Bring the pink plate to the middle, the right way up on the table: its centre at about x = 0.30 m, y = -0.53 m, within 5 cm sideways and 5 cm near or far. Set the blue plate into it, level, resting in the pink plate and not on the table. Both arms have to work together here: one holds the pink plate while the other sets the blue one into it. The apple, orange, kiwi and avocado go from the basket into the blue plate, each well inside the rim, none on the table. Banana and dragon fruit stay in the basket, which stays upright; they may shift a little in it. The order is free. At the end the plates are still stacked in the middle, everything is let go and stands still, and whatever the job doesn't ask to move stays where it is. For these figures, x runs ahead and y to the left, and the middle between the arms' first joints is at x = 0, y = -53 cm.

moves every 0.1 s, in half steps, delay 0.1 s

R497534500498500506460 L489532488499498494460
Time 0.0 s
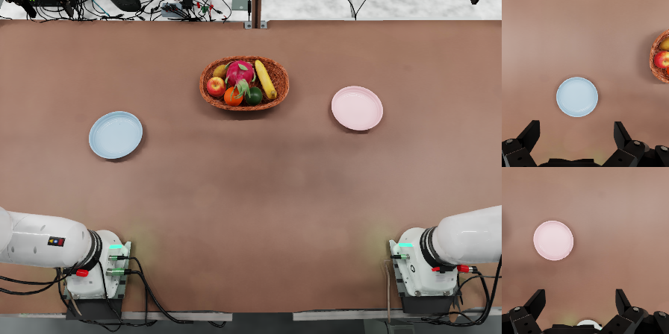C569 R642638408502600495600498498089e639596298 L375647406501600498600499503089e374595290

R493568502497502510460 L478562480497496490460
R489618504495502519460 L463608463496492482460
R488652503493504525460 L453638450497490475460
R490672500493504528473 L447654435498490470470
R490676497494502531479 L447656425499488469481
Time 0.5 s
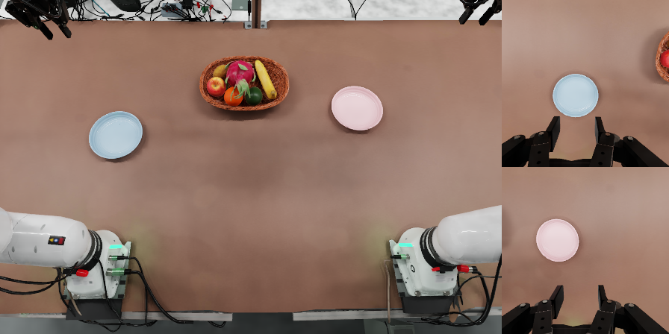C569 R640658410493599491600507496035e639596299 L368667403510599494599491509032e372594289

R487676497494502531492 L451654423499488469500
R486672499494502531500 L456652424499488469500
R484670500494502531500 L457650428499488469500
R485668503495502532500 L457650432500488472500
R485668506495502532500 L454650438500488472500
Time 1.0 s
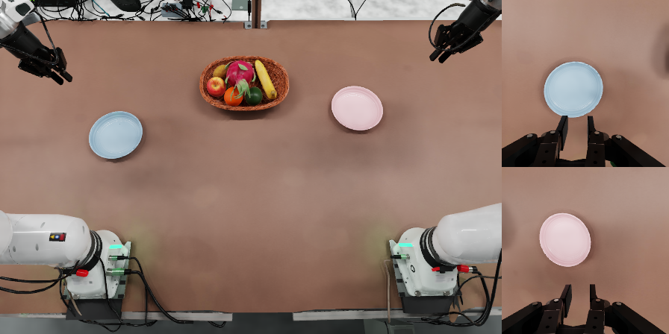C569 R637693409474596485597525493027e641599306 L357698389529595491595473518027e368594288

R487670507495504529500 L454654446500488472500
R487670510495504529500 L450658450497488472500
R486670512495504529500 L448662453497488472500
R487664513495502529500 L447658458497490475500
R487660513495502529500 L445656459497490475500
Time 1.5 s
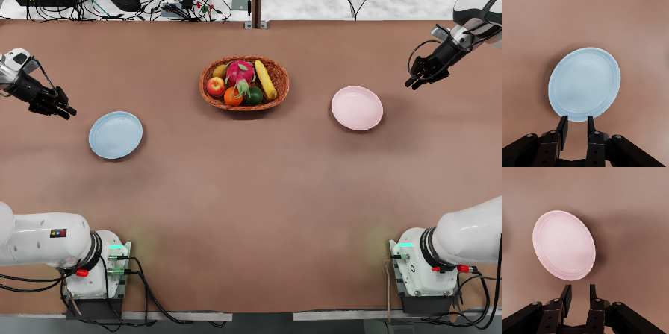C569 R634723409459589482591540489027e642605319 L348724379545589491587458526027e365597296

R488630516496502525500 L456628468498492480500
R488600521499502520500 L463602479498492483500
R490552525502502514500 L475556496502496491500
R493516525505502509500 L484522510504498495500
R494492523505502507500 L492500517
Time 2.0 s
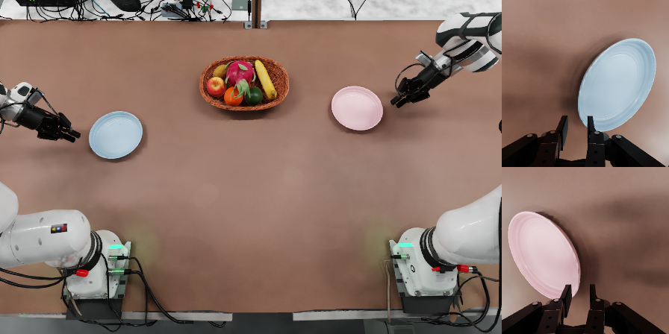C569 R633747408449583478586549486027e645616333 L341746371555583490580450532027e359604313

R494484521506500505500 L498492516506500499500
R493484515505500507500 L500492513
R493486512503500505500 L501492511
R497490508 L501494508
R498492503 L502494504
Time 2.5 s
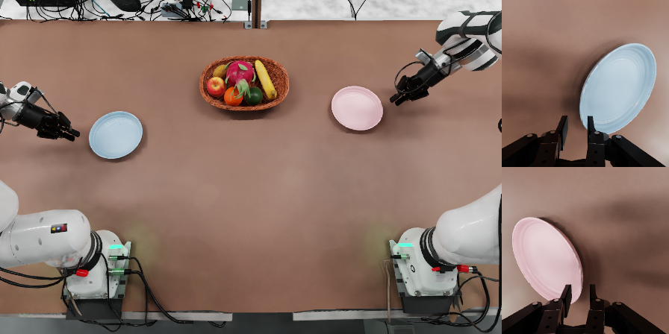C569 R633746411448583480585550487027e646617334 L341746373555583492580450532027e359605314

R498494499 L502496501
R497496498
R498496496
R498498496
hold
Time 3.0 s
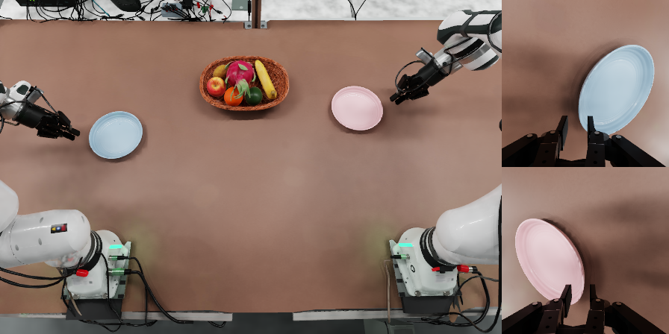C569 R633746411447582480585551487027e646617334 L341746373556583492580449531027e359605314

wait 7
R489516491 L515520494
R478532485 L525536491
R477536484 L527542491
R475546483 L528550494
R477550490 L525554497
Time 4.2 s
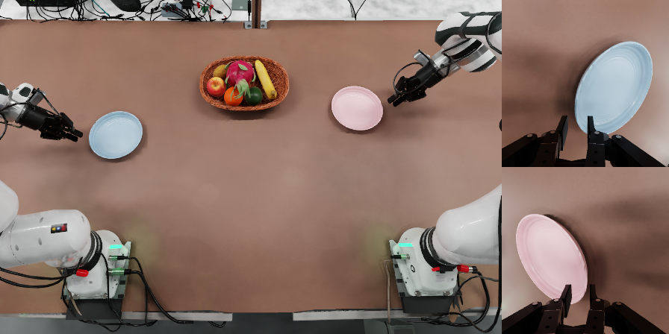C569 R630747409446581479584553487027e646617334 L344748372557582493579447532027e359605314

R481552492 L521554499
R485544496 L513546500
R488542498 L510542500
R488538498 L509538502
R488538498 L509538502
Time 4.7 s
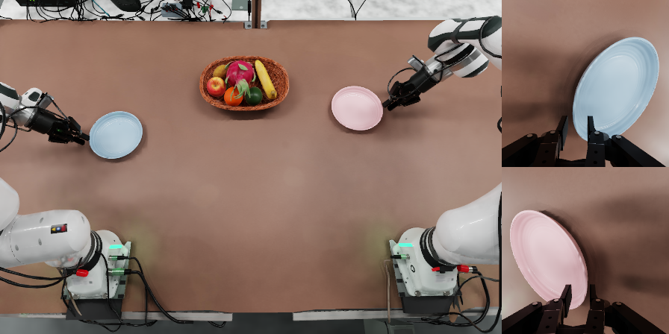C569 R627751408446581479584553487027e645618335 L347752371557582493579447532027e359606316

R490538497 L512538502
R490540497 L513540500
R490538497 L510540500
R491534498 L507534501
R496528499 L504530501
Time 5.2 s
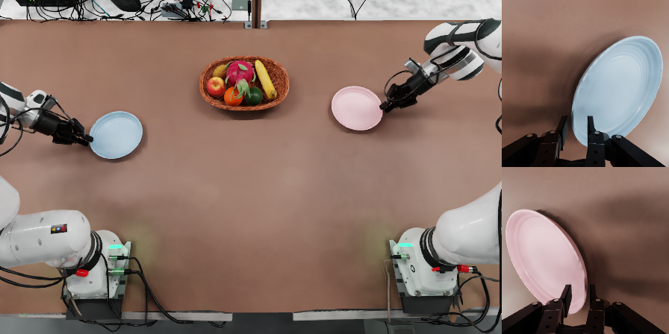C569 R625754407445581479584553487027e645619336 L349755371557582493579447532027e360607317

R497526500 L502526501
R497524500 L502524501
R497520500 L502524501
R498514499 L502524501
R500506500 L502520501
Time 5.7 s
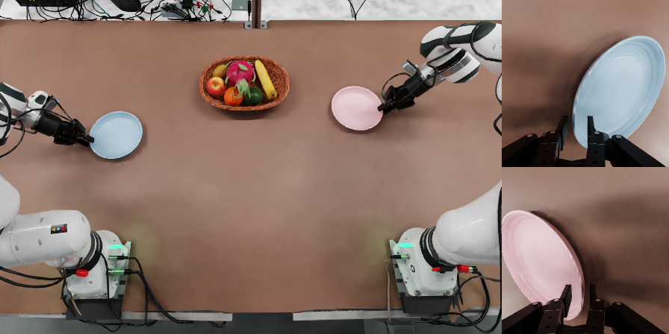C569 R625757407447582480585552487027e644619337 L349756371557582493579448532027e360608318

L500514500
L499508502
R503498500
R503498500 L498496503
R503498500 L498496503
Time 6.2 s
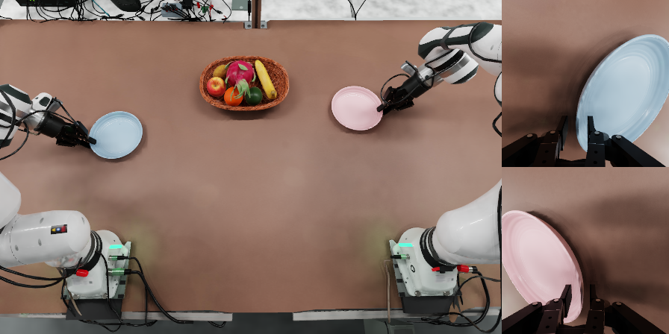C569 R625758407447582480585551487027e644620337 L349759371555583492580449531027e360609319

L498496503
L498496503
L498496503
L498496503
L499496502
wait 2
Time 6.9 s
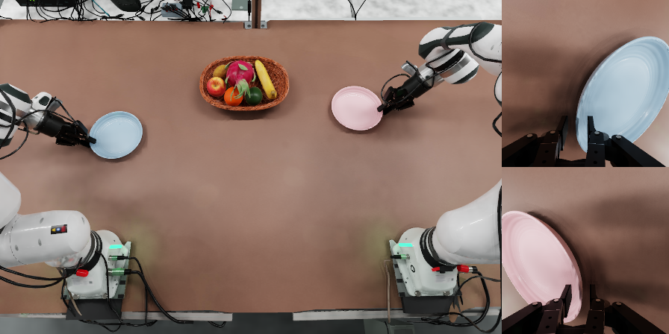C569 R625758407447582480585551487027e644620337 L349759371555583492580449531027e360609319

hold
R500498500500500500473 L501498498500500497473
R500498500500500500473 L501498498500500497473
R500498500500500500475 L501498498500500497475
R500498500500500500491 L501498498500500497491
hold
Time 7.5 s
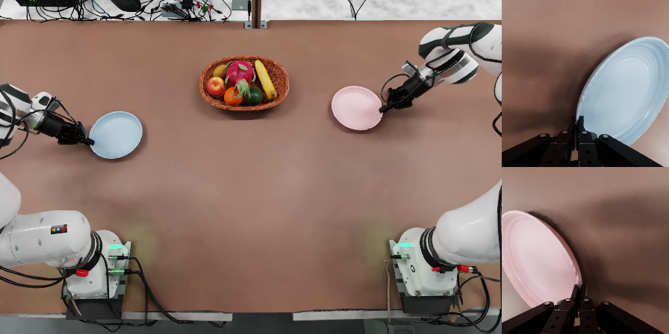C569 R625758407447582480585551487004e644620337 L349759371555583492580449531004e360609319

hold
hold
hold
hold
hold
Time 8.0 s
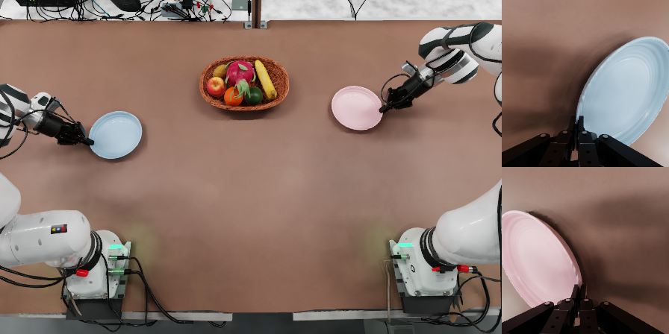C569 R625758407447582480585551487004e643619336 L349758371556582492580448531004e360608319

hold
R494464495 L504476501
R488430493 L510450503
R451418469 L535432505
R416416441497498500496 L557422505500502503496
R377442413496496499496 L587430503498506506496
R354468397496496499496 L613442495495510506496
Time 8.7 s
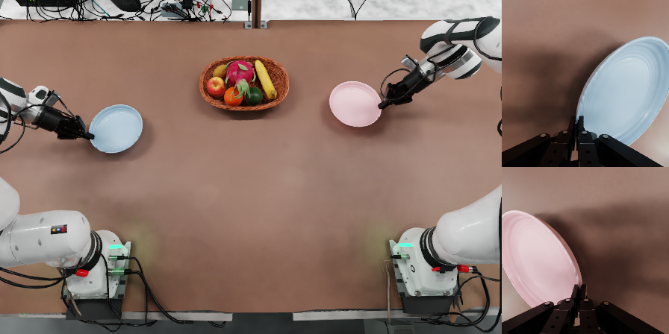C569 R618748405447582480584553490004e641614331 L353751375558581494579446529004e361606316

R348490392497496498496 L631462492494512508496
R351502395497498495496 L636476493494512508496
R357504397498498493496 L633488496495510509496
R361500402499498494496 L631492499498508509496
R361498405499498494496 L632492500500506510496
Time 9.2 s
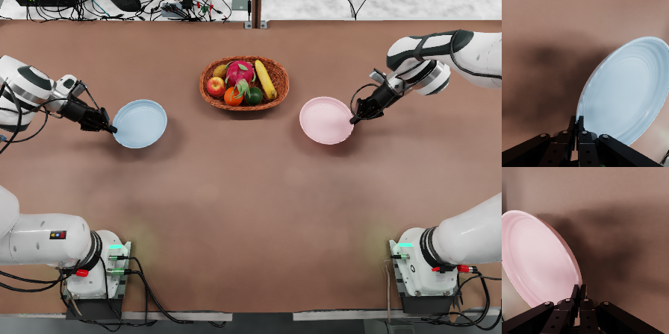C569 R588747387447581476584553495004e632607322 L378745377558581487581446523004e368602310

R361496408501498496496 L632492497501506508496
R361496408501498496496 L633490493501506508496
R360496409501498496496 L632488487502506507496
R360496409499498494496 L631488479502504507496
R359496411499498494496 L629488472501504506496
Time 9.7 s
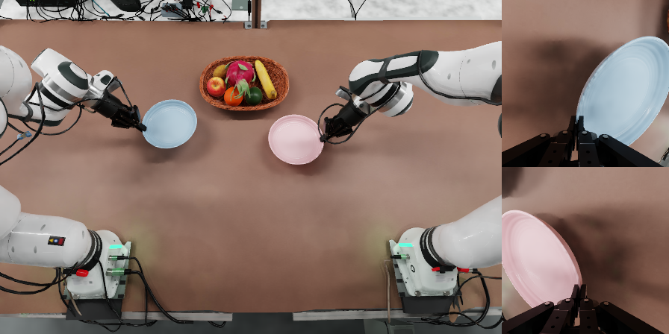C569 R560748369449582473585553500004e624605316 L405744379556581482583446517004e376601310

R357496413500498497496 L627488463499506507496
R356498414500498497496 L624488456501506508496
R383522432 L621488448502506507496
R408546452 L618488438502506507496
R442560480 L611490427502506507496
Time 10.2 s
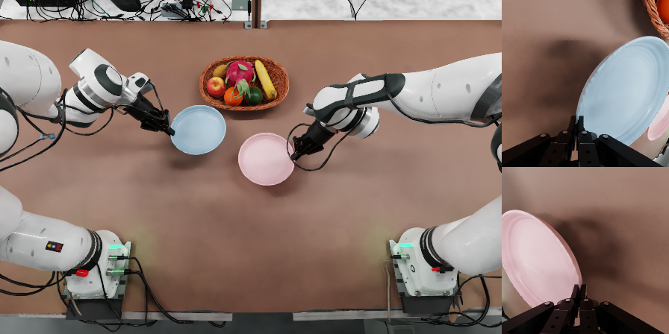C569 R534747351451583472585552504004e616605312 L431742373554581478584447510004e382601308

R464568500496504499496 L606488421504504508496
R474556513496504502496 L601488417504504508496
R476544517 L597488413504504508496
R475526516 L584488416504504508496
R478514515 L576488420505502507496
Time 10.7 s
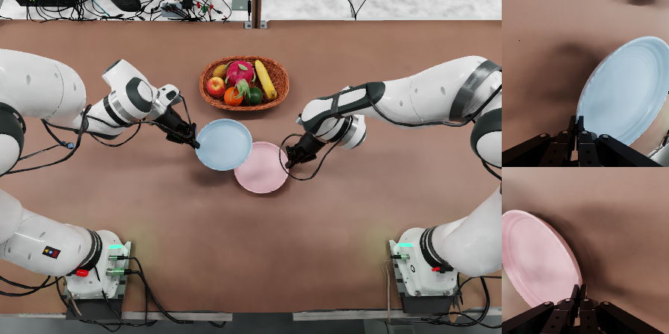C569 R531757348453583471587550503004e611609317 L456741358552581473585447504004e388600303

R479506514 L558490433503502505496
R480504512 L545492444503500505496
R480506512 L520492465503498505496
R481506511 L503494480505496507496
R483506509 L494494488504494508496
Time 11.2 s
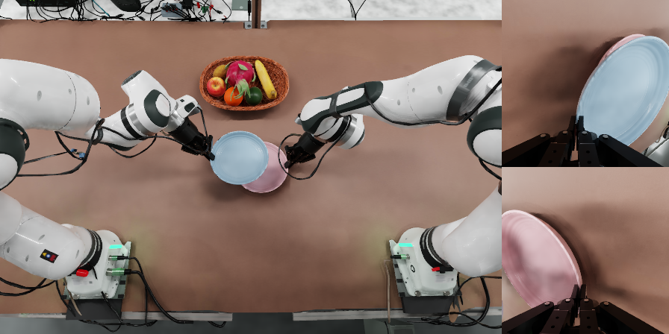C569 R530757349452583472586551502004e611610318 L466741350551581471585447500004e391599300

R488506506 L490494490504494508496
R492504504 L490494490505494507496
R497502500 L490494490505494507496
L492494488503496505496
L496494489
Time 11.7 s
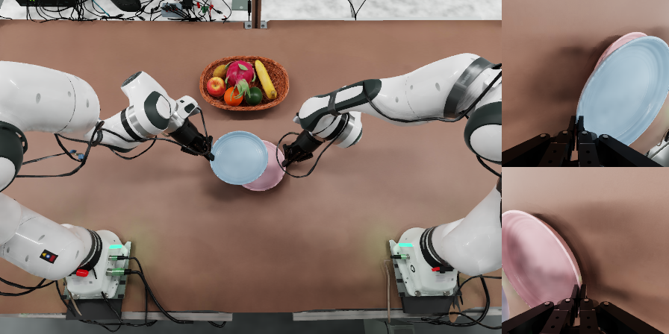C569 R529758350451582471585552502004e611612320 L465741349550582473586448502004e391599299

L497496495
hold
hold
L502504504
L502504504
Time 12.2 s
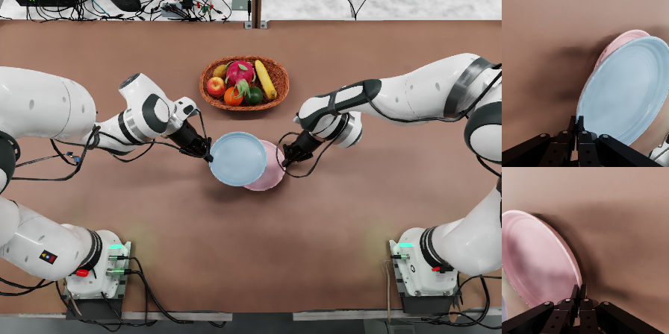C569 R529758350451582471585552502004e611612320 L464739348549583475586449502004e391598297

L502504504
L502504504
L502504504
L502504504
L502504504
L522524505
L542546505
L559560506
L569564506
L563556507
L557542509
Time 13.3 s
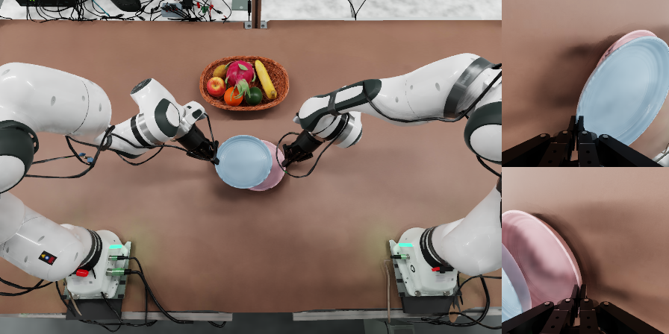C569 R529758350451582471585552502004e611612320 L470746348548584474587451502004e394601302

L551530510
L541516509
L533514506501500493496
L528514504500500490496
L523518503502502488496
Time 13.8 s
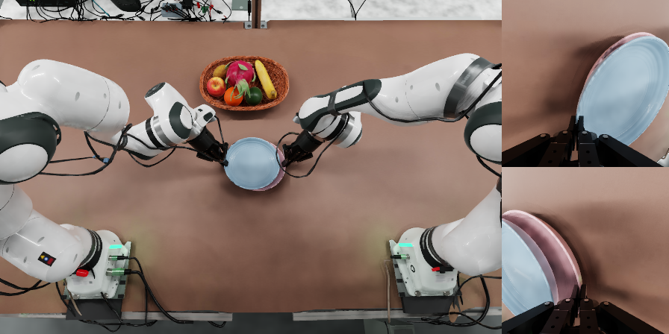C569 R528758350451582472585552502004e611612320 L476751349549583474587450503004e399605309

L520520503503502487496
L519522505503502487496
R501502498 L516524505503502487496
R503504500 L513520506502502488496
R504504498 L508516506501502493496
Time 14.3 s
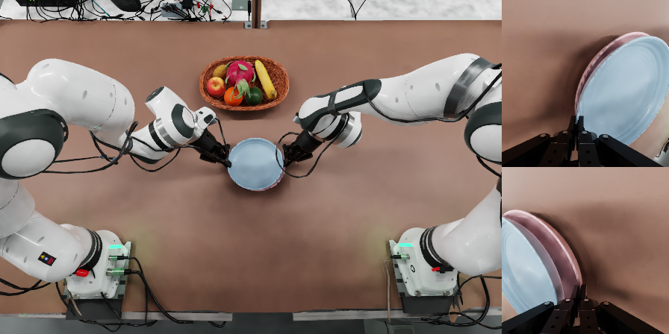C569 R528757350451582472585552502004e611612320 L479753348554580474583445503004e400607311

R504504498 L506514505
R504504498 L502512504
R504504498 L502510504
R504504498 L500508503
R504504498 L500508503
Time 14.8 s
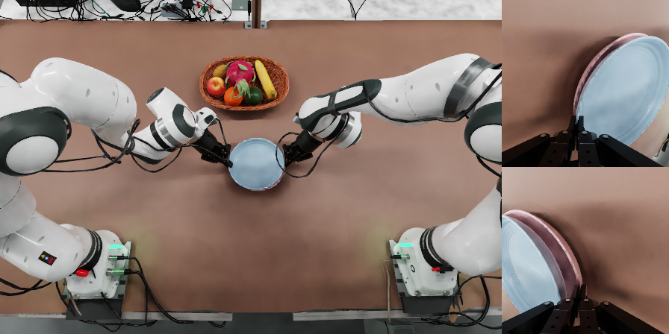C569 R528757350451582472585552502004e611612320 L480754349555579474583444503004e400608313

R504504498 L500508503
R504504498 L499506502
R504504498 L499506502
R504504498 L497504500
R504504498 L497504500
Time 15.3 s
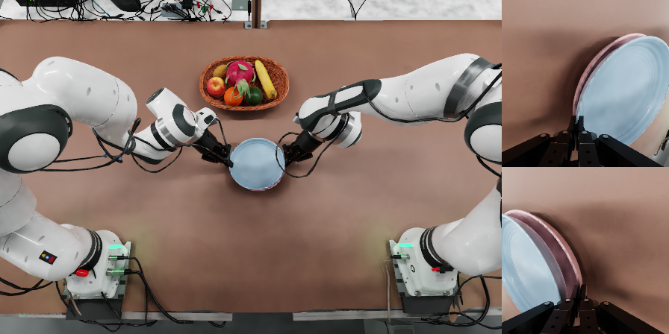C569 R528757350451582472585552502004e611612320 L480755349556579474582443502004e400608314

R504504498 L497504500
R504504498 L497504500
R504504498 L497504500
R504504498 L497504500
R504504498 L497504500
R504504498 L497504500
R504504498 L497504500
R504504498 L497500500502500501522
R504504498 L497498500502500501522
R504504498 L490488500502500501522
R504504498 L485476496500500500509
R504504498 L474450495
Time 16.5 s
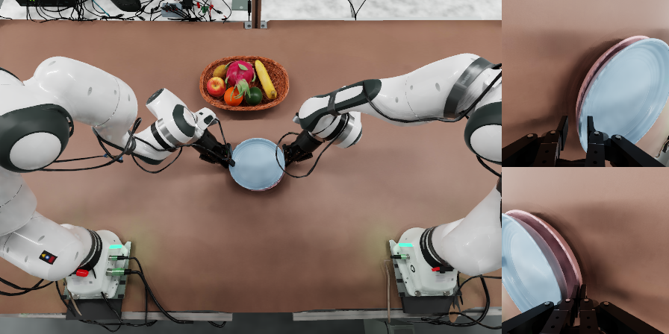C569 R528757350451582472585552502004e611612320 L480756350556579474582443502026e400608314

R504504498 L463428491
R504504498 L457414486
R504504498 L451404482
R504504498 L459420478
R504504498 L469438475
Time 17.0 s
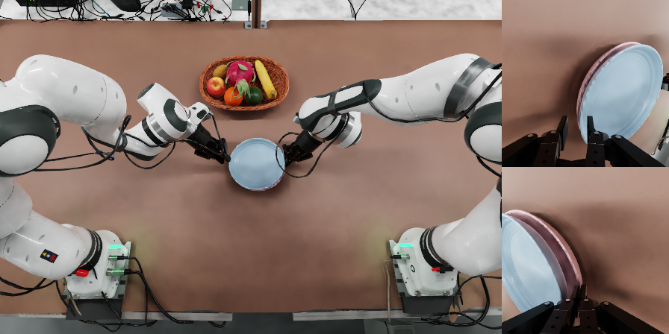C569 R528757350451582472585552502004e611612320 L476750352557578476581442502026e397605310

R504504498 L478456473
R504504498 L485466473495502503500
R504504498 L489470476495502503500
R504504498 L492472484
R504504498 L495474491
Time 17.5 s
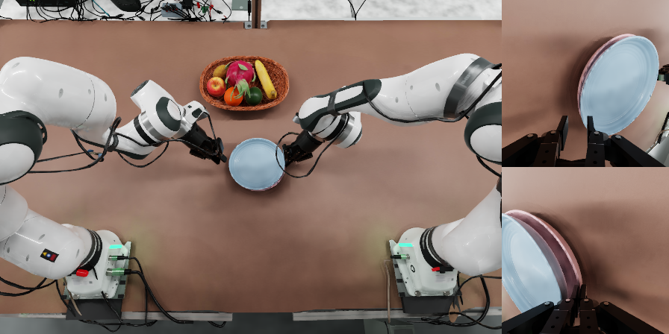C569 R528757350451582472585552502004e611612320 L473746350556578474581442502026e394602306

R504504498 L498482496
R504504498 L500490497
R504504498
R504504498 L503504500
R504504498 L503506502
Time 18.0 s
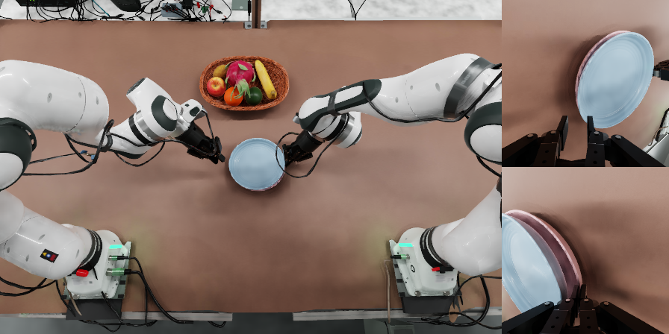C569 R528757350451582472585552502004e611612320 L472742348556579474582442502026e393600302

R504504498 L505506504
R504504498 L503506505
R504504498 L503506505
R504504498 L503506505
R504504498 L505506504
R504504498 L505506504
R504504498 L505504504
R503504500 L503504505
R503504500 L503502505
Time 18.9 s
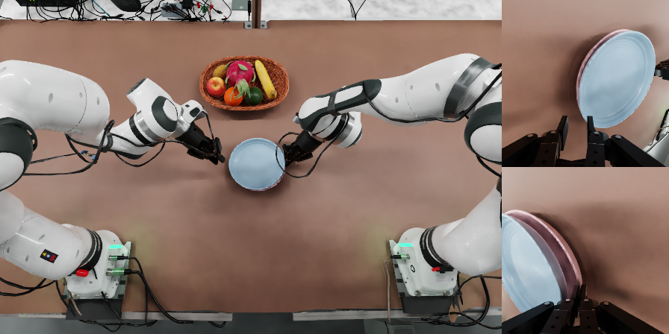C569 R528757350451582472585552502004e611612320 L472743348556579474582443502026e393600302

R504504498 L503502505
R504504498 L502500504
R504504498
R503504500
R503504500
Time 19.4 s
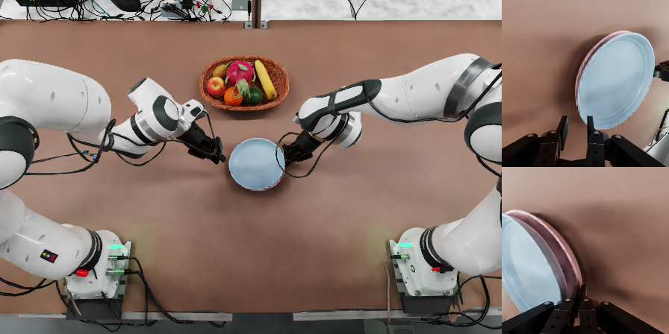C569 R528757350451582472585552502004e611612320 L472743349556579474582442502026e393601303

R503504500
R504502498500500497514 L469476519507502508540
R504500498500500497508 L440452537513502516540
R508492499500500497508 L407418559520500523540
R508480503 L386386570524500527540
R513472503 L369368569528500530534
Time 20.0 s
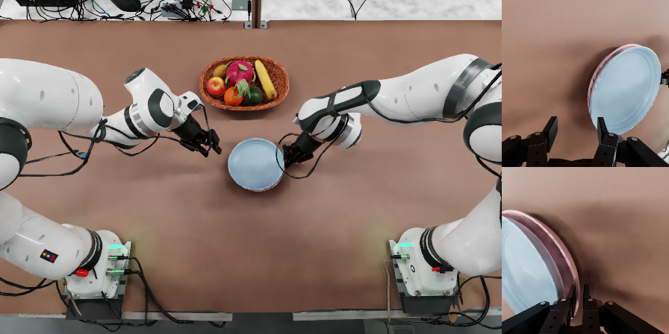C569 R529758350451582472586552502012e610612320 L465739357547585478587451496058e390599299

R518466504 L358364561526500531522
R528462504 L354370553525500530510
R538458504 L353378550525500530500
R554448502 L373400537520498526500
R569440503 L396418528515498522500
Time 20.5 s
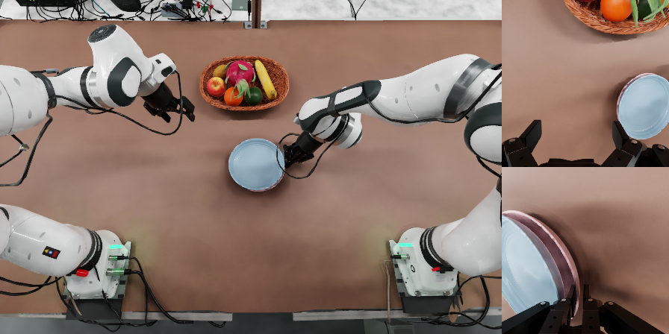C569 R530758350451583472586551502012e611611319 L438714375527596497595473486086e380594282

R574436503 L434450509509498515500
R572432503 L464474497504498508500
R552436503 L482490488
R534444502 L487496484
R520452501 L488498486
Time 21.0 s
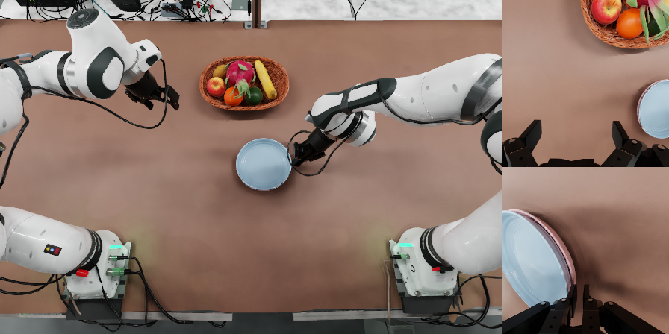C569 R538754350452583472587550500012e615607315 L431708378522598502597479485086e378593275

R514458501 L488498486
R513460500 L488496486
R512460502 L490496490
R512464504 L492496491
R510470503 L496498492
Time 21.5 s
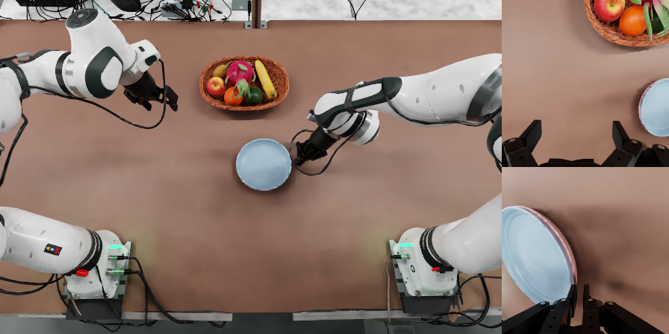C569 R540752350452583471586551502012e616606313 L430708377521598501597479486086e378593275

R506480502 L499498494
R503492500
hold
R496506499
R494506501
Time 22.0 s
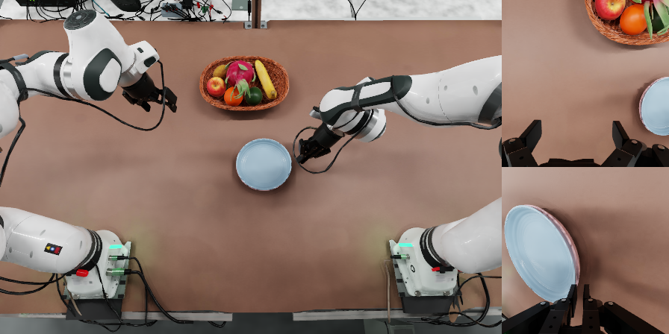C569 R541748350452583472586551503012e618603310 L430707376520598501597480486086e377593273

R494506501
R494506501
R494506501
R494506501
R494506501
R494506501
R498492534508490503540
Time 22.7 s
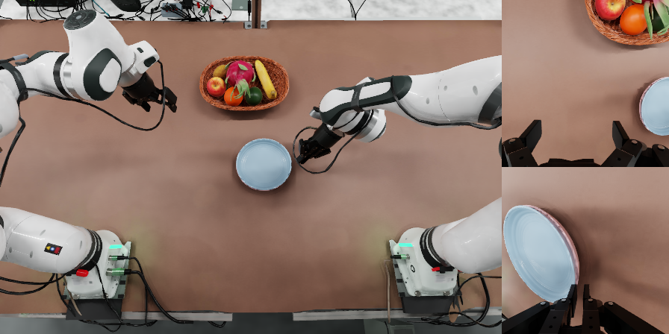C569 R541748350452583472586551502012e618603310 L430707376520598501597480486086e377593273

R501478570519482505540
R501458621531470509540
R502444655541460512540
R492440675546450516540
R480444680550446517535
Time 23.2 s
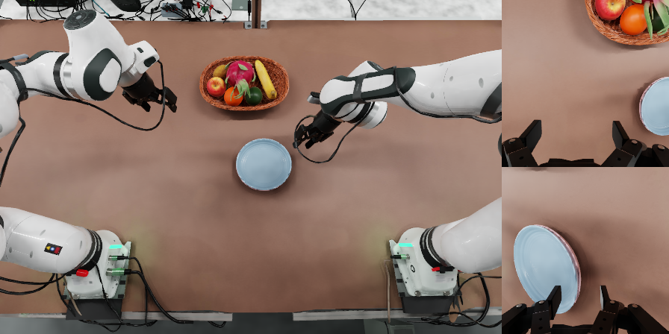C569 R542741369455587480582550527067e619604312 L430707376520598501597480486086e377593273

R455460679552442518522
R436474674553440517509
R413490668553440517500
R396502667554442515500
R376514660554444515500
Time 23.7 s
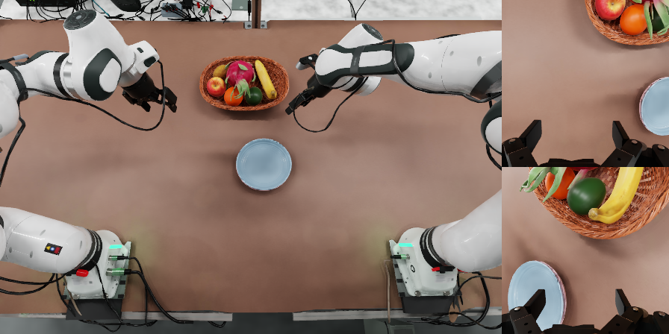C569 R532733399453588492561539569089e616611322 L430707376520598501597480486086e377593273

R359522649552446515500
R369524621544454515500
R385522600536462513500
R424514570525476510500
R456504549517486508500
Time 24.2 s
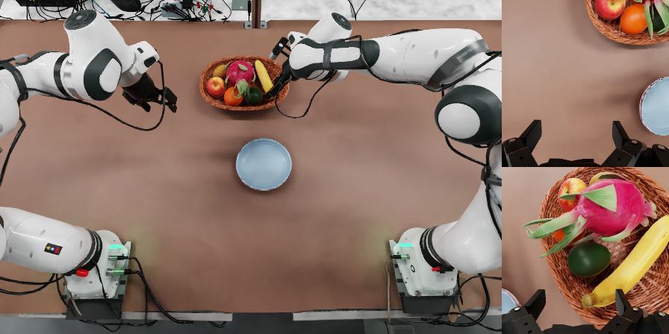C569 R514737416449586500539524589089e609624333 L430708376520598501597480487086e377593273

R477494533511492506500
R490490523509494505500
R492488517508494503500
R493490515508494503500
R493494512505496504500
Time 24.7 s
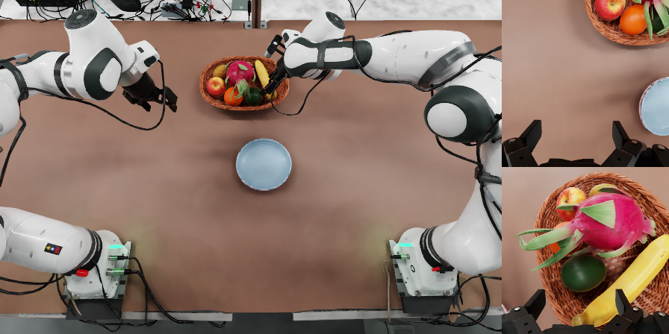C569 R510737420448585501536520591089e607628336 L430707376521598501597480486086e377593274

R495498509
R496502505
R498502503
hold
hold
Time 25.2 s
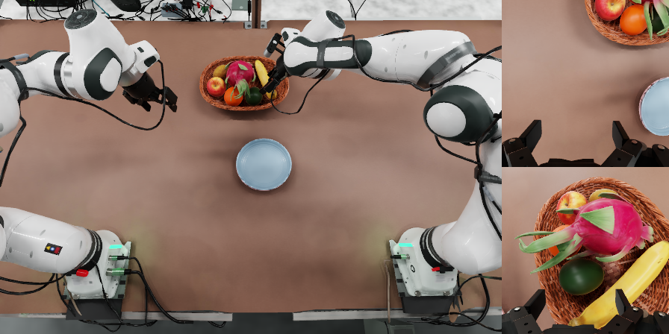C569 R509737421447585502534519592089e607628336 L430707376521598501597480486086e377593274

hold
hold
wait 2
R485520496
R474540495497498500500
R464554497
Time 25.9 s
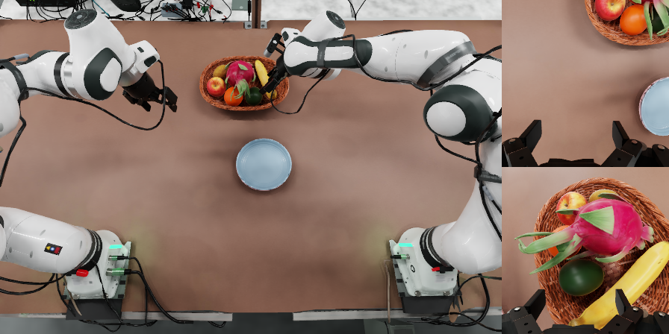C569 R509738421446584501534520592089e607630337 L430707376521598501597480486086e377593274

R460562502
R468546505
R471540508
R474532507
R477528507
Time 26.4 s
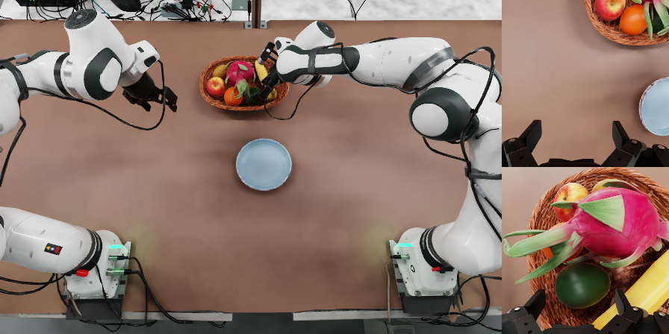C569 R503747421445584500533522592089e604636340 L430707376521598501597480487086e377593274

R483522505
R486520504
R488520503
R489520504
R488520503
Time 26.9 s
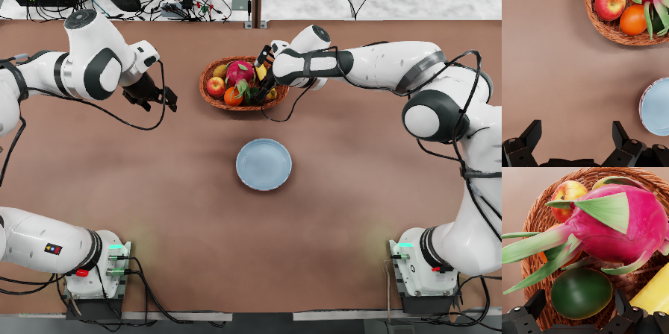C569 R501750421445583500533522592089e602640341 L430707376521598501597480487086e377593274

R488522503
R488522503
R491518505
R495512506
R498508506504498495500
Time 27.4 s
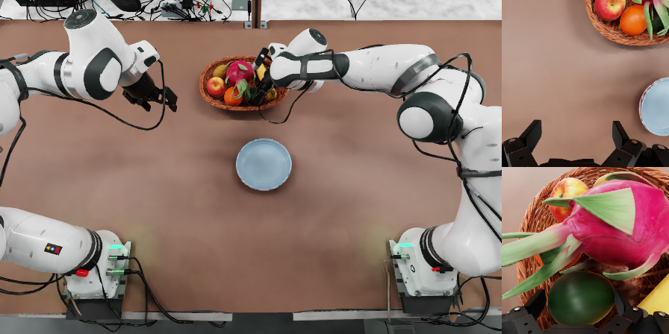C569 R499753421444583499533523592089e601642342 L430707376521598501597480487086e377593274

R500506503504498495500
R500504503504498495500
R502504501504498495500
R502504501
R502504501
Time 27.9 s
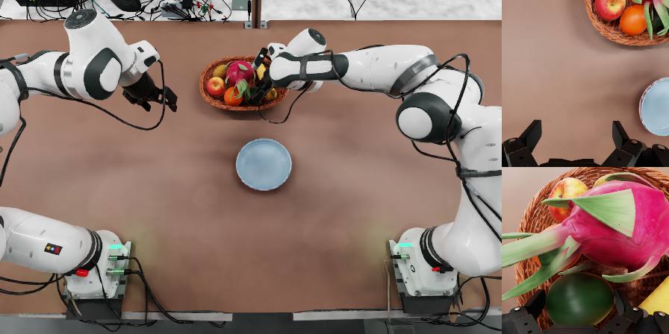C569 R499753421445583500532522592089e601643342 L430707376521598501597480487086e377593274

R502504501
hold
hold
hold
hold
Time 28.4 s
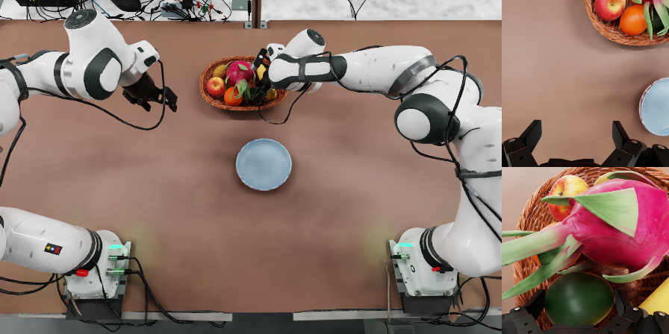C569 R499754421446584500532520593089e600643342 L430707376521598501597480487086e377593274

hold
hold
hold
R500500500500500500460
R500500500500500500460
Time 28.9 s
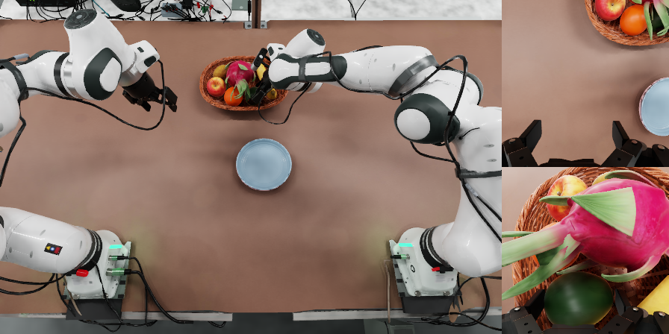C569 R499754421446584501533520592088e600643342 L430707376521598501597480487086e377593274

R500500500500500500460
R501502498500500500460
R501500498500500500460
R501500498500500500460
hold
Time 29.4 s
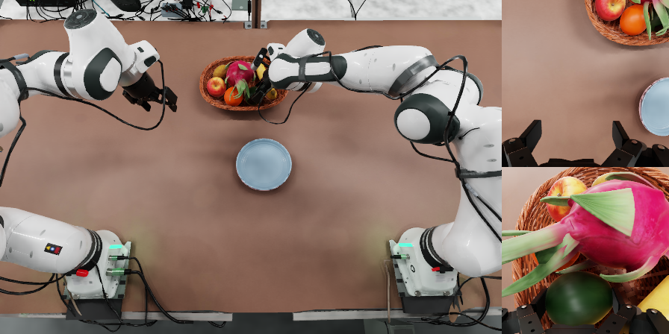C569 R499753422446584501533520592080e600643342 L430707376521598501597480487086e377593274

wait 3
R508482499
R517462501
R526440503
R534420502
R544396496
R551380487
R548374449497490495490
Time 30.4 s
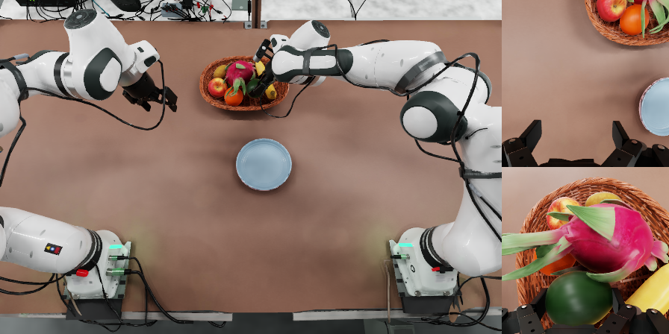C569 R501742426445583504534518592080e603637339 L430707376521598501597480486086e377593274

R543376414496482492490
R530398363499472489490
R518418326503464487490
R513440303504456485490
R516456296507452485490
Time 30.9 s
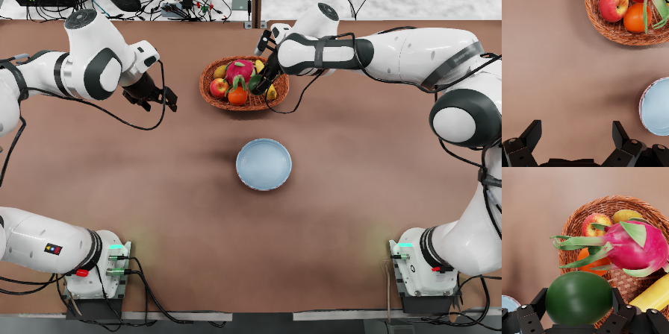C569 R501726411448585498524517596080e607623331 L430707376521598501597480486086e377593274

R518472297508450483490
R521484302510450485490
R520502307510450485490
R521514312511450486490
R519528318511452486490
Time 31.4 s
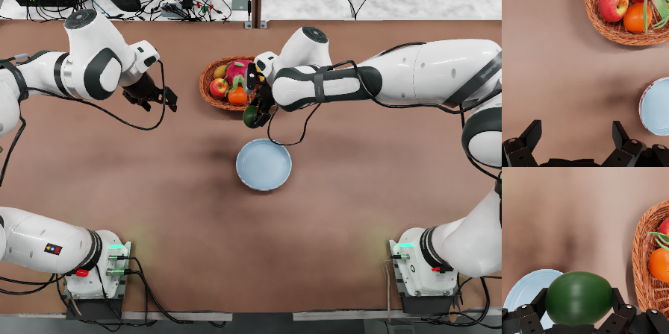C569 R498723376457590488497512599080e608611318 L430707376521598501597480486086e377593274

R517538324512452489490
R516558344513456490490
R517576363512458492490
R520582411509470495490
R517584450507482498490
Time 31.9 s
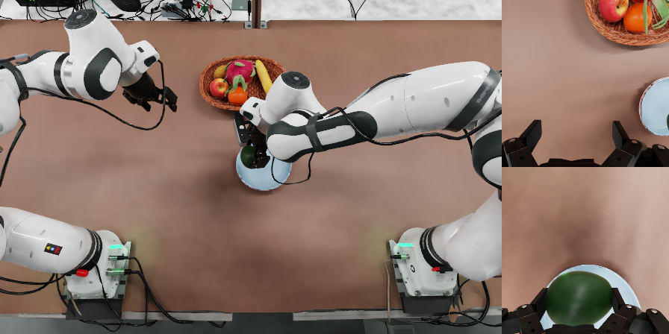C569 R497734345468593483472508596080e605609311 L430707376521598501597480486086e377593274

R514560483503488500490
R511538499502492501490
R509516505502492501490
R508502506502494501490
R508496503502494501490
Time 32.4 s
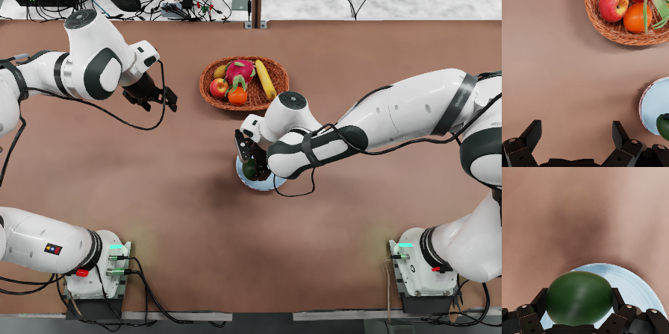C569 R498744340469594483469507595080e602611313 L430707376521598501597480486086e377593274

R508496503502494501490
R508496503
R508496503
R506496502
R504496498
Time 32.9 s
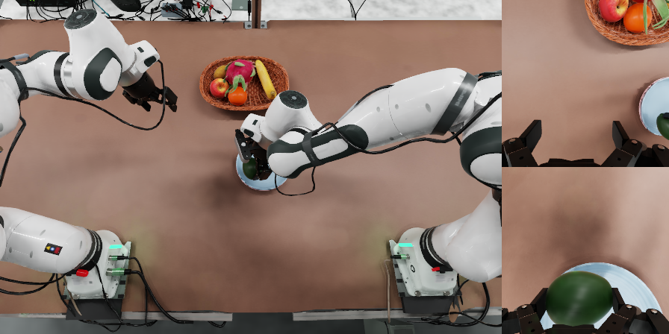C569 R498744341469594483466506594080e602611313 L430707376521598501597480486086e377593274

R504496495
R504496495
R504496495
R503510492
R505522491
R505530491
R501534493
R497534498
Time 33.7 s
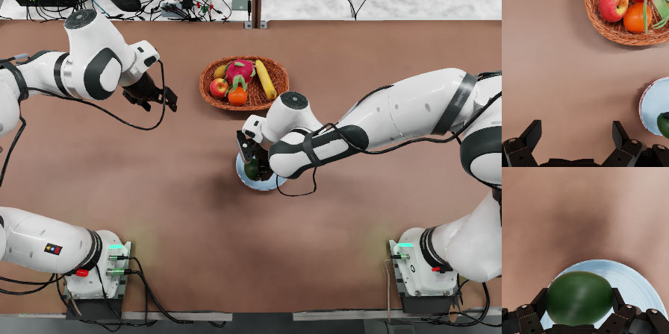C569 R500745341470594483466506594080e602611313 L430707376521598501597480486086e377593274

R493536499
R490538500
R490538500
R489540501
R489534501
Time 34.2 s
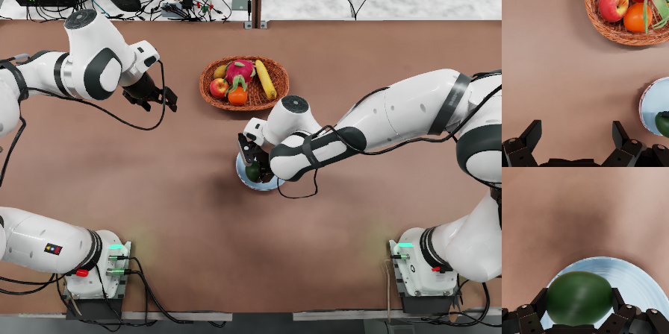C569 R500748340470594483466506594080e602612314 L430708376521598501597480486086e377593274

R489528501
R489522501
R488520503
R490516503
R490512503
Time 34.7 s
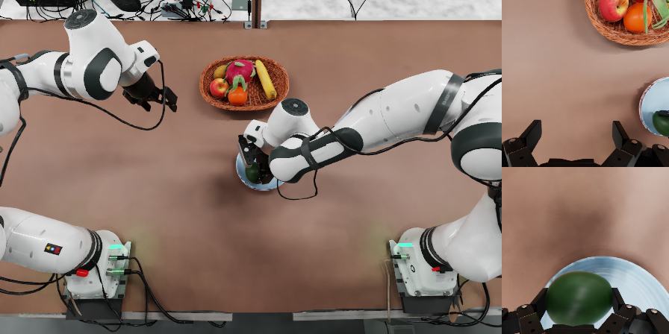C569 R500751340469594483467506594080e600614316 L430708376521598501597480486086e377593274

R492506504
R492500504
R495498503
hold
hold
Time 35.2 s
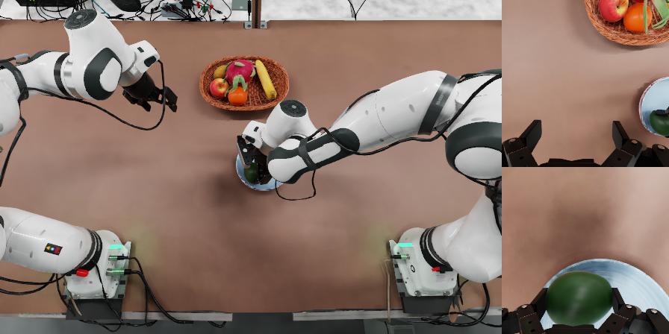C569 R499752340469593483467506594080e599615316 L430708376521598501597480486086e377593274

hold
hold
hold
hold
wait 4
R503500500498500499514 L516514525506516502500
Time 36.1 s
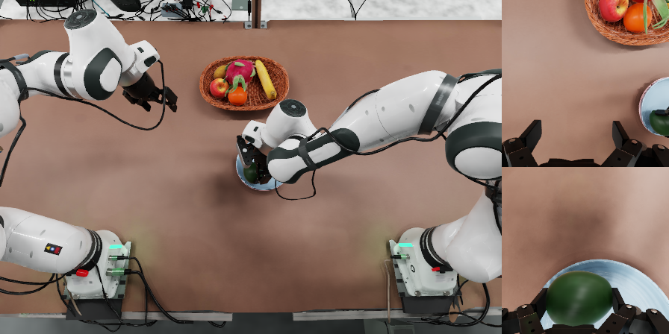C569 R499752340469594483466506594080e599615316 L430708376521598501597480486086e378593274

R503498500498500499509 L531526550515530504500
R506486502500500500509 L554546583522546507500
R509472505500500500506 L570562609530558511500
R520444511 L582572626532566515500
R529416515 L588576634533570516500
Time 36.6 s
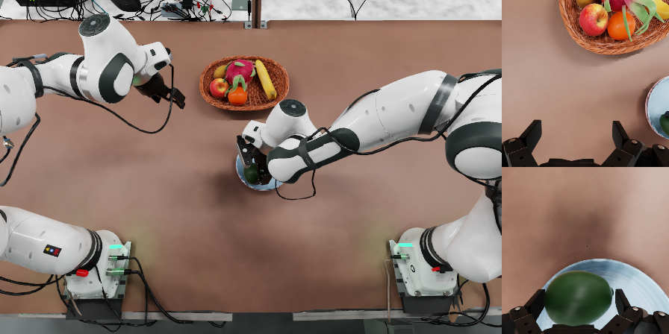C569 R499752341469594483466506594089e600614316 L436712386520597511591485461086e380594282

R560396527 L590576638533570513500
R588388534 L590572638533572513500
R625398542 L588570636534570512500
R649412547 L588566634534570512500
R664422548 L577556615530558511500
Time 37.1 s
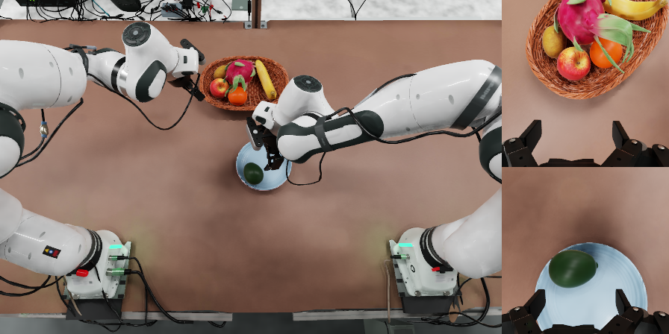C569 R512735351469594482466507594089e611606309 L453726411522594526561508421086e389602307

R665428546 L565548598524548509500
R660430545 L546530567513530506500
R658430546 L528514542508516503500
R655430546 L516502525503508502500
R654430548 L510494516503504502500
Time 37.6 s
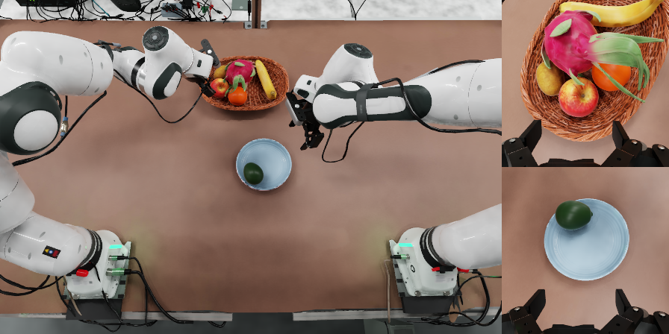C569 R541724364471594482466507594089e623598298 L460733421524592531545517412086e393609319

R651430548 L508494512
R646430547 L508496509
R638432545 L507500508
R629436543 L503502505
R602448532 L503506502
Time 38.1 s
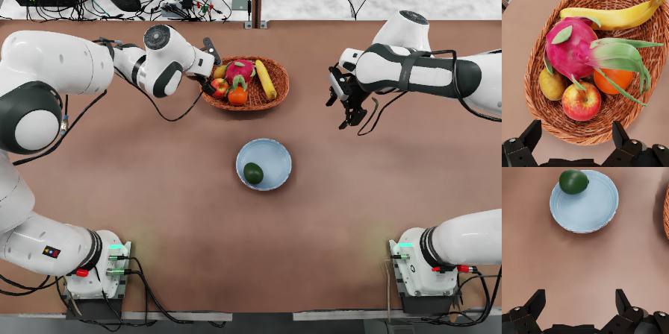C569 R566714375470594482466507594089e629595290 L461732423524592532542520412086e394610319

R580456525 L499506502
R544470512 L499504502
R520480503
R508486496
R505488494
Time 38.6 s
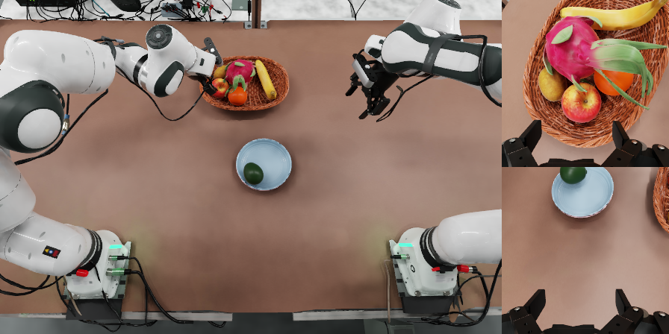C569 R578709380469594483467507594089e631594288 L461733423524592531543519412086e394610320

R504488495
R504488495
R504488495
R504490495
R504494498
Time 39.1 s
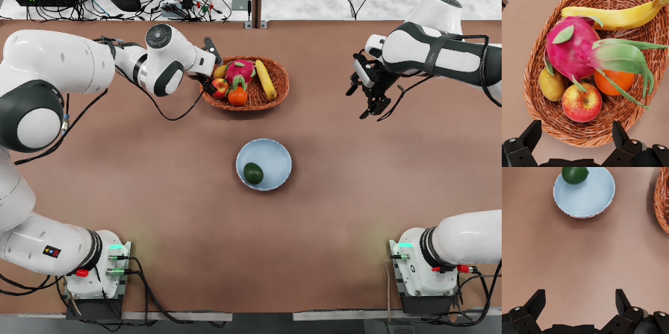C569 R578707380469594483466506594089e631594287 L461732423524592531544519412086e394610320

hold
R501504498
R500506497
R498506496
R498506496
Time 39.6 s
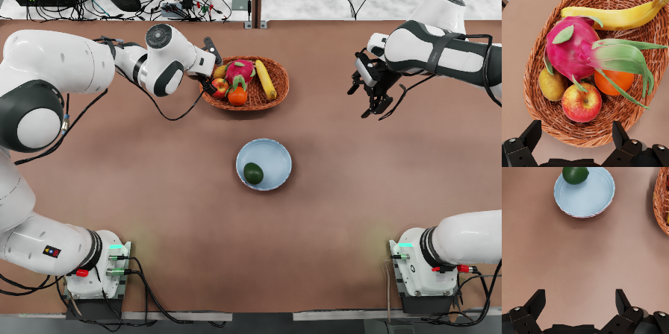C569 R579707380469594483466506594089e632594286 L461732423524592531543519412086e394610320

R498504499
hold
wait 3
L497512500497500488500
L496524505496498476500
L497540510495498471500
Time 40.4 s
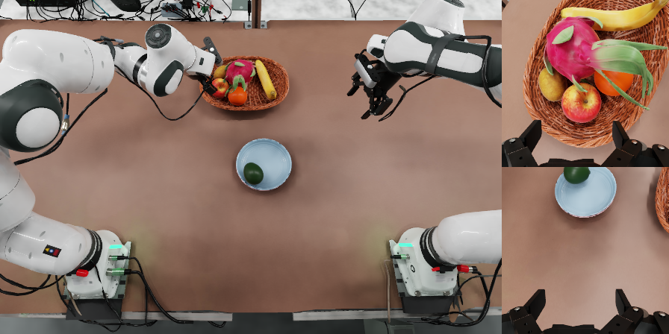C569 R579707379470594482466506594089e632594286 L461733423527592530545516412086e392611322

L498554516497498472500
L508566519499498482500
L522568520502500488500
L528550517502500491500
L534542522502502494500
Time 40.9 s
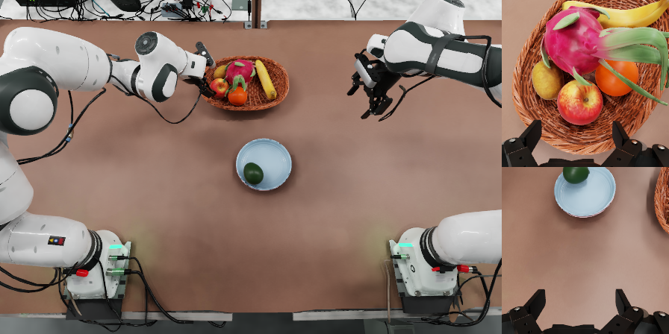C569 R579707380470594483466506594089e631594286 L460742424535589528547509412086e387616329

L531536525504502495500
L529536525505502497500
L521530522
L517530521
L514528521
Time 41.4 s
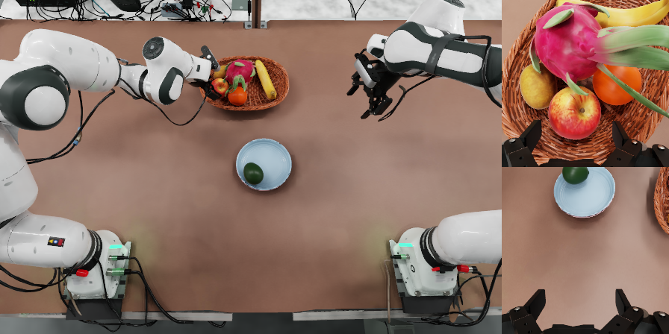C569 R579707380469594483466506594089e631594286 L464747426537589527547507412086e388620333

L513528523
L513528523
L513528523
L512528520
L511524519
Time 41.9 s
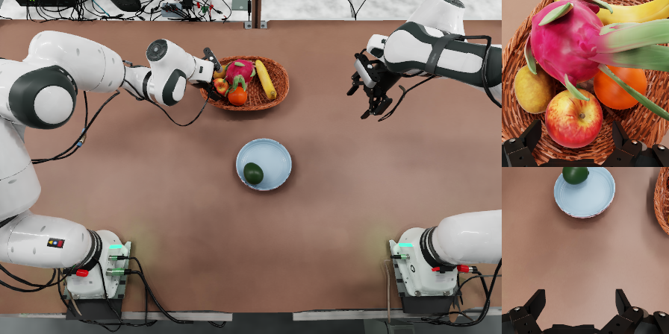C569 R579707380469594483466506594089e631594286 L466750427537589527548507412086e390623335

L509520517
L506514518
L505512517
L503510515
L503510512
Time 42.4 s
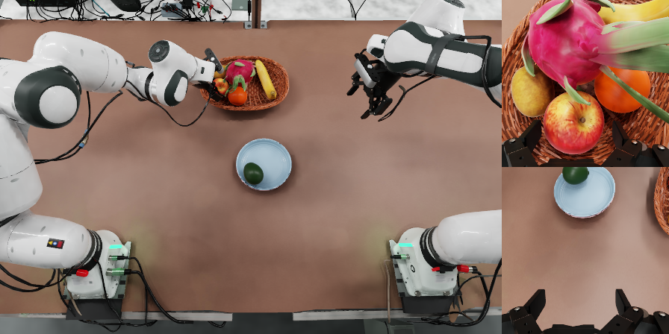C569 R579707380469594483466506594089e631594286 L466752428538589527548507412086e391625336

L503510512
L503510510
L505508507
L502504504
hold
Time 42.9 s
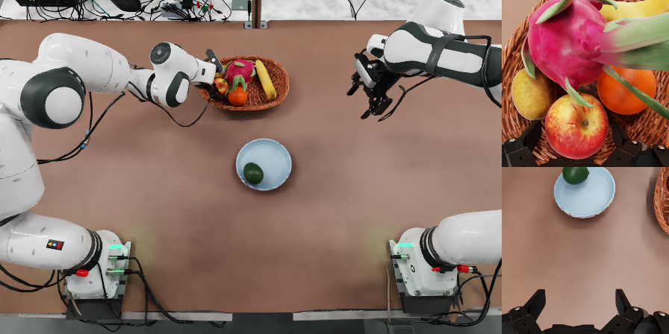C569 R579707380469594483466506594089e631594286 L467753429537588529547509412086e392626337

hold
hold
hold
hold
hold
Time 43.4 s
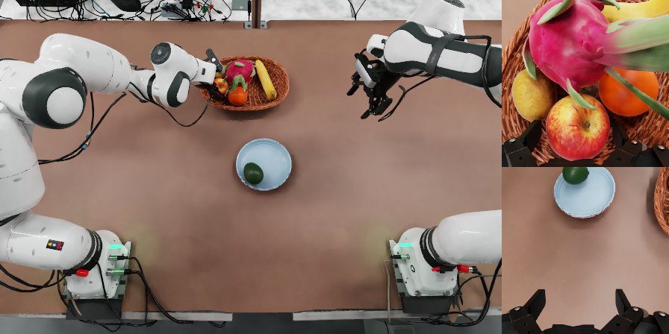C569 R579707380469594483466506594089e631594286 L467753430538588529547509412086e392626337

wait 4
L500498497500500500460
L500498497500500500460
L500498497500500500460
L498498496499500502460
L498498496499500502460
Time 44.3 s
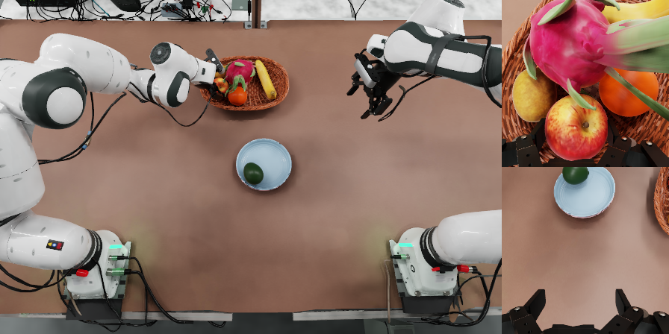C569 R579707380469594483466506594089e631594286 L467753430538588530547509412072e392626337

L498500496499500502460
L498500496
L498500496
L498500496
L498500496
L490486500
L482474504
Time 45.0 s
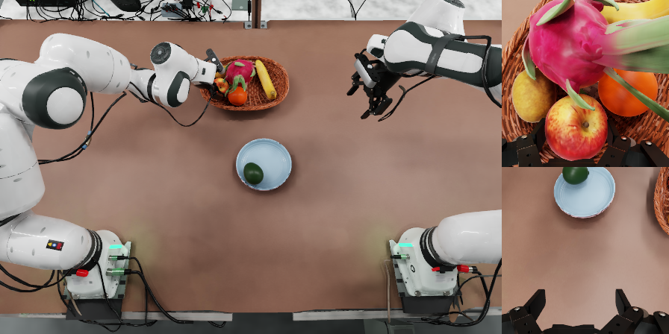C569 R579707380469594483466506594089e631594286 L467753429537588529547509412072e392625336

L473460509
L467452510
L460438512
L457428509
L457404499
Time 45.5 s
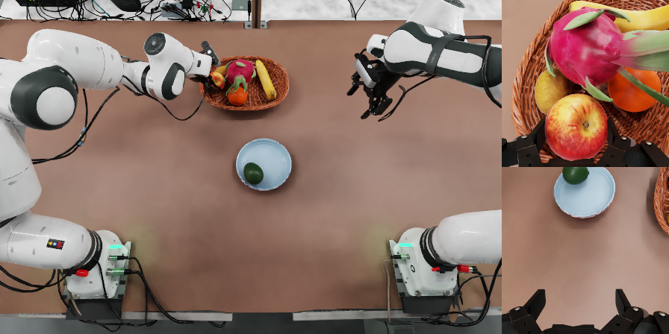C569 R579707380469594483466506594089e631594286 L462746432536588530547510413072e390621333

L459386491
L480388438497506500490
L500398390495512503490
L518414348494514508490
L524424328494516511490
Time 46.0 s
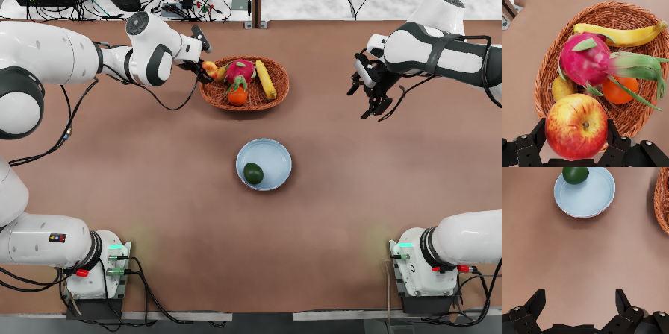C569 R579707380469594483466506594089e631594286 L460726426537589527545508411072e385610322

L524432325494514511490
L523434327496514512490
L531446336496514512490
L540454340498516512490
L562472350498516512490
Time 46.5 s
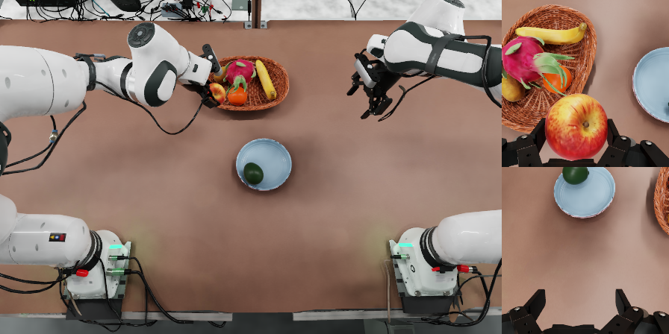C569 R579707380469594483466506594089e631594286 L469715392534592517535505407072e387598298

L580488357498514512490
L603508370497512510490
L615526384495512509490
L627544404495512509490
L640558417494512508490
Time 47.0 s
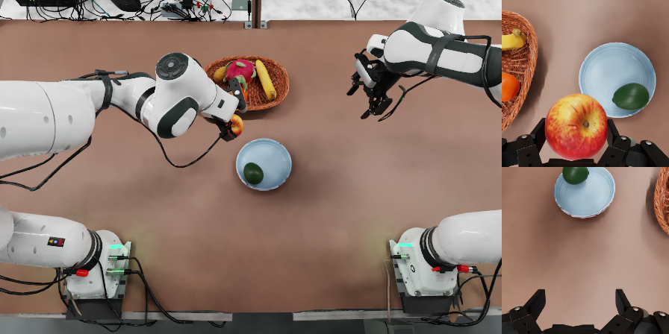C569 R579707380469594483466506594089e631594286 L485714363527595512525505403072e390596287

L658568426491514505490
L670574430488514503490
L663590443486512502490
L651606454489510501490
L613612480492506501490
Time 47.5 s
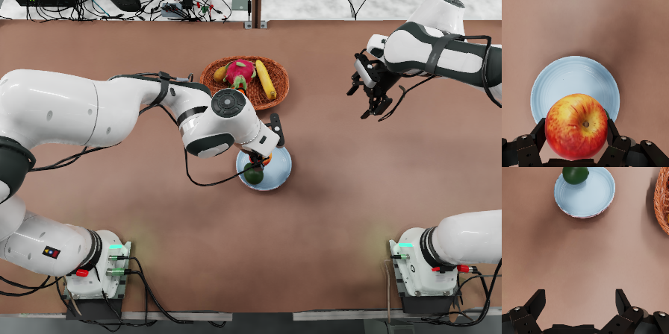C569 R579707380469594483466506594089e631594286 L510728343521598506514503401072e400603303

L581610498
L552576515
L538538523499498494490
L533510523503496492490
L531496522505498494490
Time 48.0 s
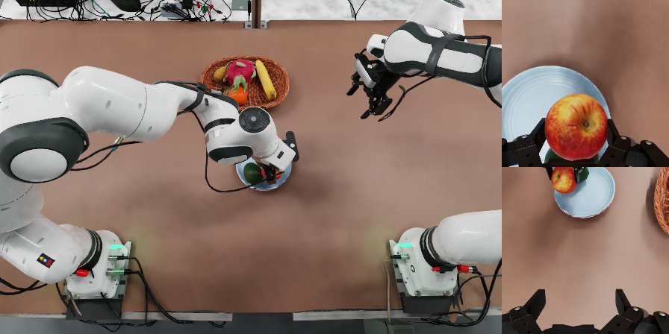C569 R579707380469594483466506594089e631594286 L516743340519598501512499401072e410612313

L529494518505498494490
L528494517505498494490
L524498511502498494490
L518504506
L512508502
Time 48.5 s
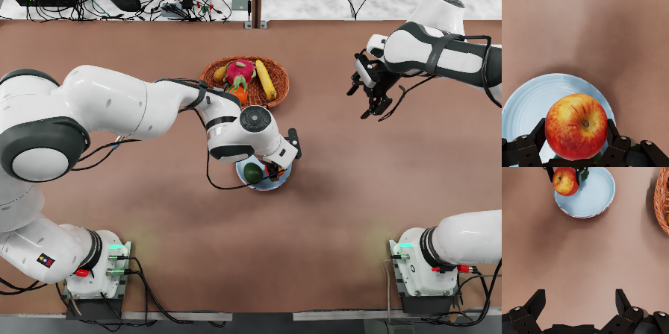C569 R579707380469594483466506594089e631594286 L519741343521598504513501401072e410613313

L506508499
L504504498
hold
hold
L498496499
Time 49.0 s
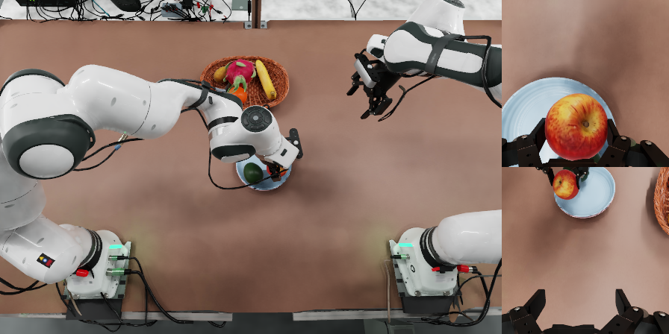C569 R579707380469594483466506594089e631594286 L520743343522598503513500401072e411614315

L497496498
L497496498
L496496499
L496498499
L494498501
L494498501
L496514502
L495526503
L496538505
L498542503
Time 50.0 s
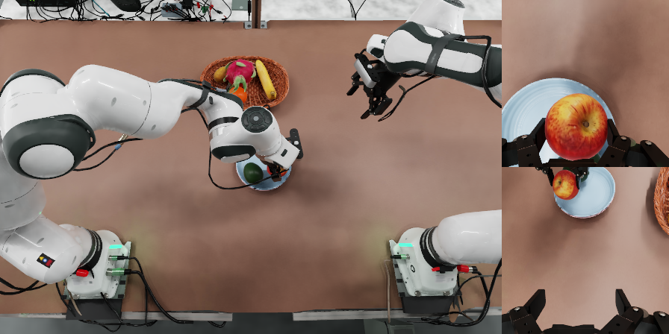C569 R579707380469594483466506594089e631594286 L520743343522598504513501401072e411615315

L500544503
L503540500
L503534500
L506532499
L506530502
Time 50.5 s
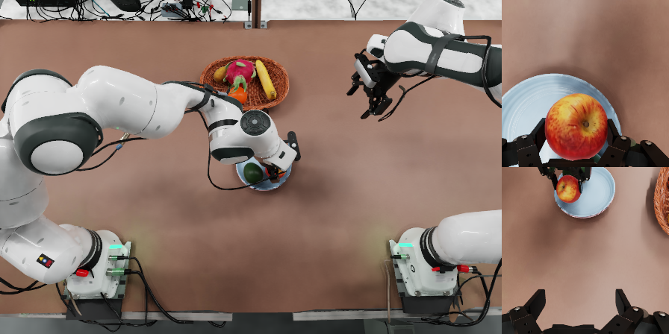C569 R579707380469594483466506594089e631594286 L519748343522598503513500401072e412617317

L506528502
L506522502
L506518502
L508514503
L508512503
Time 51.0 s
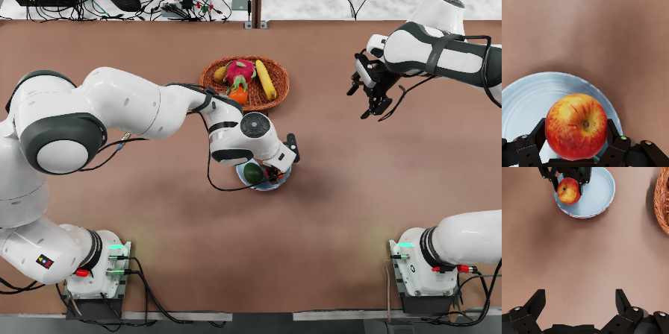C569 R579707380469594483466506594089e631594286 L519751343522598503513500401072e413618318

L508512503
L508512503
L508510503
L506508502
L506504502
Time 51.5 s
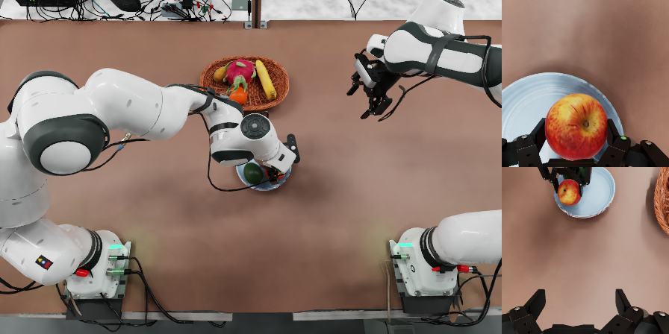C569 R579707380469594483466506594089e631594286 L520752343522598503513500401072e414618317

hold
hold
hold
hold
L499500502500500500514
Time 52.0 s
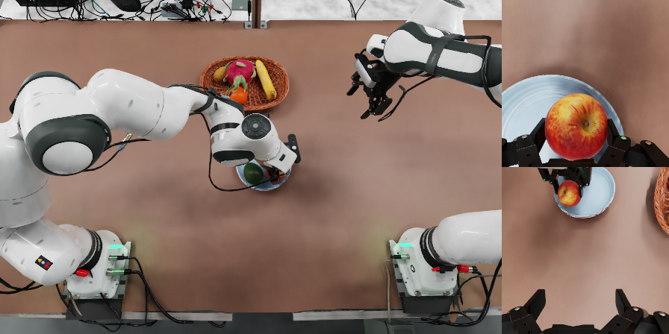C569 R579707380469594483466506594089e631594286 L520752343522597503513500401072e415619318

L499500502500500500512
L494486501500500500512
L493470499500500500506
L484440498
L474410497
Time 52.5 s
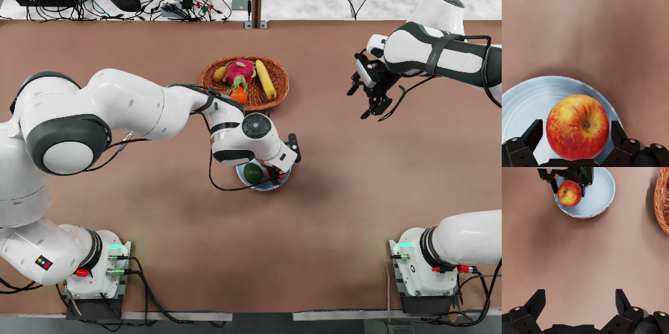C569 R579707380469594483466506594089e631594286 L521751344523597504513501401084e413618317

L451392523496482502500
L429386551493466502500
L407398585489448501500
L396412602487434500500
L393426609484424500500
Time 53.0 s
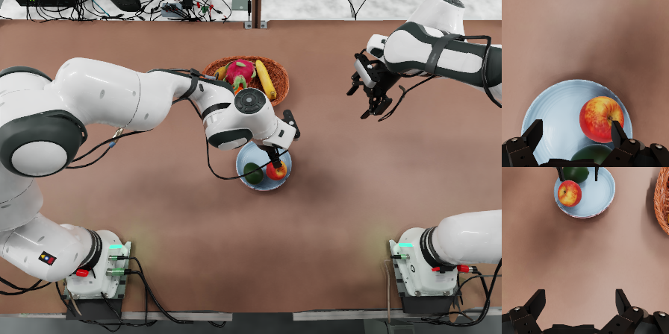C569 R579707380469594483466506594089e631594286 L517735356524597505532497405084e407612315

L396432609483420499500
L403436609481418498500
L409436612481418498500
L415442614481418498500
L419448615481418495500
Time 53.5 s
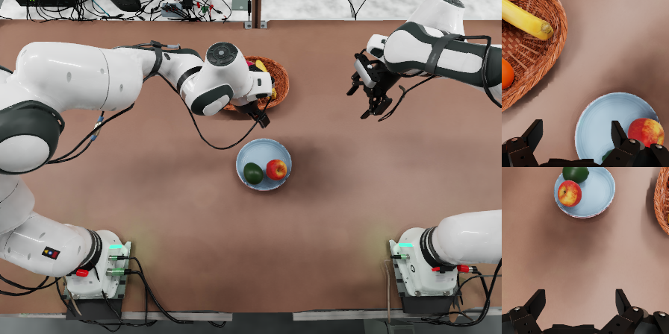C569 R579707380469594483466506594089e631594286 L500725382523597510575489435084e399608314

L421458616479418494500
L422466617479418494500
L424480618478420493500
L430492621479420491500
L435506624477420490500
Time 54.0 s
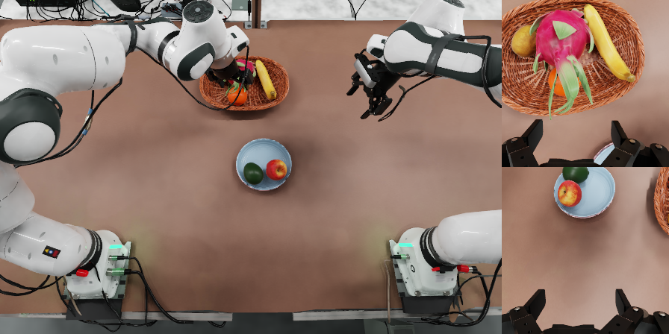C569 R579707380469594483466506594089e631594286 L483718409519597514597483485084e397610318

L436512626477420490500
L439518628479420488500
L442518628479418488500
L460538609479420488500
L476556591480422487500
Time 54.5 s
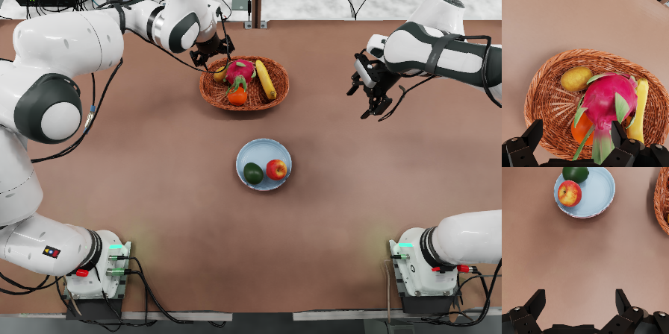C569 R579707380469594483466506594089e631594286 L466723437515598515587480544084e398620329

L502568558482434488500
L520572533485446490500
L525544510488466493500
L523514500491482493500
L517490495493492492500
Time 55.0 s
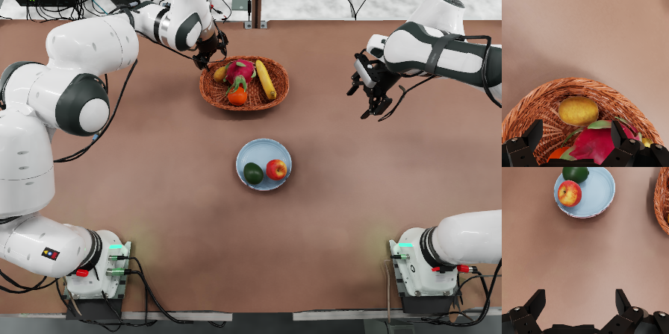C569 R579707380469594483466506594089e631594286 L466737446513598514568481571084e402631337

L509480495495496493500
L505480491495498493500
L504484488494498495500
L502486488495500496500
L499488489
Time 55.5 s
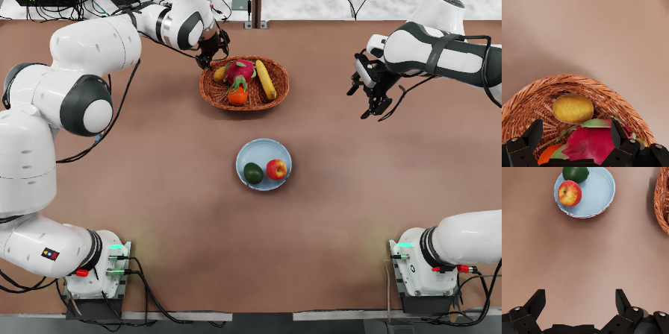C569 R579707380469594483466506594089e631594286 L467735446515598513565480573084e402633338

L497490490
L496494492
L496500492
L497502495
L497504495
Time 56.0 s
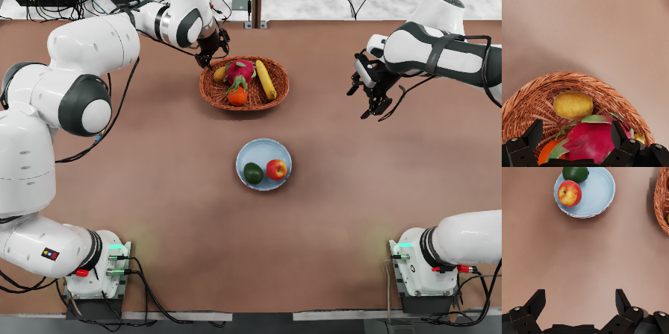C569 R579707380469594483466506594089e631594286 L467734446516598512566481573084e402632337

L498504496
hold
hold
hold
hold
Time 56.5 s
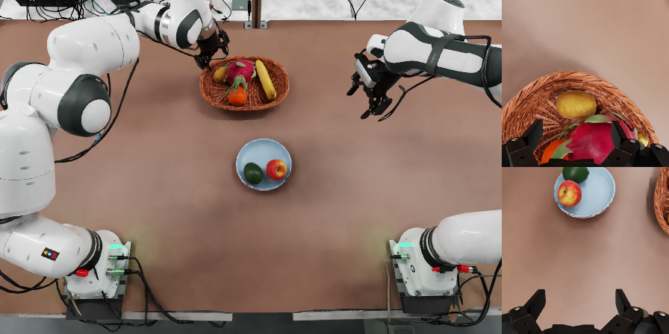C569 R579707380469594483466506594089e631594286 L466734445515598511566481573084e402632337

hold
hold
hold
hold
hold
L499510504489502494506
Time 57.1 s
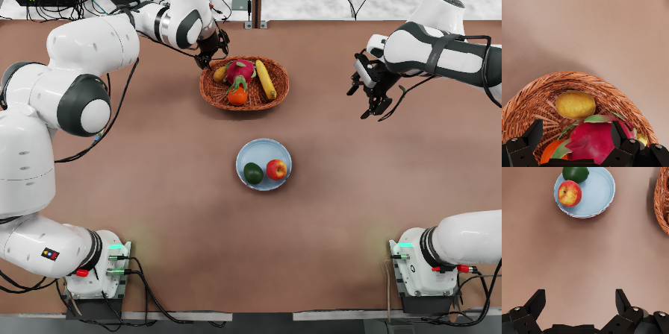C569 R579707380469594483466506594089e631594286 L467734445516598512566481572084e402632338

L498520509479506488506
L497536513476506489505
L501546524479506488500
L515560527486504489500
L525568523492502491500
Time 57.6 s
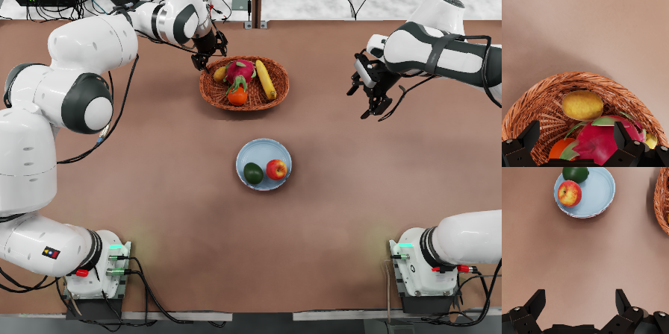C569 R579707380469594483466506594089e631594286 L465738444519598502568485572089e401636340

L528568517495500493500
L526558515497500495500
L524546519
L519528518
L519524518
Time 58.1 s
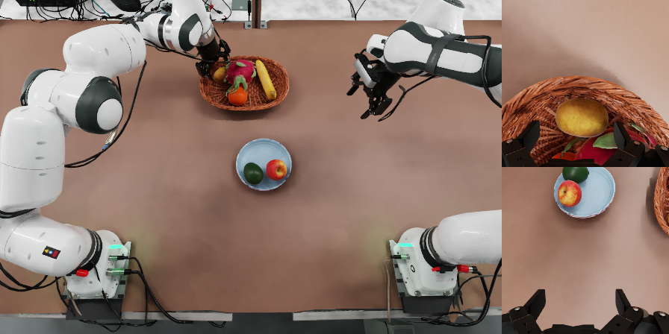C569 R579707380469594483466506594089e631594286 L467749445521598499568486572089e402644344

L518522516
L518524516
L518526516
L516528515
L516528515
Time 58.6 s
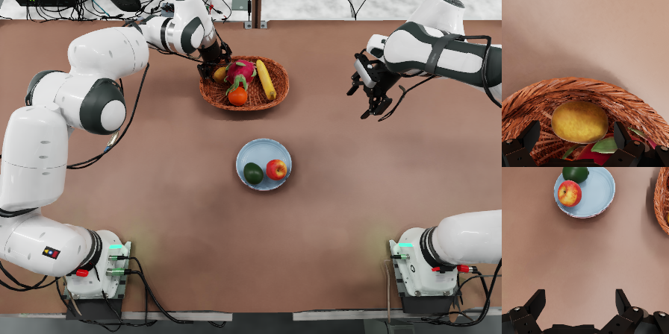C569 R579707380469594483466506594089e631594286 L468752445521598499568486572089e403646345

L516524515
L513516516
L513512516
L512508514
L512508514
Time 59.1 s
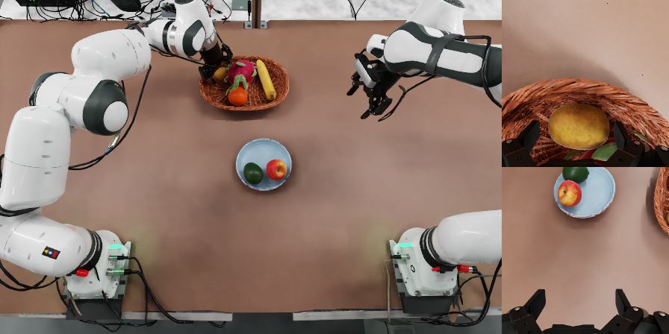C569 R579707380469594483466506594089e631594286 L469754445521598499568486572089e403648345

L512508514
L509506515
L507502513
L503498510
L498496503
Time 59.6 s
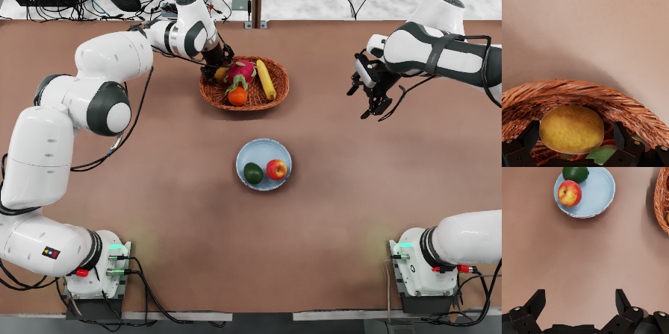C569 R579707380469594483466506594089e631594286 L470756446523597499567485572089e404651346

L494494501
L492494497
L492496497
L495500496
L495500496
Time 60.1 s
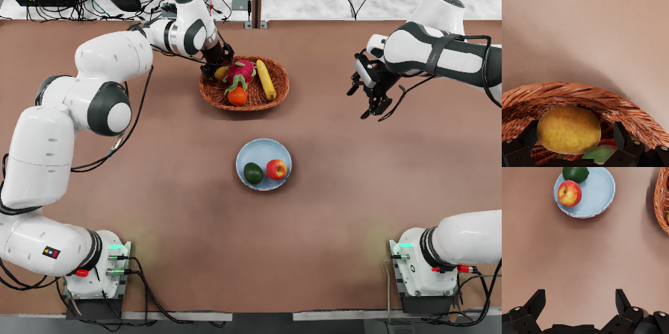C569 R579707380469594483466506594089e631594286 L470755447523597499567485573089e403652346

L498500496
L498500496
L498500496
L497500498
L497500498
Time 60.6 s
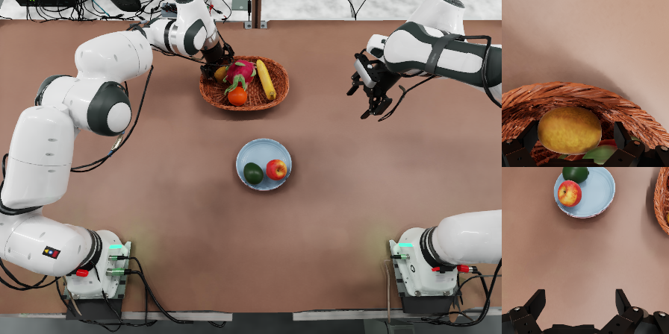C569 R579707380469594483466506594089e631594286 L470755447523597499568485572089e403652346

L498500496
L498500496
L498500496
L497498498
hold
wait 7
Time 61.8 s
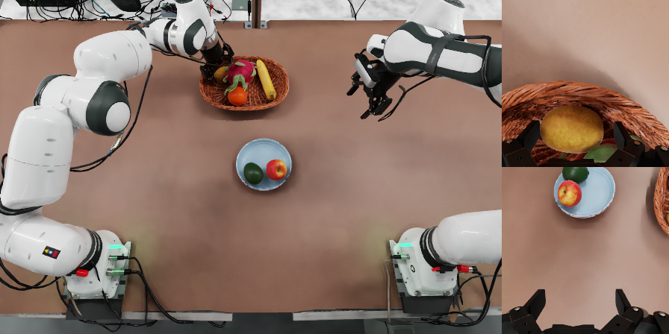C569 R579707380469594483466506594089e631594286 L470755446522597499568485572089e403651346

hold
L502502501500500500460
L502502501500500500460
L502502501500500500460
L502502501500500500460
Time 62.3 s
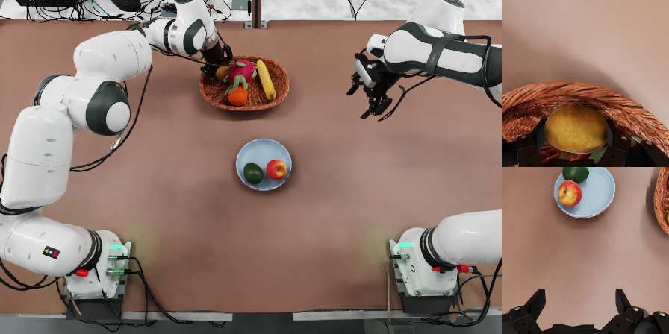C569 R579707380469594483466506594089e631594286 L470755446522597499568485572069e403651346

L502502501500500500460
L502502501500500500460
L502502501500500500460
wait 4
L490486497
L477468494
L463448489
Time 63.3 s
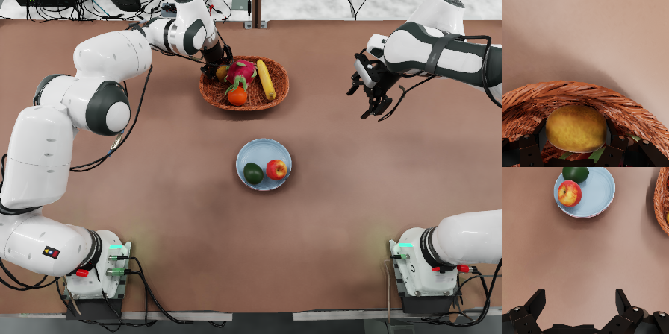C569 R579707380469594483466506594089e631594286 L470755446522597499568485572068e403650346

L452428483
L446404472
L446388462
L462380426498514499490
L478380393498526499490
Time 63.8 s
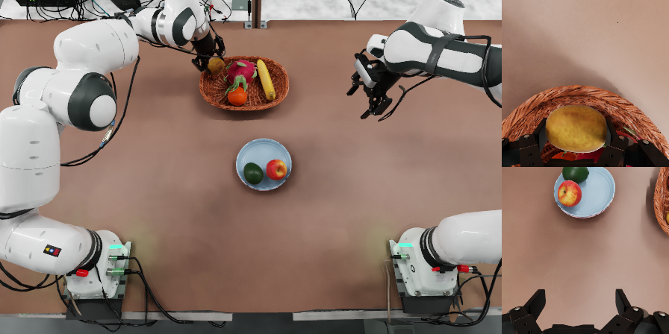C569 R579707380469594483466506594089e631594286 L462742446521598501567485573068e399639342

L501394353497542498490
L518406326497552498490
L527416312497558498490
L529422309500560497490
L535432311500562497490
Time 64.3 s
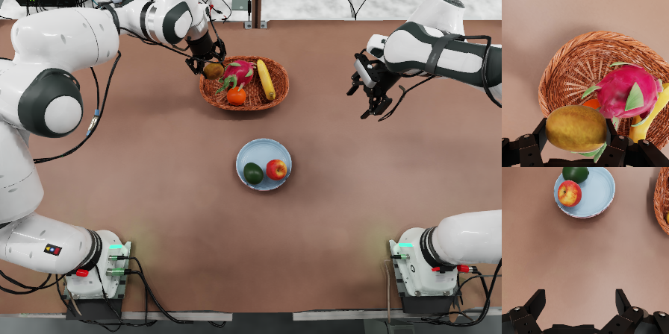C569 R579707380469594483466506594089e631594286 L465724423520598495584486552068e395619329

L541440316500564497490
L559458325500568497490
L578474334501570496490
L600500352501570496490
L614520366501570496490
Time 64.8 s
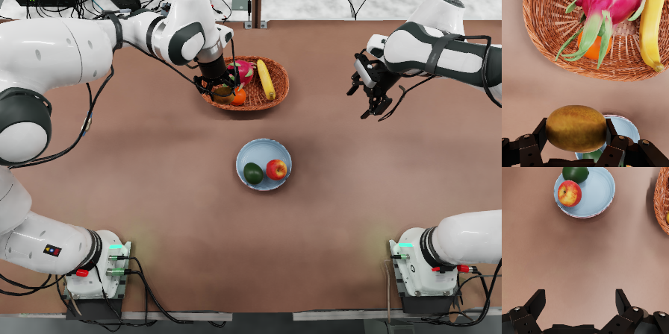C569 R579707380469594483466506594089e631594286 L478716391516598488598486513068e395607315

L624542389501568498490
L630558409503566500490
L642570427502564497490
L654576438501562496490
L650592453499558494490
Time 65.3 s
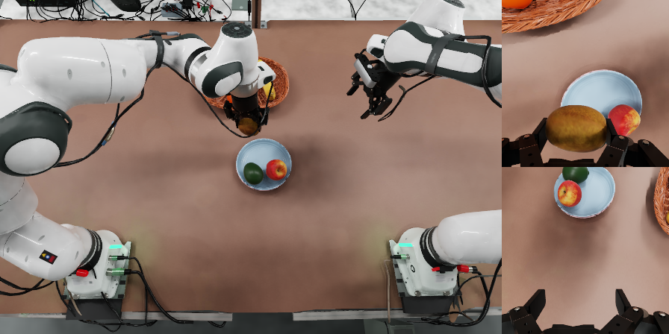C569 R579707380469594483466506594089e631594286 L499724367508598484595488472068e404611314

L639606460499554494490
L602606481498536493490
L571602497498520493490
L540566514499510494490
L524530521501506496490
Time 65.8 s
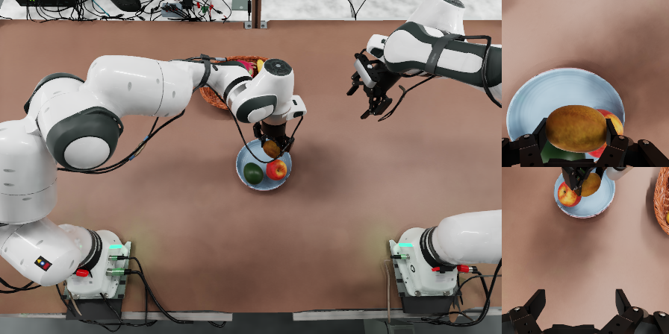C569 R579707380469594483466506594089e631594286 L517743358504598482586487450068e418625322

L517502521501506496490
L518490516502506497490
L516490512502506497490
L513492510
L508496506
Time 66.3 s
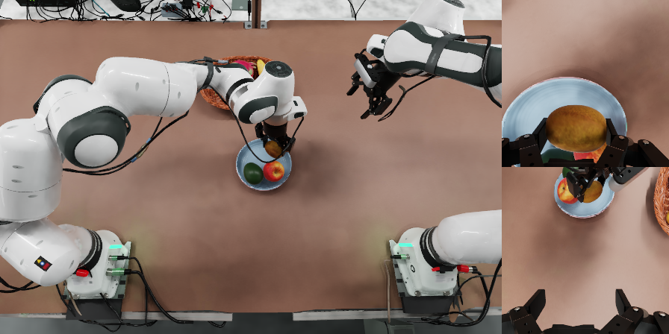C569 R579707380469594483466506594089e631594286 L519746360506598482584486448068e419628323

L505500504
hold
hold
hold
hold
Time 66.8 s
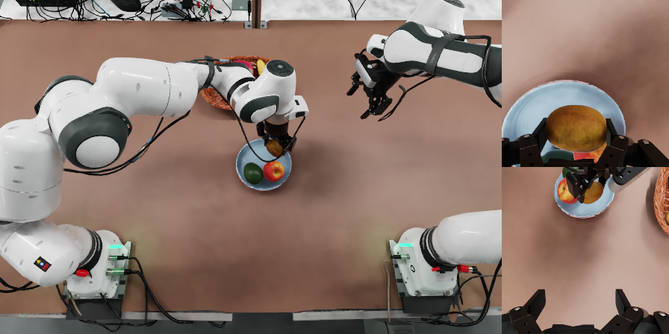C569 R579707380469594483466506594089e631594286 L520745360505598482584486447068e420628323

hold
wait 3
L500514500
L500528500
L500538500
L503538502
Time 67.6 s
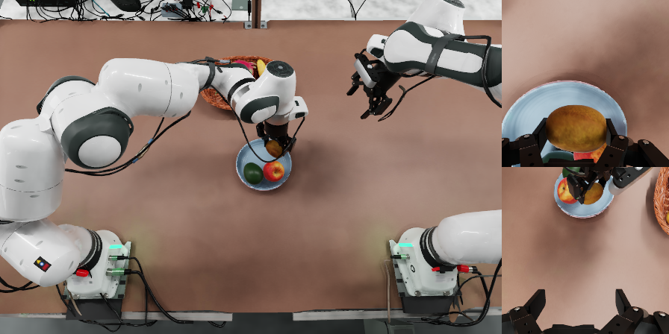C569 R579707380469594483466506594089e631594286 L519747360505598482584486447068e420629324

L506534505
L508526506
L508522506
L508520506
L508520506
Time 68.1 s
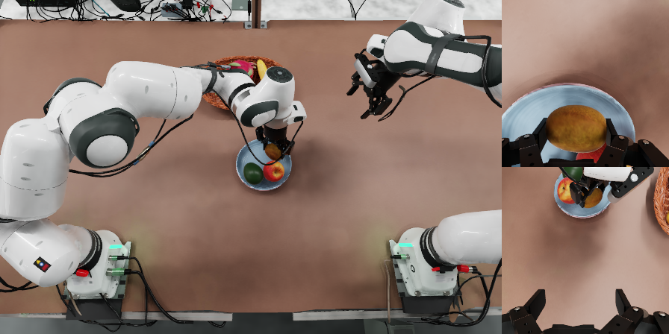C569 R579707380469594483466506594089e631594286 L519753360504598481584486447068e421632325

L508520506
L508514506
L508512506
L508512506
L508512506
L508512506
L508512506
L506512505
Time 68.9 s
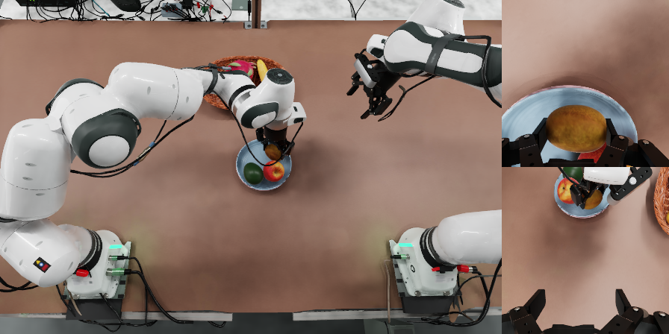C569 R579707380469594483466506594089e631594286 L519754360504598481584486447068e422633325

L506512505
L505510504
L505510504
L505510504
L505510504
L505510504
L505510504
L505510504
L505510504
L505506504501498498514
L503500502501498498512
L503492505501498498512
L501482506501498498506
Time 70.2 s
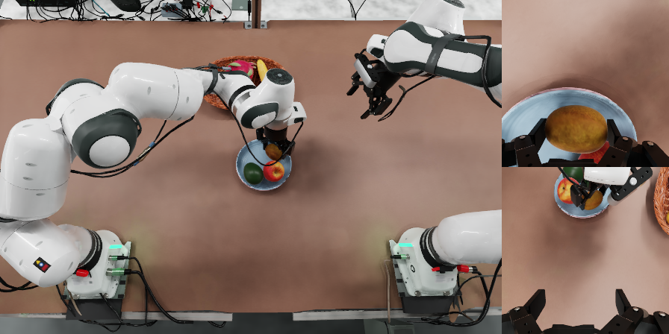C569 R579707380469594483466506594089e631594286 L520755361505598482584486447077e422633325

L495450509
L492422514
L474406530510492503500
L453400540522484505500
L426414558539472508500
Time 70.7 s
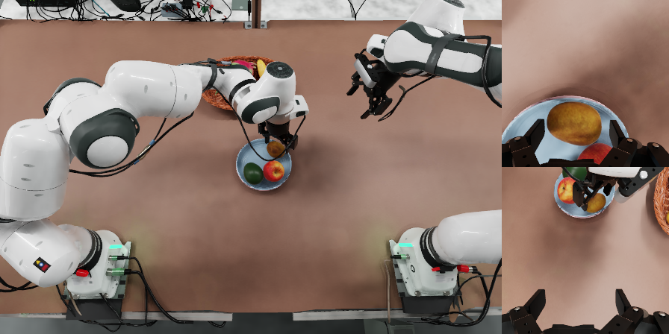C569 R579707380469594483466506594089e631594286 L522747367508599487585487448080e421629323

L405432568553462511500
L395448568561456510500
L391454564562452508500
L389456563563452507500
L391456564562450506500
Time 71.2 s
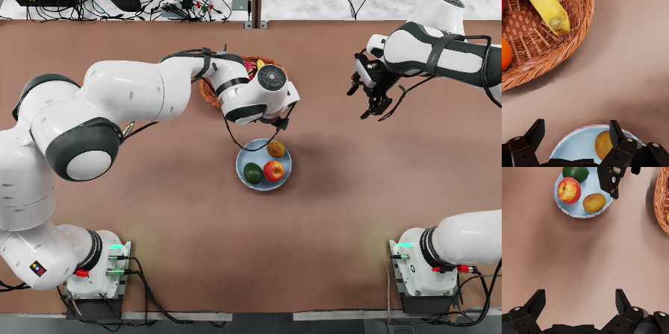C569 R579707380469594483466506594089e631594286 L510739384502597524594507466080e419620315

L397464566562450503500
L403472568563452501500
L414490570561452500500
L421508570560452502500
L436520562552458503500
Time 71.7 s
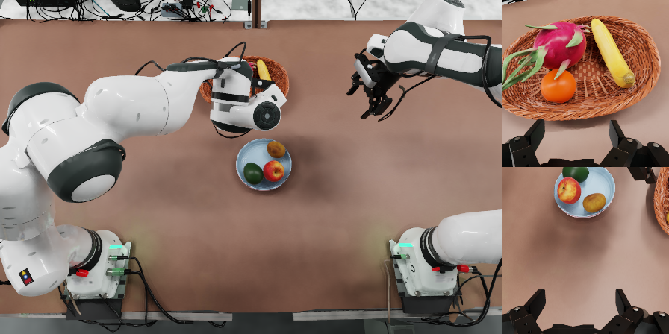C569 R579707380469594483466506594089e631594286 L494736401486576564599517502080e423618306

L452528554544464502500
L472518539530474501500
L482504529518482499500
L485490519510488497500
L483480515507490498500
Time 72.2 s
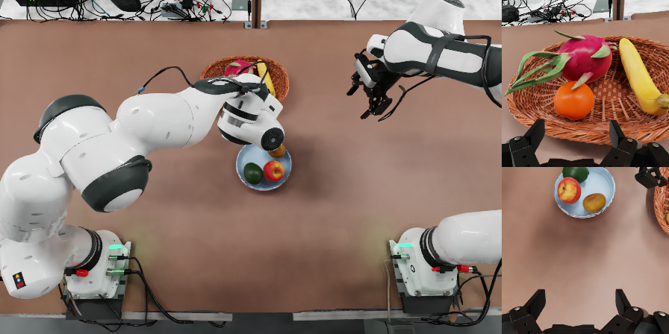C569 R579707380469594483466506594089e631594286 L491742406476564573597517516080e430624305

L479478511504490498500
L479482507504492498500
L480486502503492500500
L486490499
L491492495
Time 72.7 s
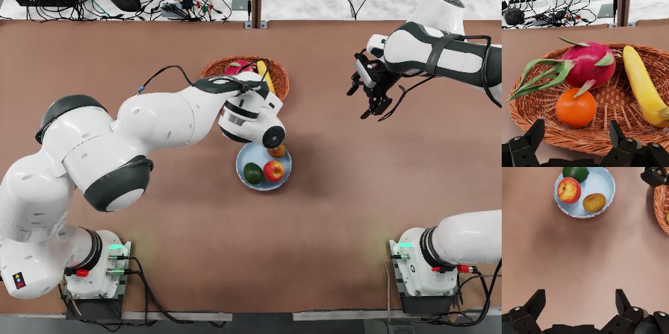C569 R579707380469594483466506594089e631594286 L489740409474562574597516520080e431625305

L495496493
L495500493
L496502492
L495504491
L496504492
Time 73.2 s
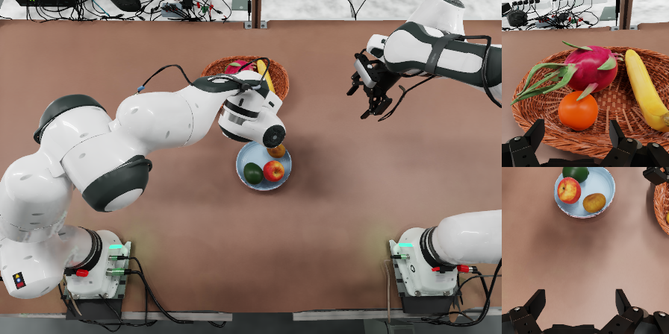C569 R579707380469594483466506594089e631594286 L489739409474562574596516521080e430624305

L497502495
L498502496
hold
hold
hold
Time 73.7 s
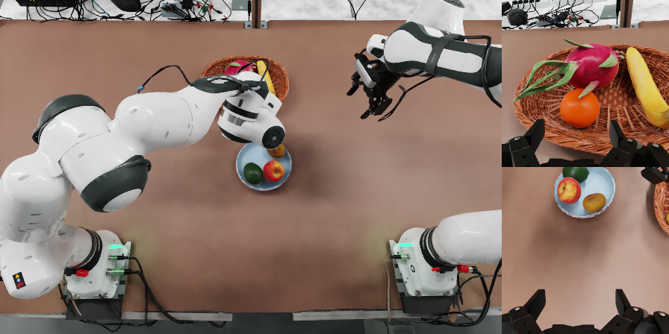C569 R579707380469594483466506594089e631594286 L488739408473562574596516521080e430624305

hold
L494520518500500500509
L489536537499500502509
L485550552499500502508
L488558560
L502550552
L512544553
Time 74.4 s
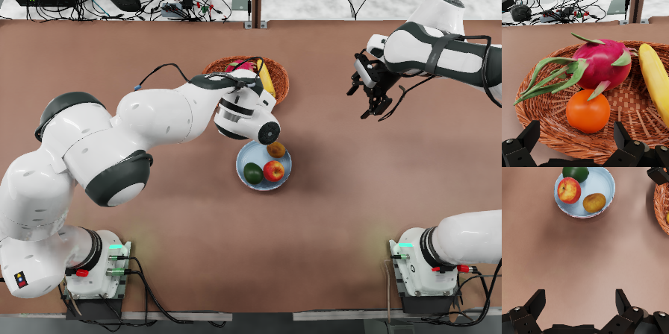C569 R579707380469594483466506594089e631594286 L483744412471563572596517523089e430626308

L516536551504506501500
L519532551504508501500
L518526545504508501500
L518524545506508499500
L518522542504508501500
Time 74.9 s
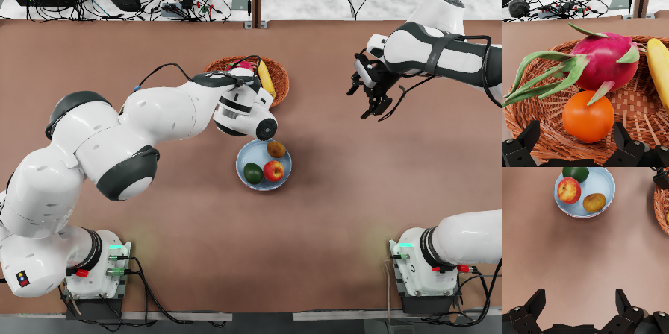C569 R579707380469594483466506594089e631594286 L481749416471563572596518524089e431630311

L516522541504508501500
L516522541504508501500
L515524542504508501500
L515524542504508501500
L517520539504508501500
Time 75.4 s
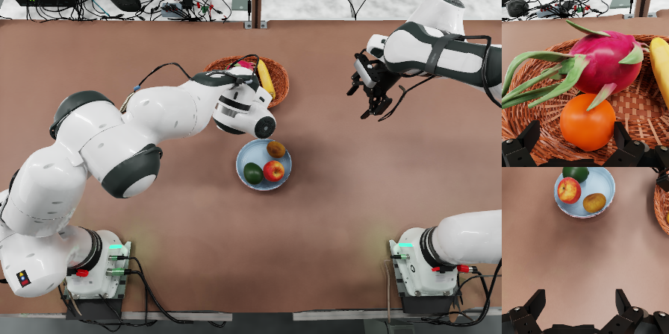C569 R579707380469594483466506594089e631594286 L481751419470563572596517524089e432632312

L520516533504508501500
L520514529504508501500
L520512526504508501500
L520510526504508501500
L515510522503506500500
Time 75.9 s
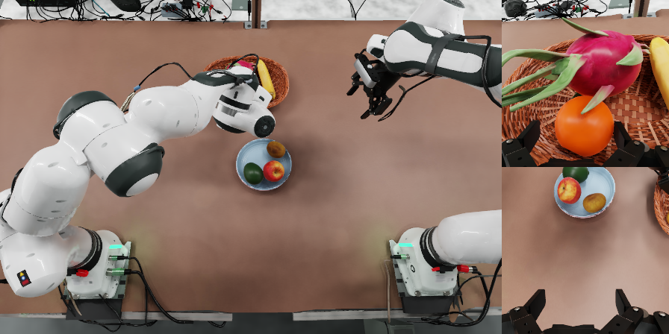C569 R579707380469594483466506594089e631594286 L482752421472563573596517523089e432633314

L510508516
L507504508
L503500502
L501496498
L500494497
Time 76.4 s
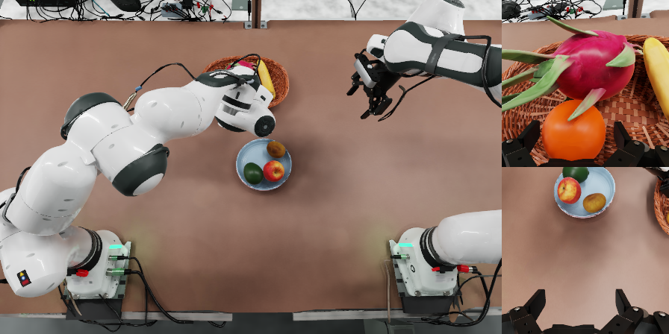C569 R579707380469594483466506594089e631594286 L483754424473562574596517521089e434636314

L498496496
L498496496
L498496496
L498496496
L498496496
L498496496
L497496498
L495496496500500500460
L495498496500500500460
L495498496499500502460
L497500495499500502460
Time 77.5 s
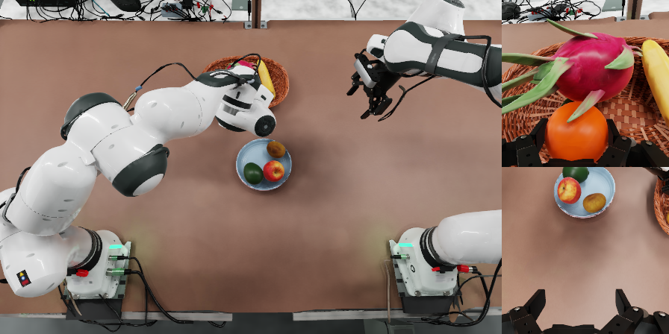C569 R579707380469594483466506594089e631594286 L484753424473562574596517521070e434636314

L495502496499500502460
L495500496500500500460
L495500496500500500460
L495500496
L498502496
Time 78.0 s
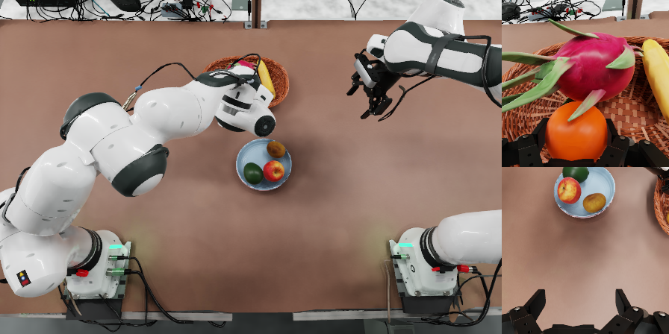C569 R579707380469594483466506594089e631594286 L483753424473562574596517521070e434636314

L500502497
hold
L515498494
L527492488
L539486483
L549482480
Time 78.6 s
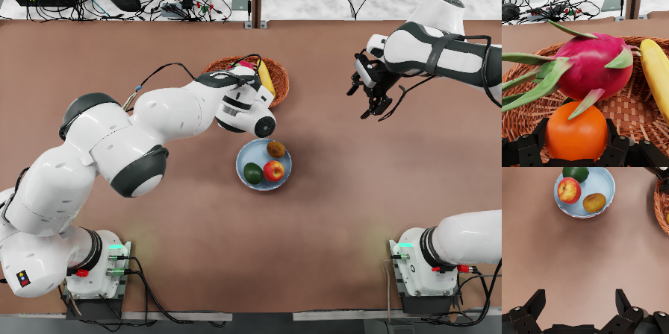C569 R579707380469594483466506594089e631594286 L485752422474562574597517519070e434635313

L559468480
L566458481
L570434479497494500490
L570412476497494500490
L556422455482514504490
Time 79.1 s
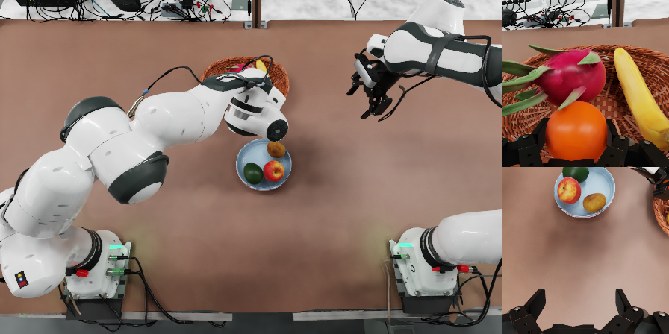C569 R579707380469594483466506594089e631594286 L494745418475561575597517519070e434633310

L539442431467532507490
L517468404451546510490
L499484385444554509490
L490488374441558510490
L489488369441558510490
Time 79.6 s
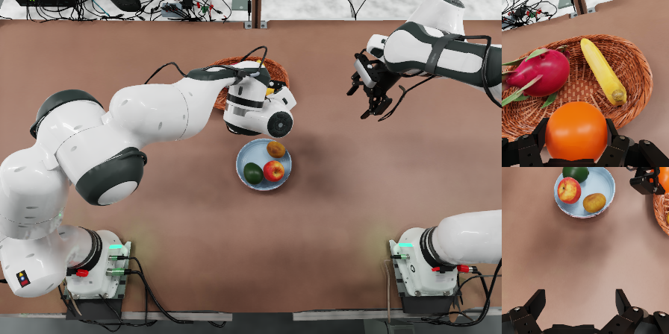C569 R579707380469594483466506594089e631594286 L503736403488575566596524490070e427622307

L490484367443560508490
L495484368443560508490
L498484371444560507490
L501484376447560506490
L504502391451556504490
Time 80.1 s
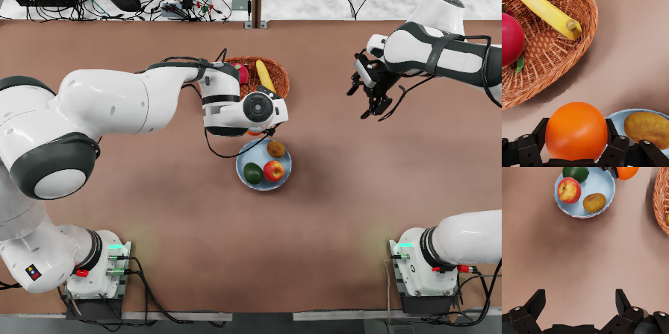C569 R579707380469594483466506594089e631594286 L502735375503595532578518441070e413610306

L505520404453552504490
L504546437468534502490
L507564462479518501490
L514552486488506498490
L524534496491502495490
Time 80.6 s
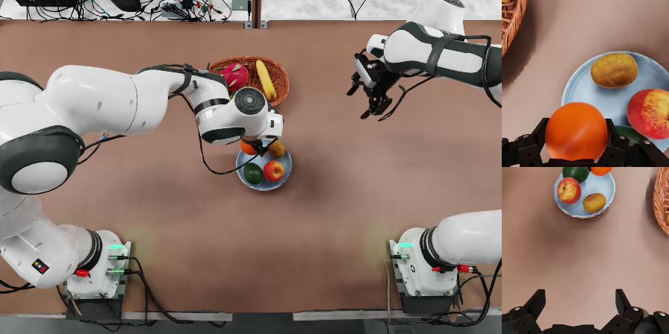C569 R579707380469594483466506594089e631594286 L499741362503599515563509423070e409609308

L526514505494500495490
L525500510497500495490
L527494511497500495490
L527494511497500495490
L524496511497498495490
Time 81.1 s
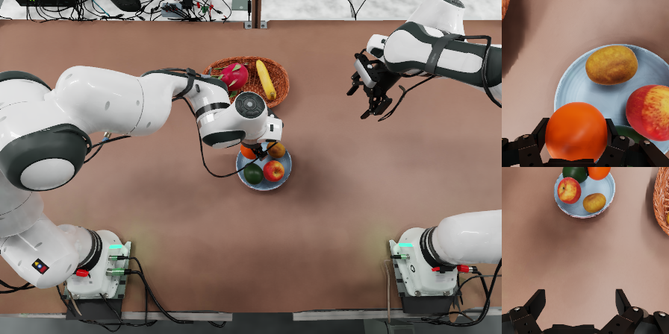C569 R579707380469594483466506594089e631594286 L500744361504599513562508422070e410611310

L518500509495498496490
L511504506
L504506501
L501504498
L498500496
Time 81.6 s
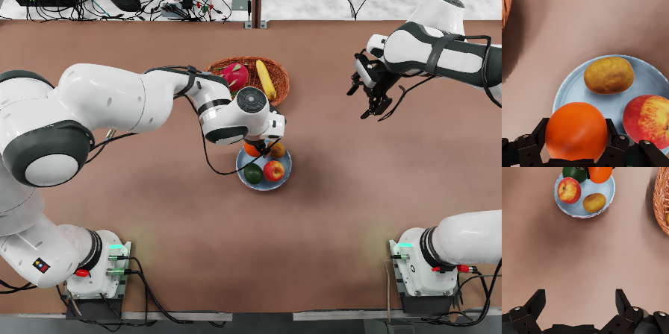C569 R579707380469594483466506594089e631594286 L503744362506599511562505422070e411612311

L498498496
L497496498
L496496499
L496496499
L496496499
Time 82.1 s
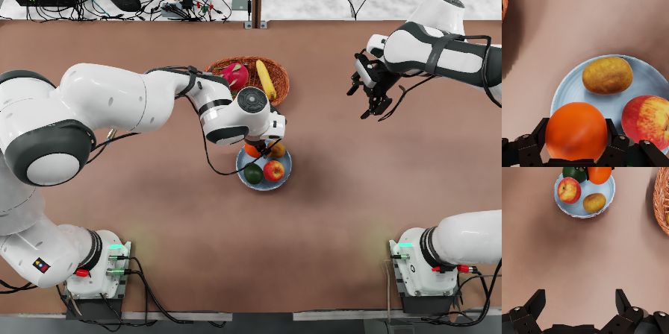C569 R579707380469594483466506594089e631594286 L503744362506599511563505422070e411612311

L496496499
L496496499
L496496499
L497512498
L497524498
L497534498
L497542498
L497544500
L500542503
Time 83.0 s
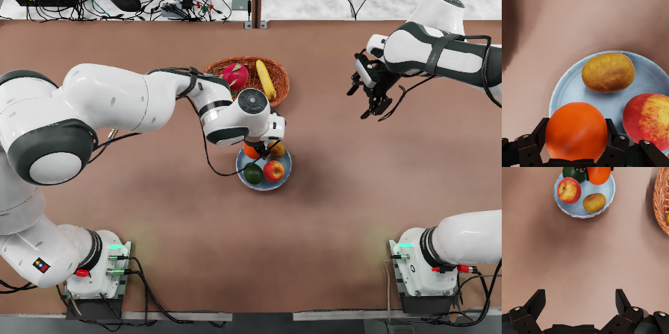C569 R579707380469594483466506594089e631594286 L502746361505599510563505422070e412613312

L503538505
L503534505505500497490
L505534507507500498490
L505532507507500498490
L503526505507500498490
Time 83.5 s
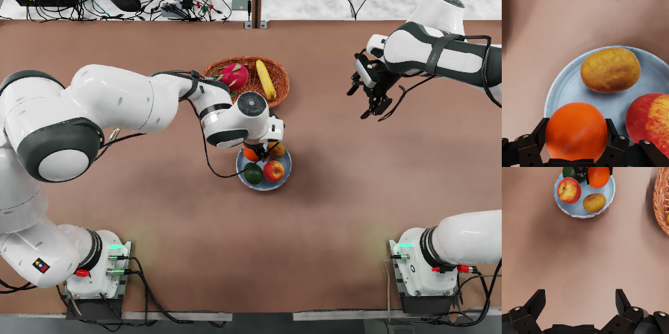C569 R579707380469594483466506594089e631594286 L502751361505600508563504422070e413615314

L505520507507500498490
L504516508507500498490
L504514508507500498490
L504514508507500498490
L502514504
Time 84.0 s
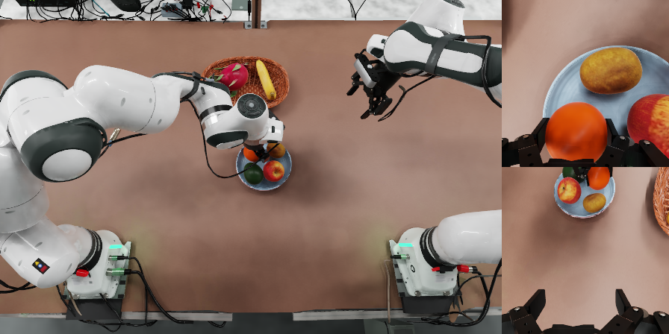C569 R579707380469594483466506594089e631594286 L502752361505599509562504422070e414615314

L500510500
L498506499
L498506499
L498506499
L498506499
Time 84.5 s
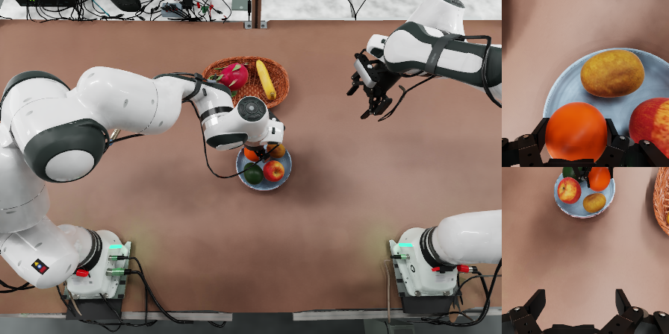C569 R579707380469594483466506594089e631594286 L502753362506599511562505422070e414616314

L498506499
L498506499
L498506499
L498506499
L497506498
L497506498
L497502498500500500514
L497500498500500500512
L495488496500500500512
L497476495500500500506
L495446493
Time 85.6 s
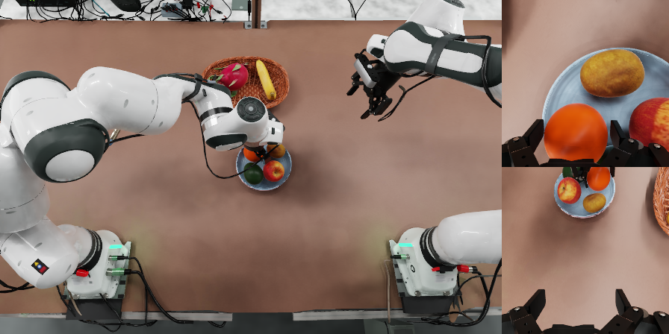C569 R579707380469594483466506594089e631594286 L502753362506599511562505422082e414615313

L493418489
L466386485
L436366480
L394360480
L361364479496502505500
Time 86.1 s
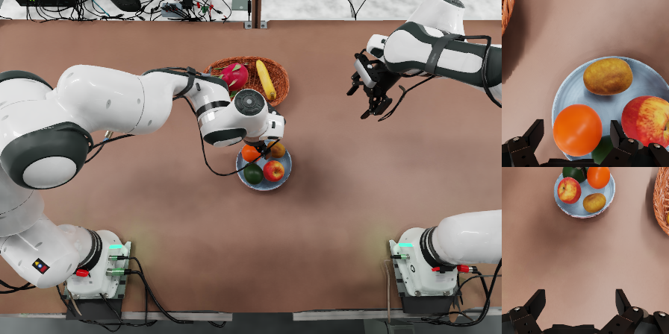C569 R579707380469594483466506594089e631594286 L501741362507599513563505423082e409610308

L341370479496502505500
L335376476496502505500
L342382474496504505500
L351388472498504503500
L378408470
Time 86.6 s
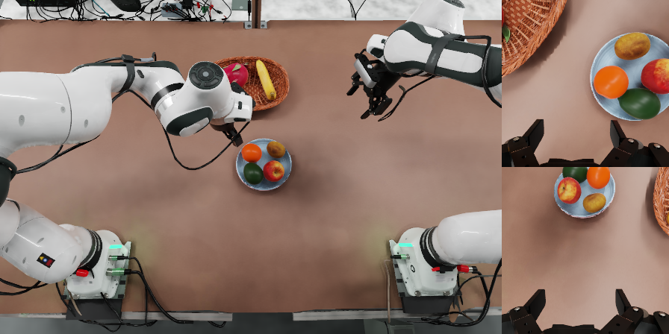C569 R579707380469594483466506594089e631594286 L477719363506599512564505423082e392597290

L401426473
L436454475
L463474479496504502500
L481488479494506501500
L489494481493506499500
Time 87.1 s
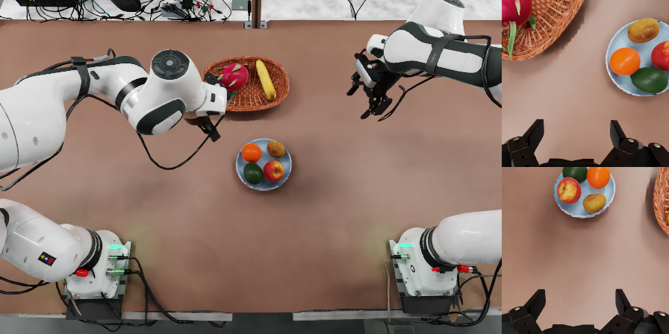C569 R579707380469594483466506594089e631594286 L464709361505599514564508424082e383593275

L492492484493506499500
L492492484493504499500
L492490488
L493490492
L497490495
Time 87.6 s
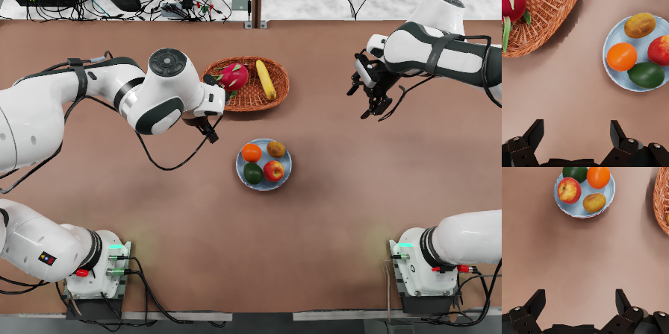C569 R579707380469594483466506594089e631594286 L463709360506599511563505423082e383593275

L501494496
hold
hold
hold
hold
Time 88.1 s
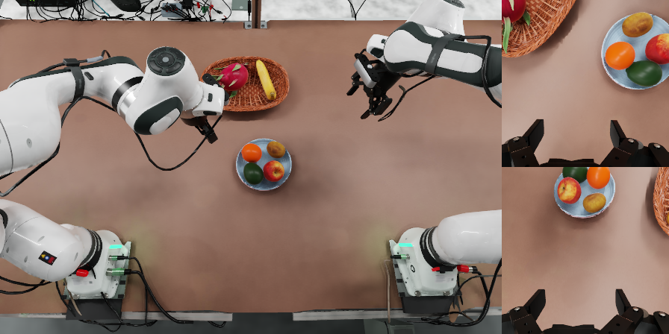C569 R579707380469594483466506594089e631594286 L463707359506599511563505422082e382593273

hold
hold
hold
hold
hold
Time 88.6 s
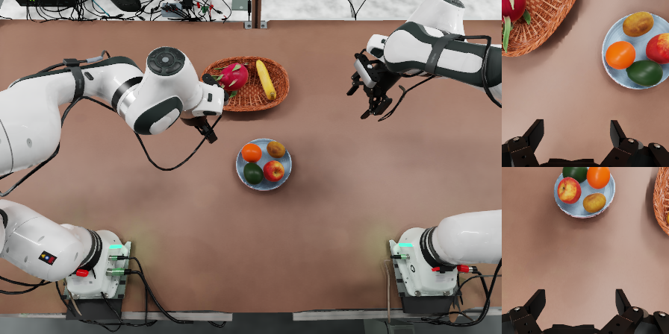C569 R579707380469594483466506594089e631594286 L462707359506599511563505422082e382593273

hold
hold
hold
hold
hold
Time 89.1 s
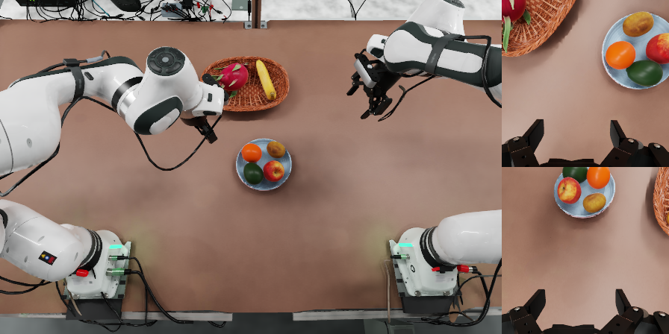C569 R579707380469594483466506594089e631594286 L462707359506599511563505422082e382593273

done
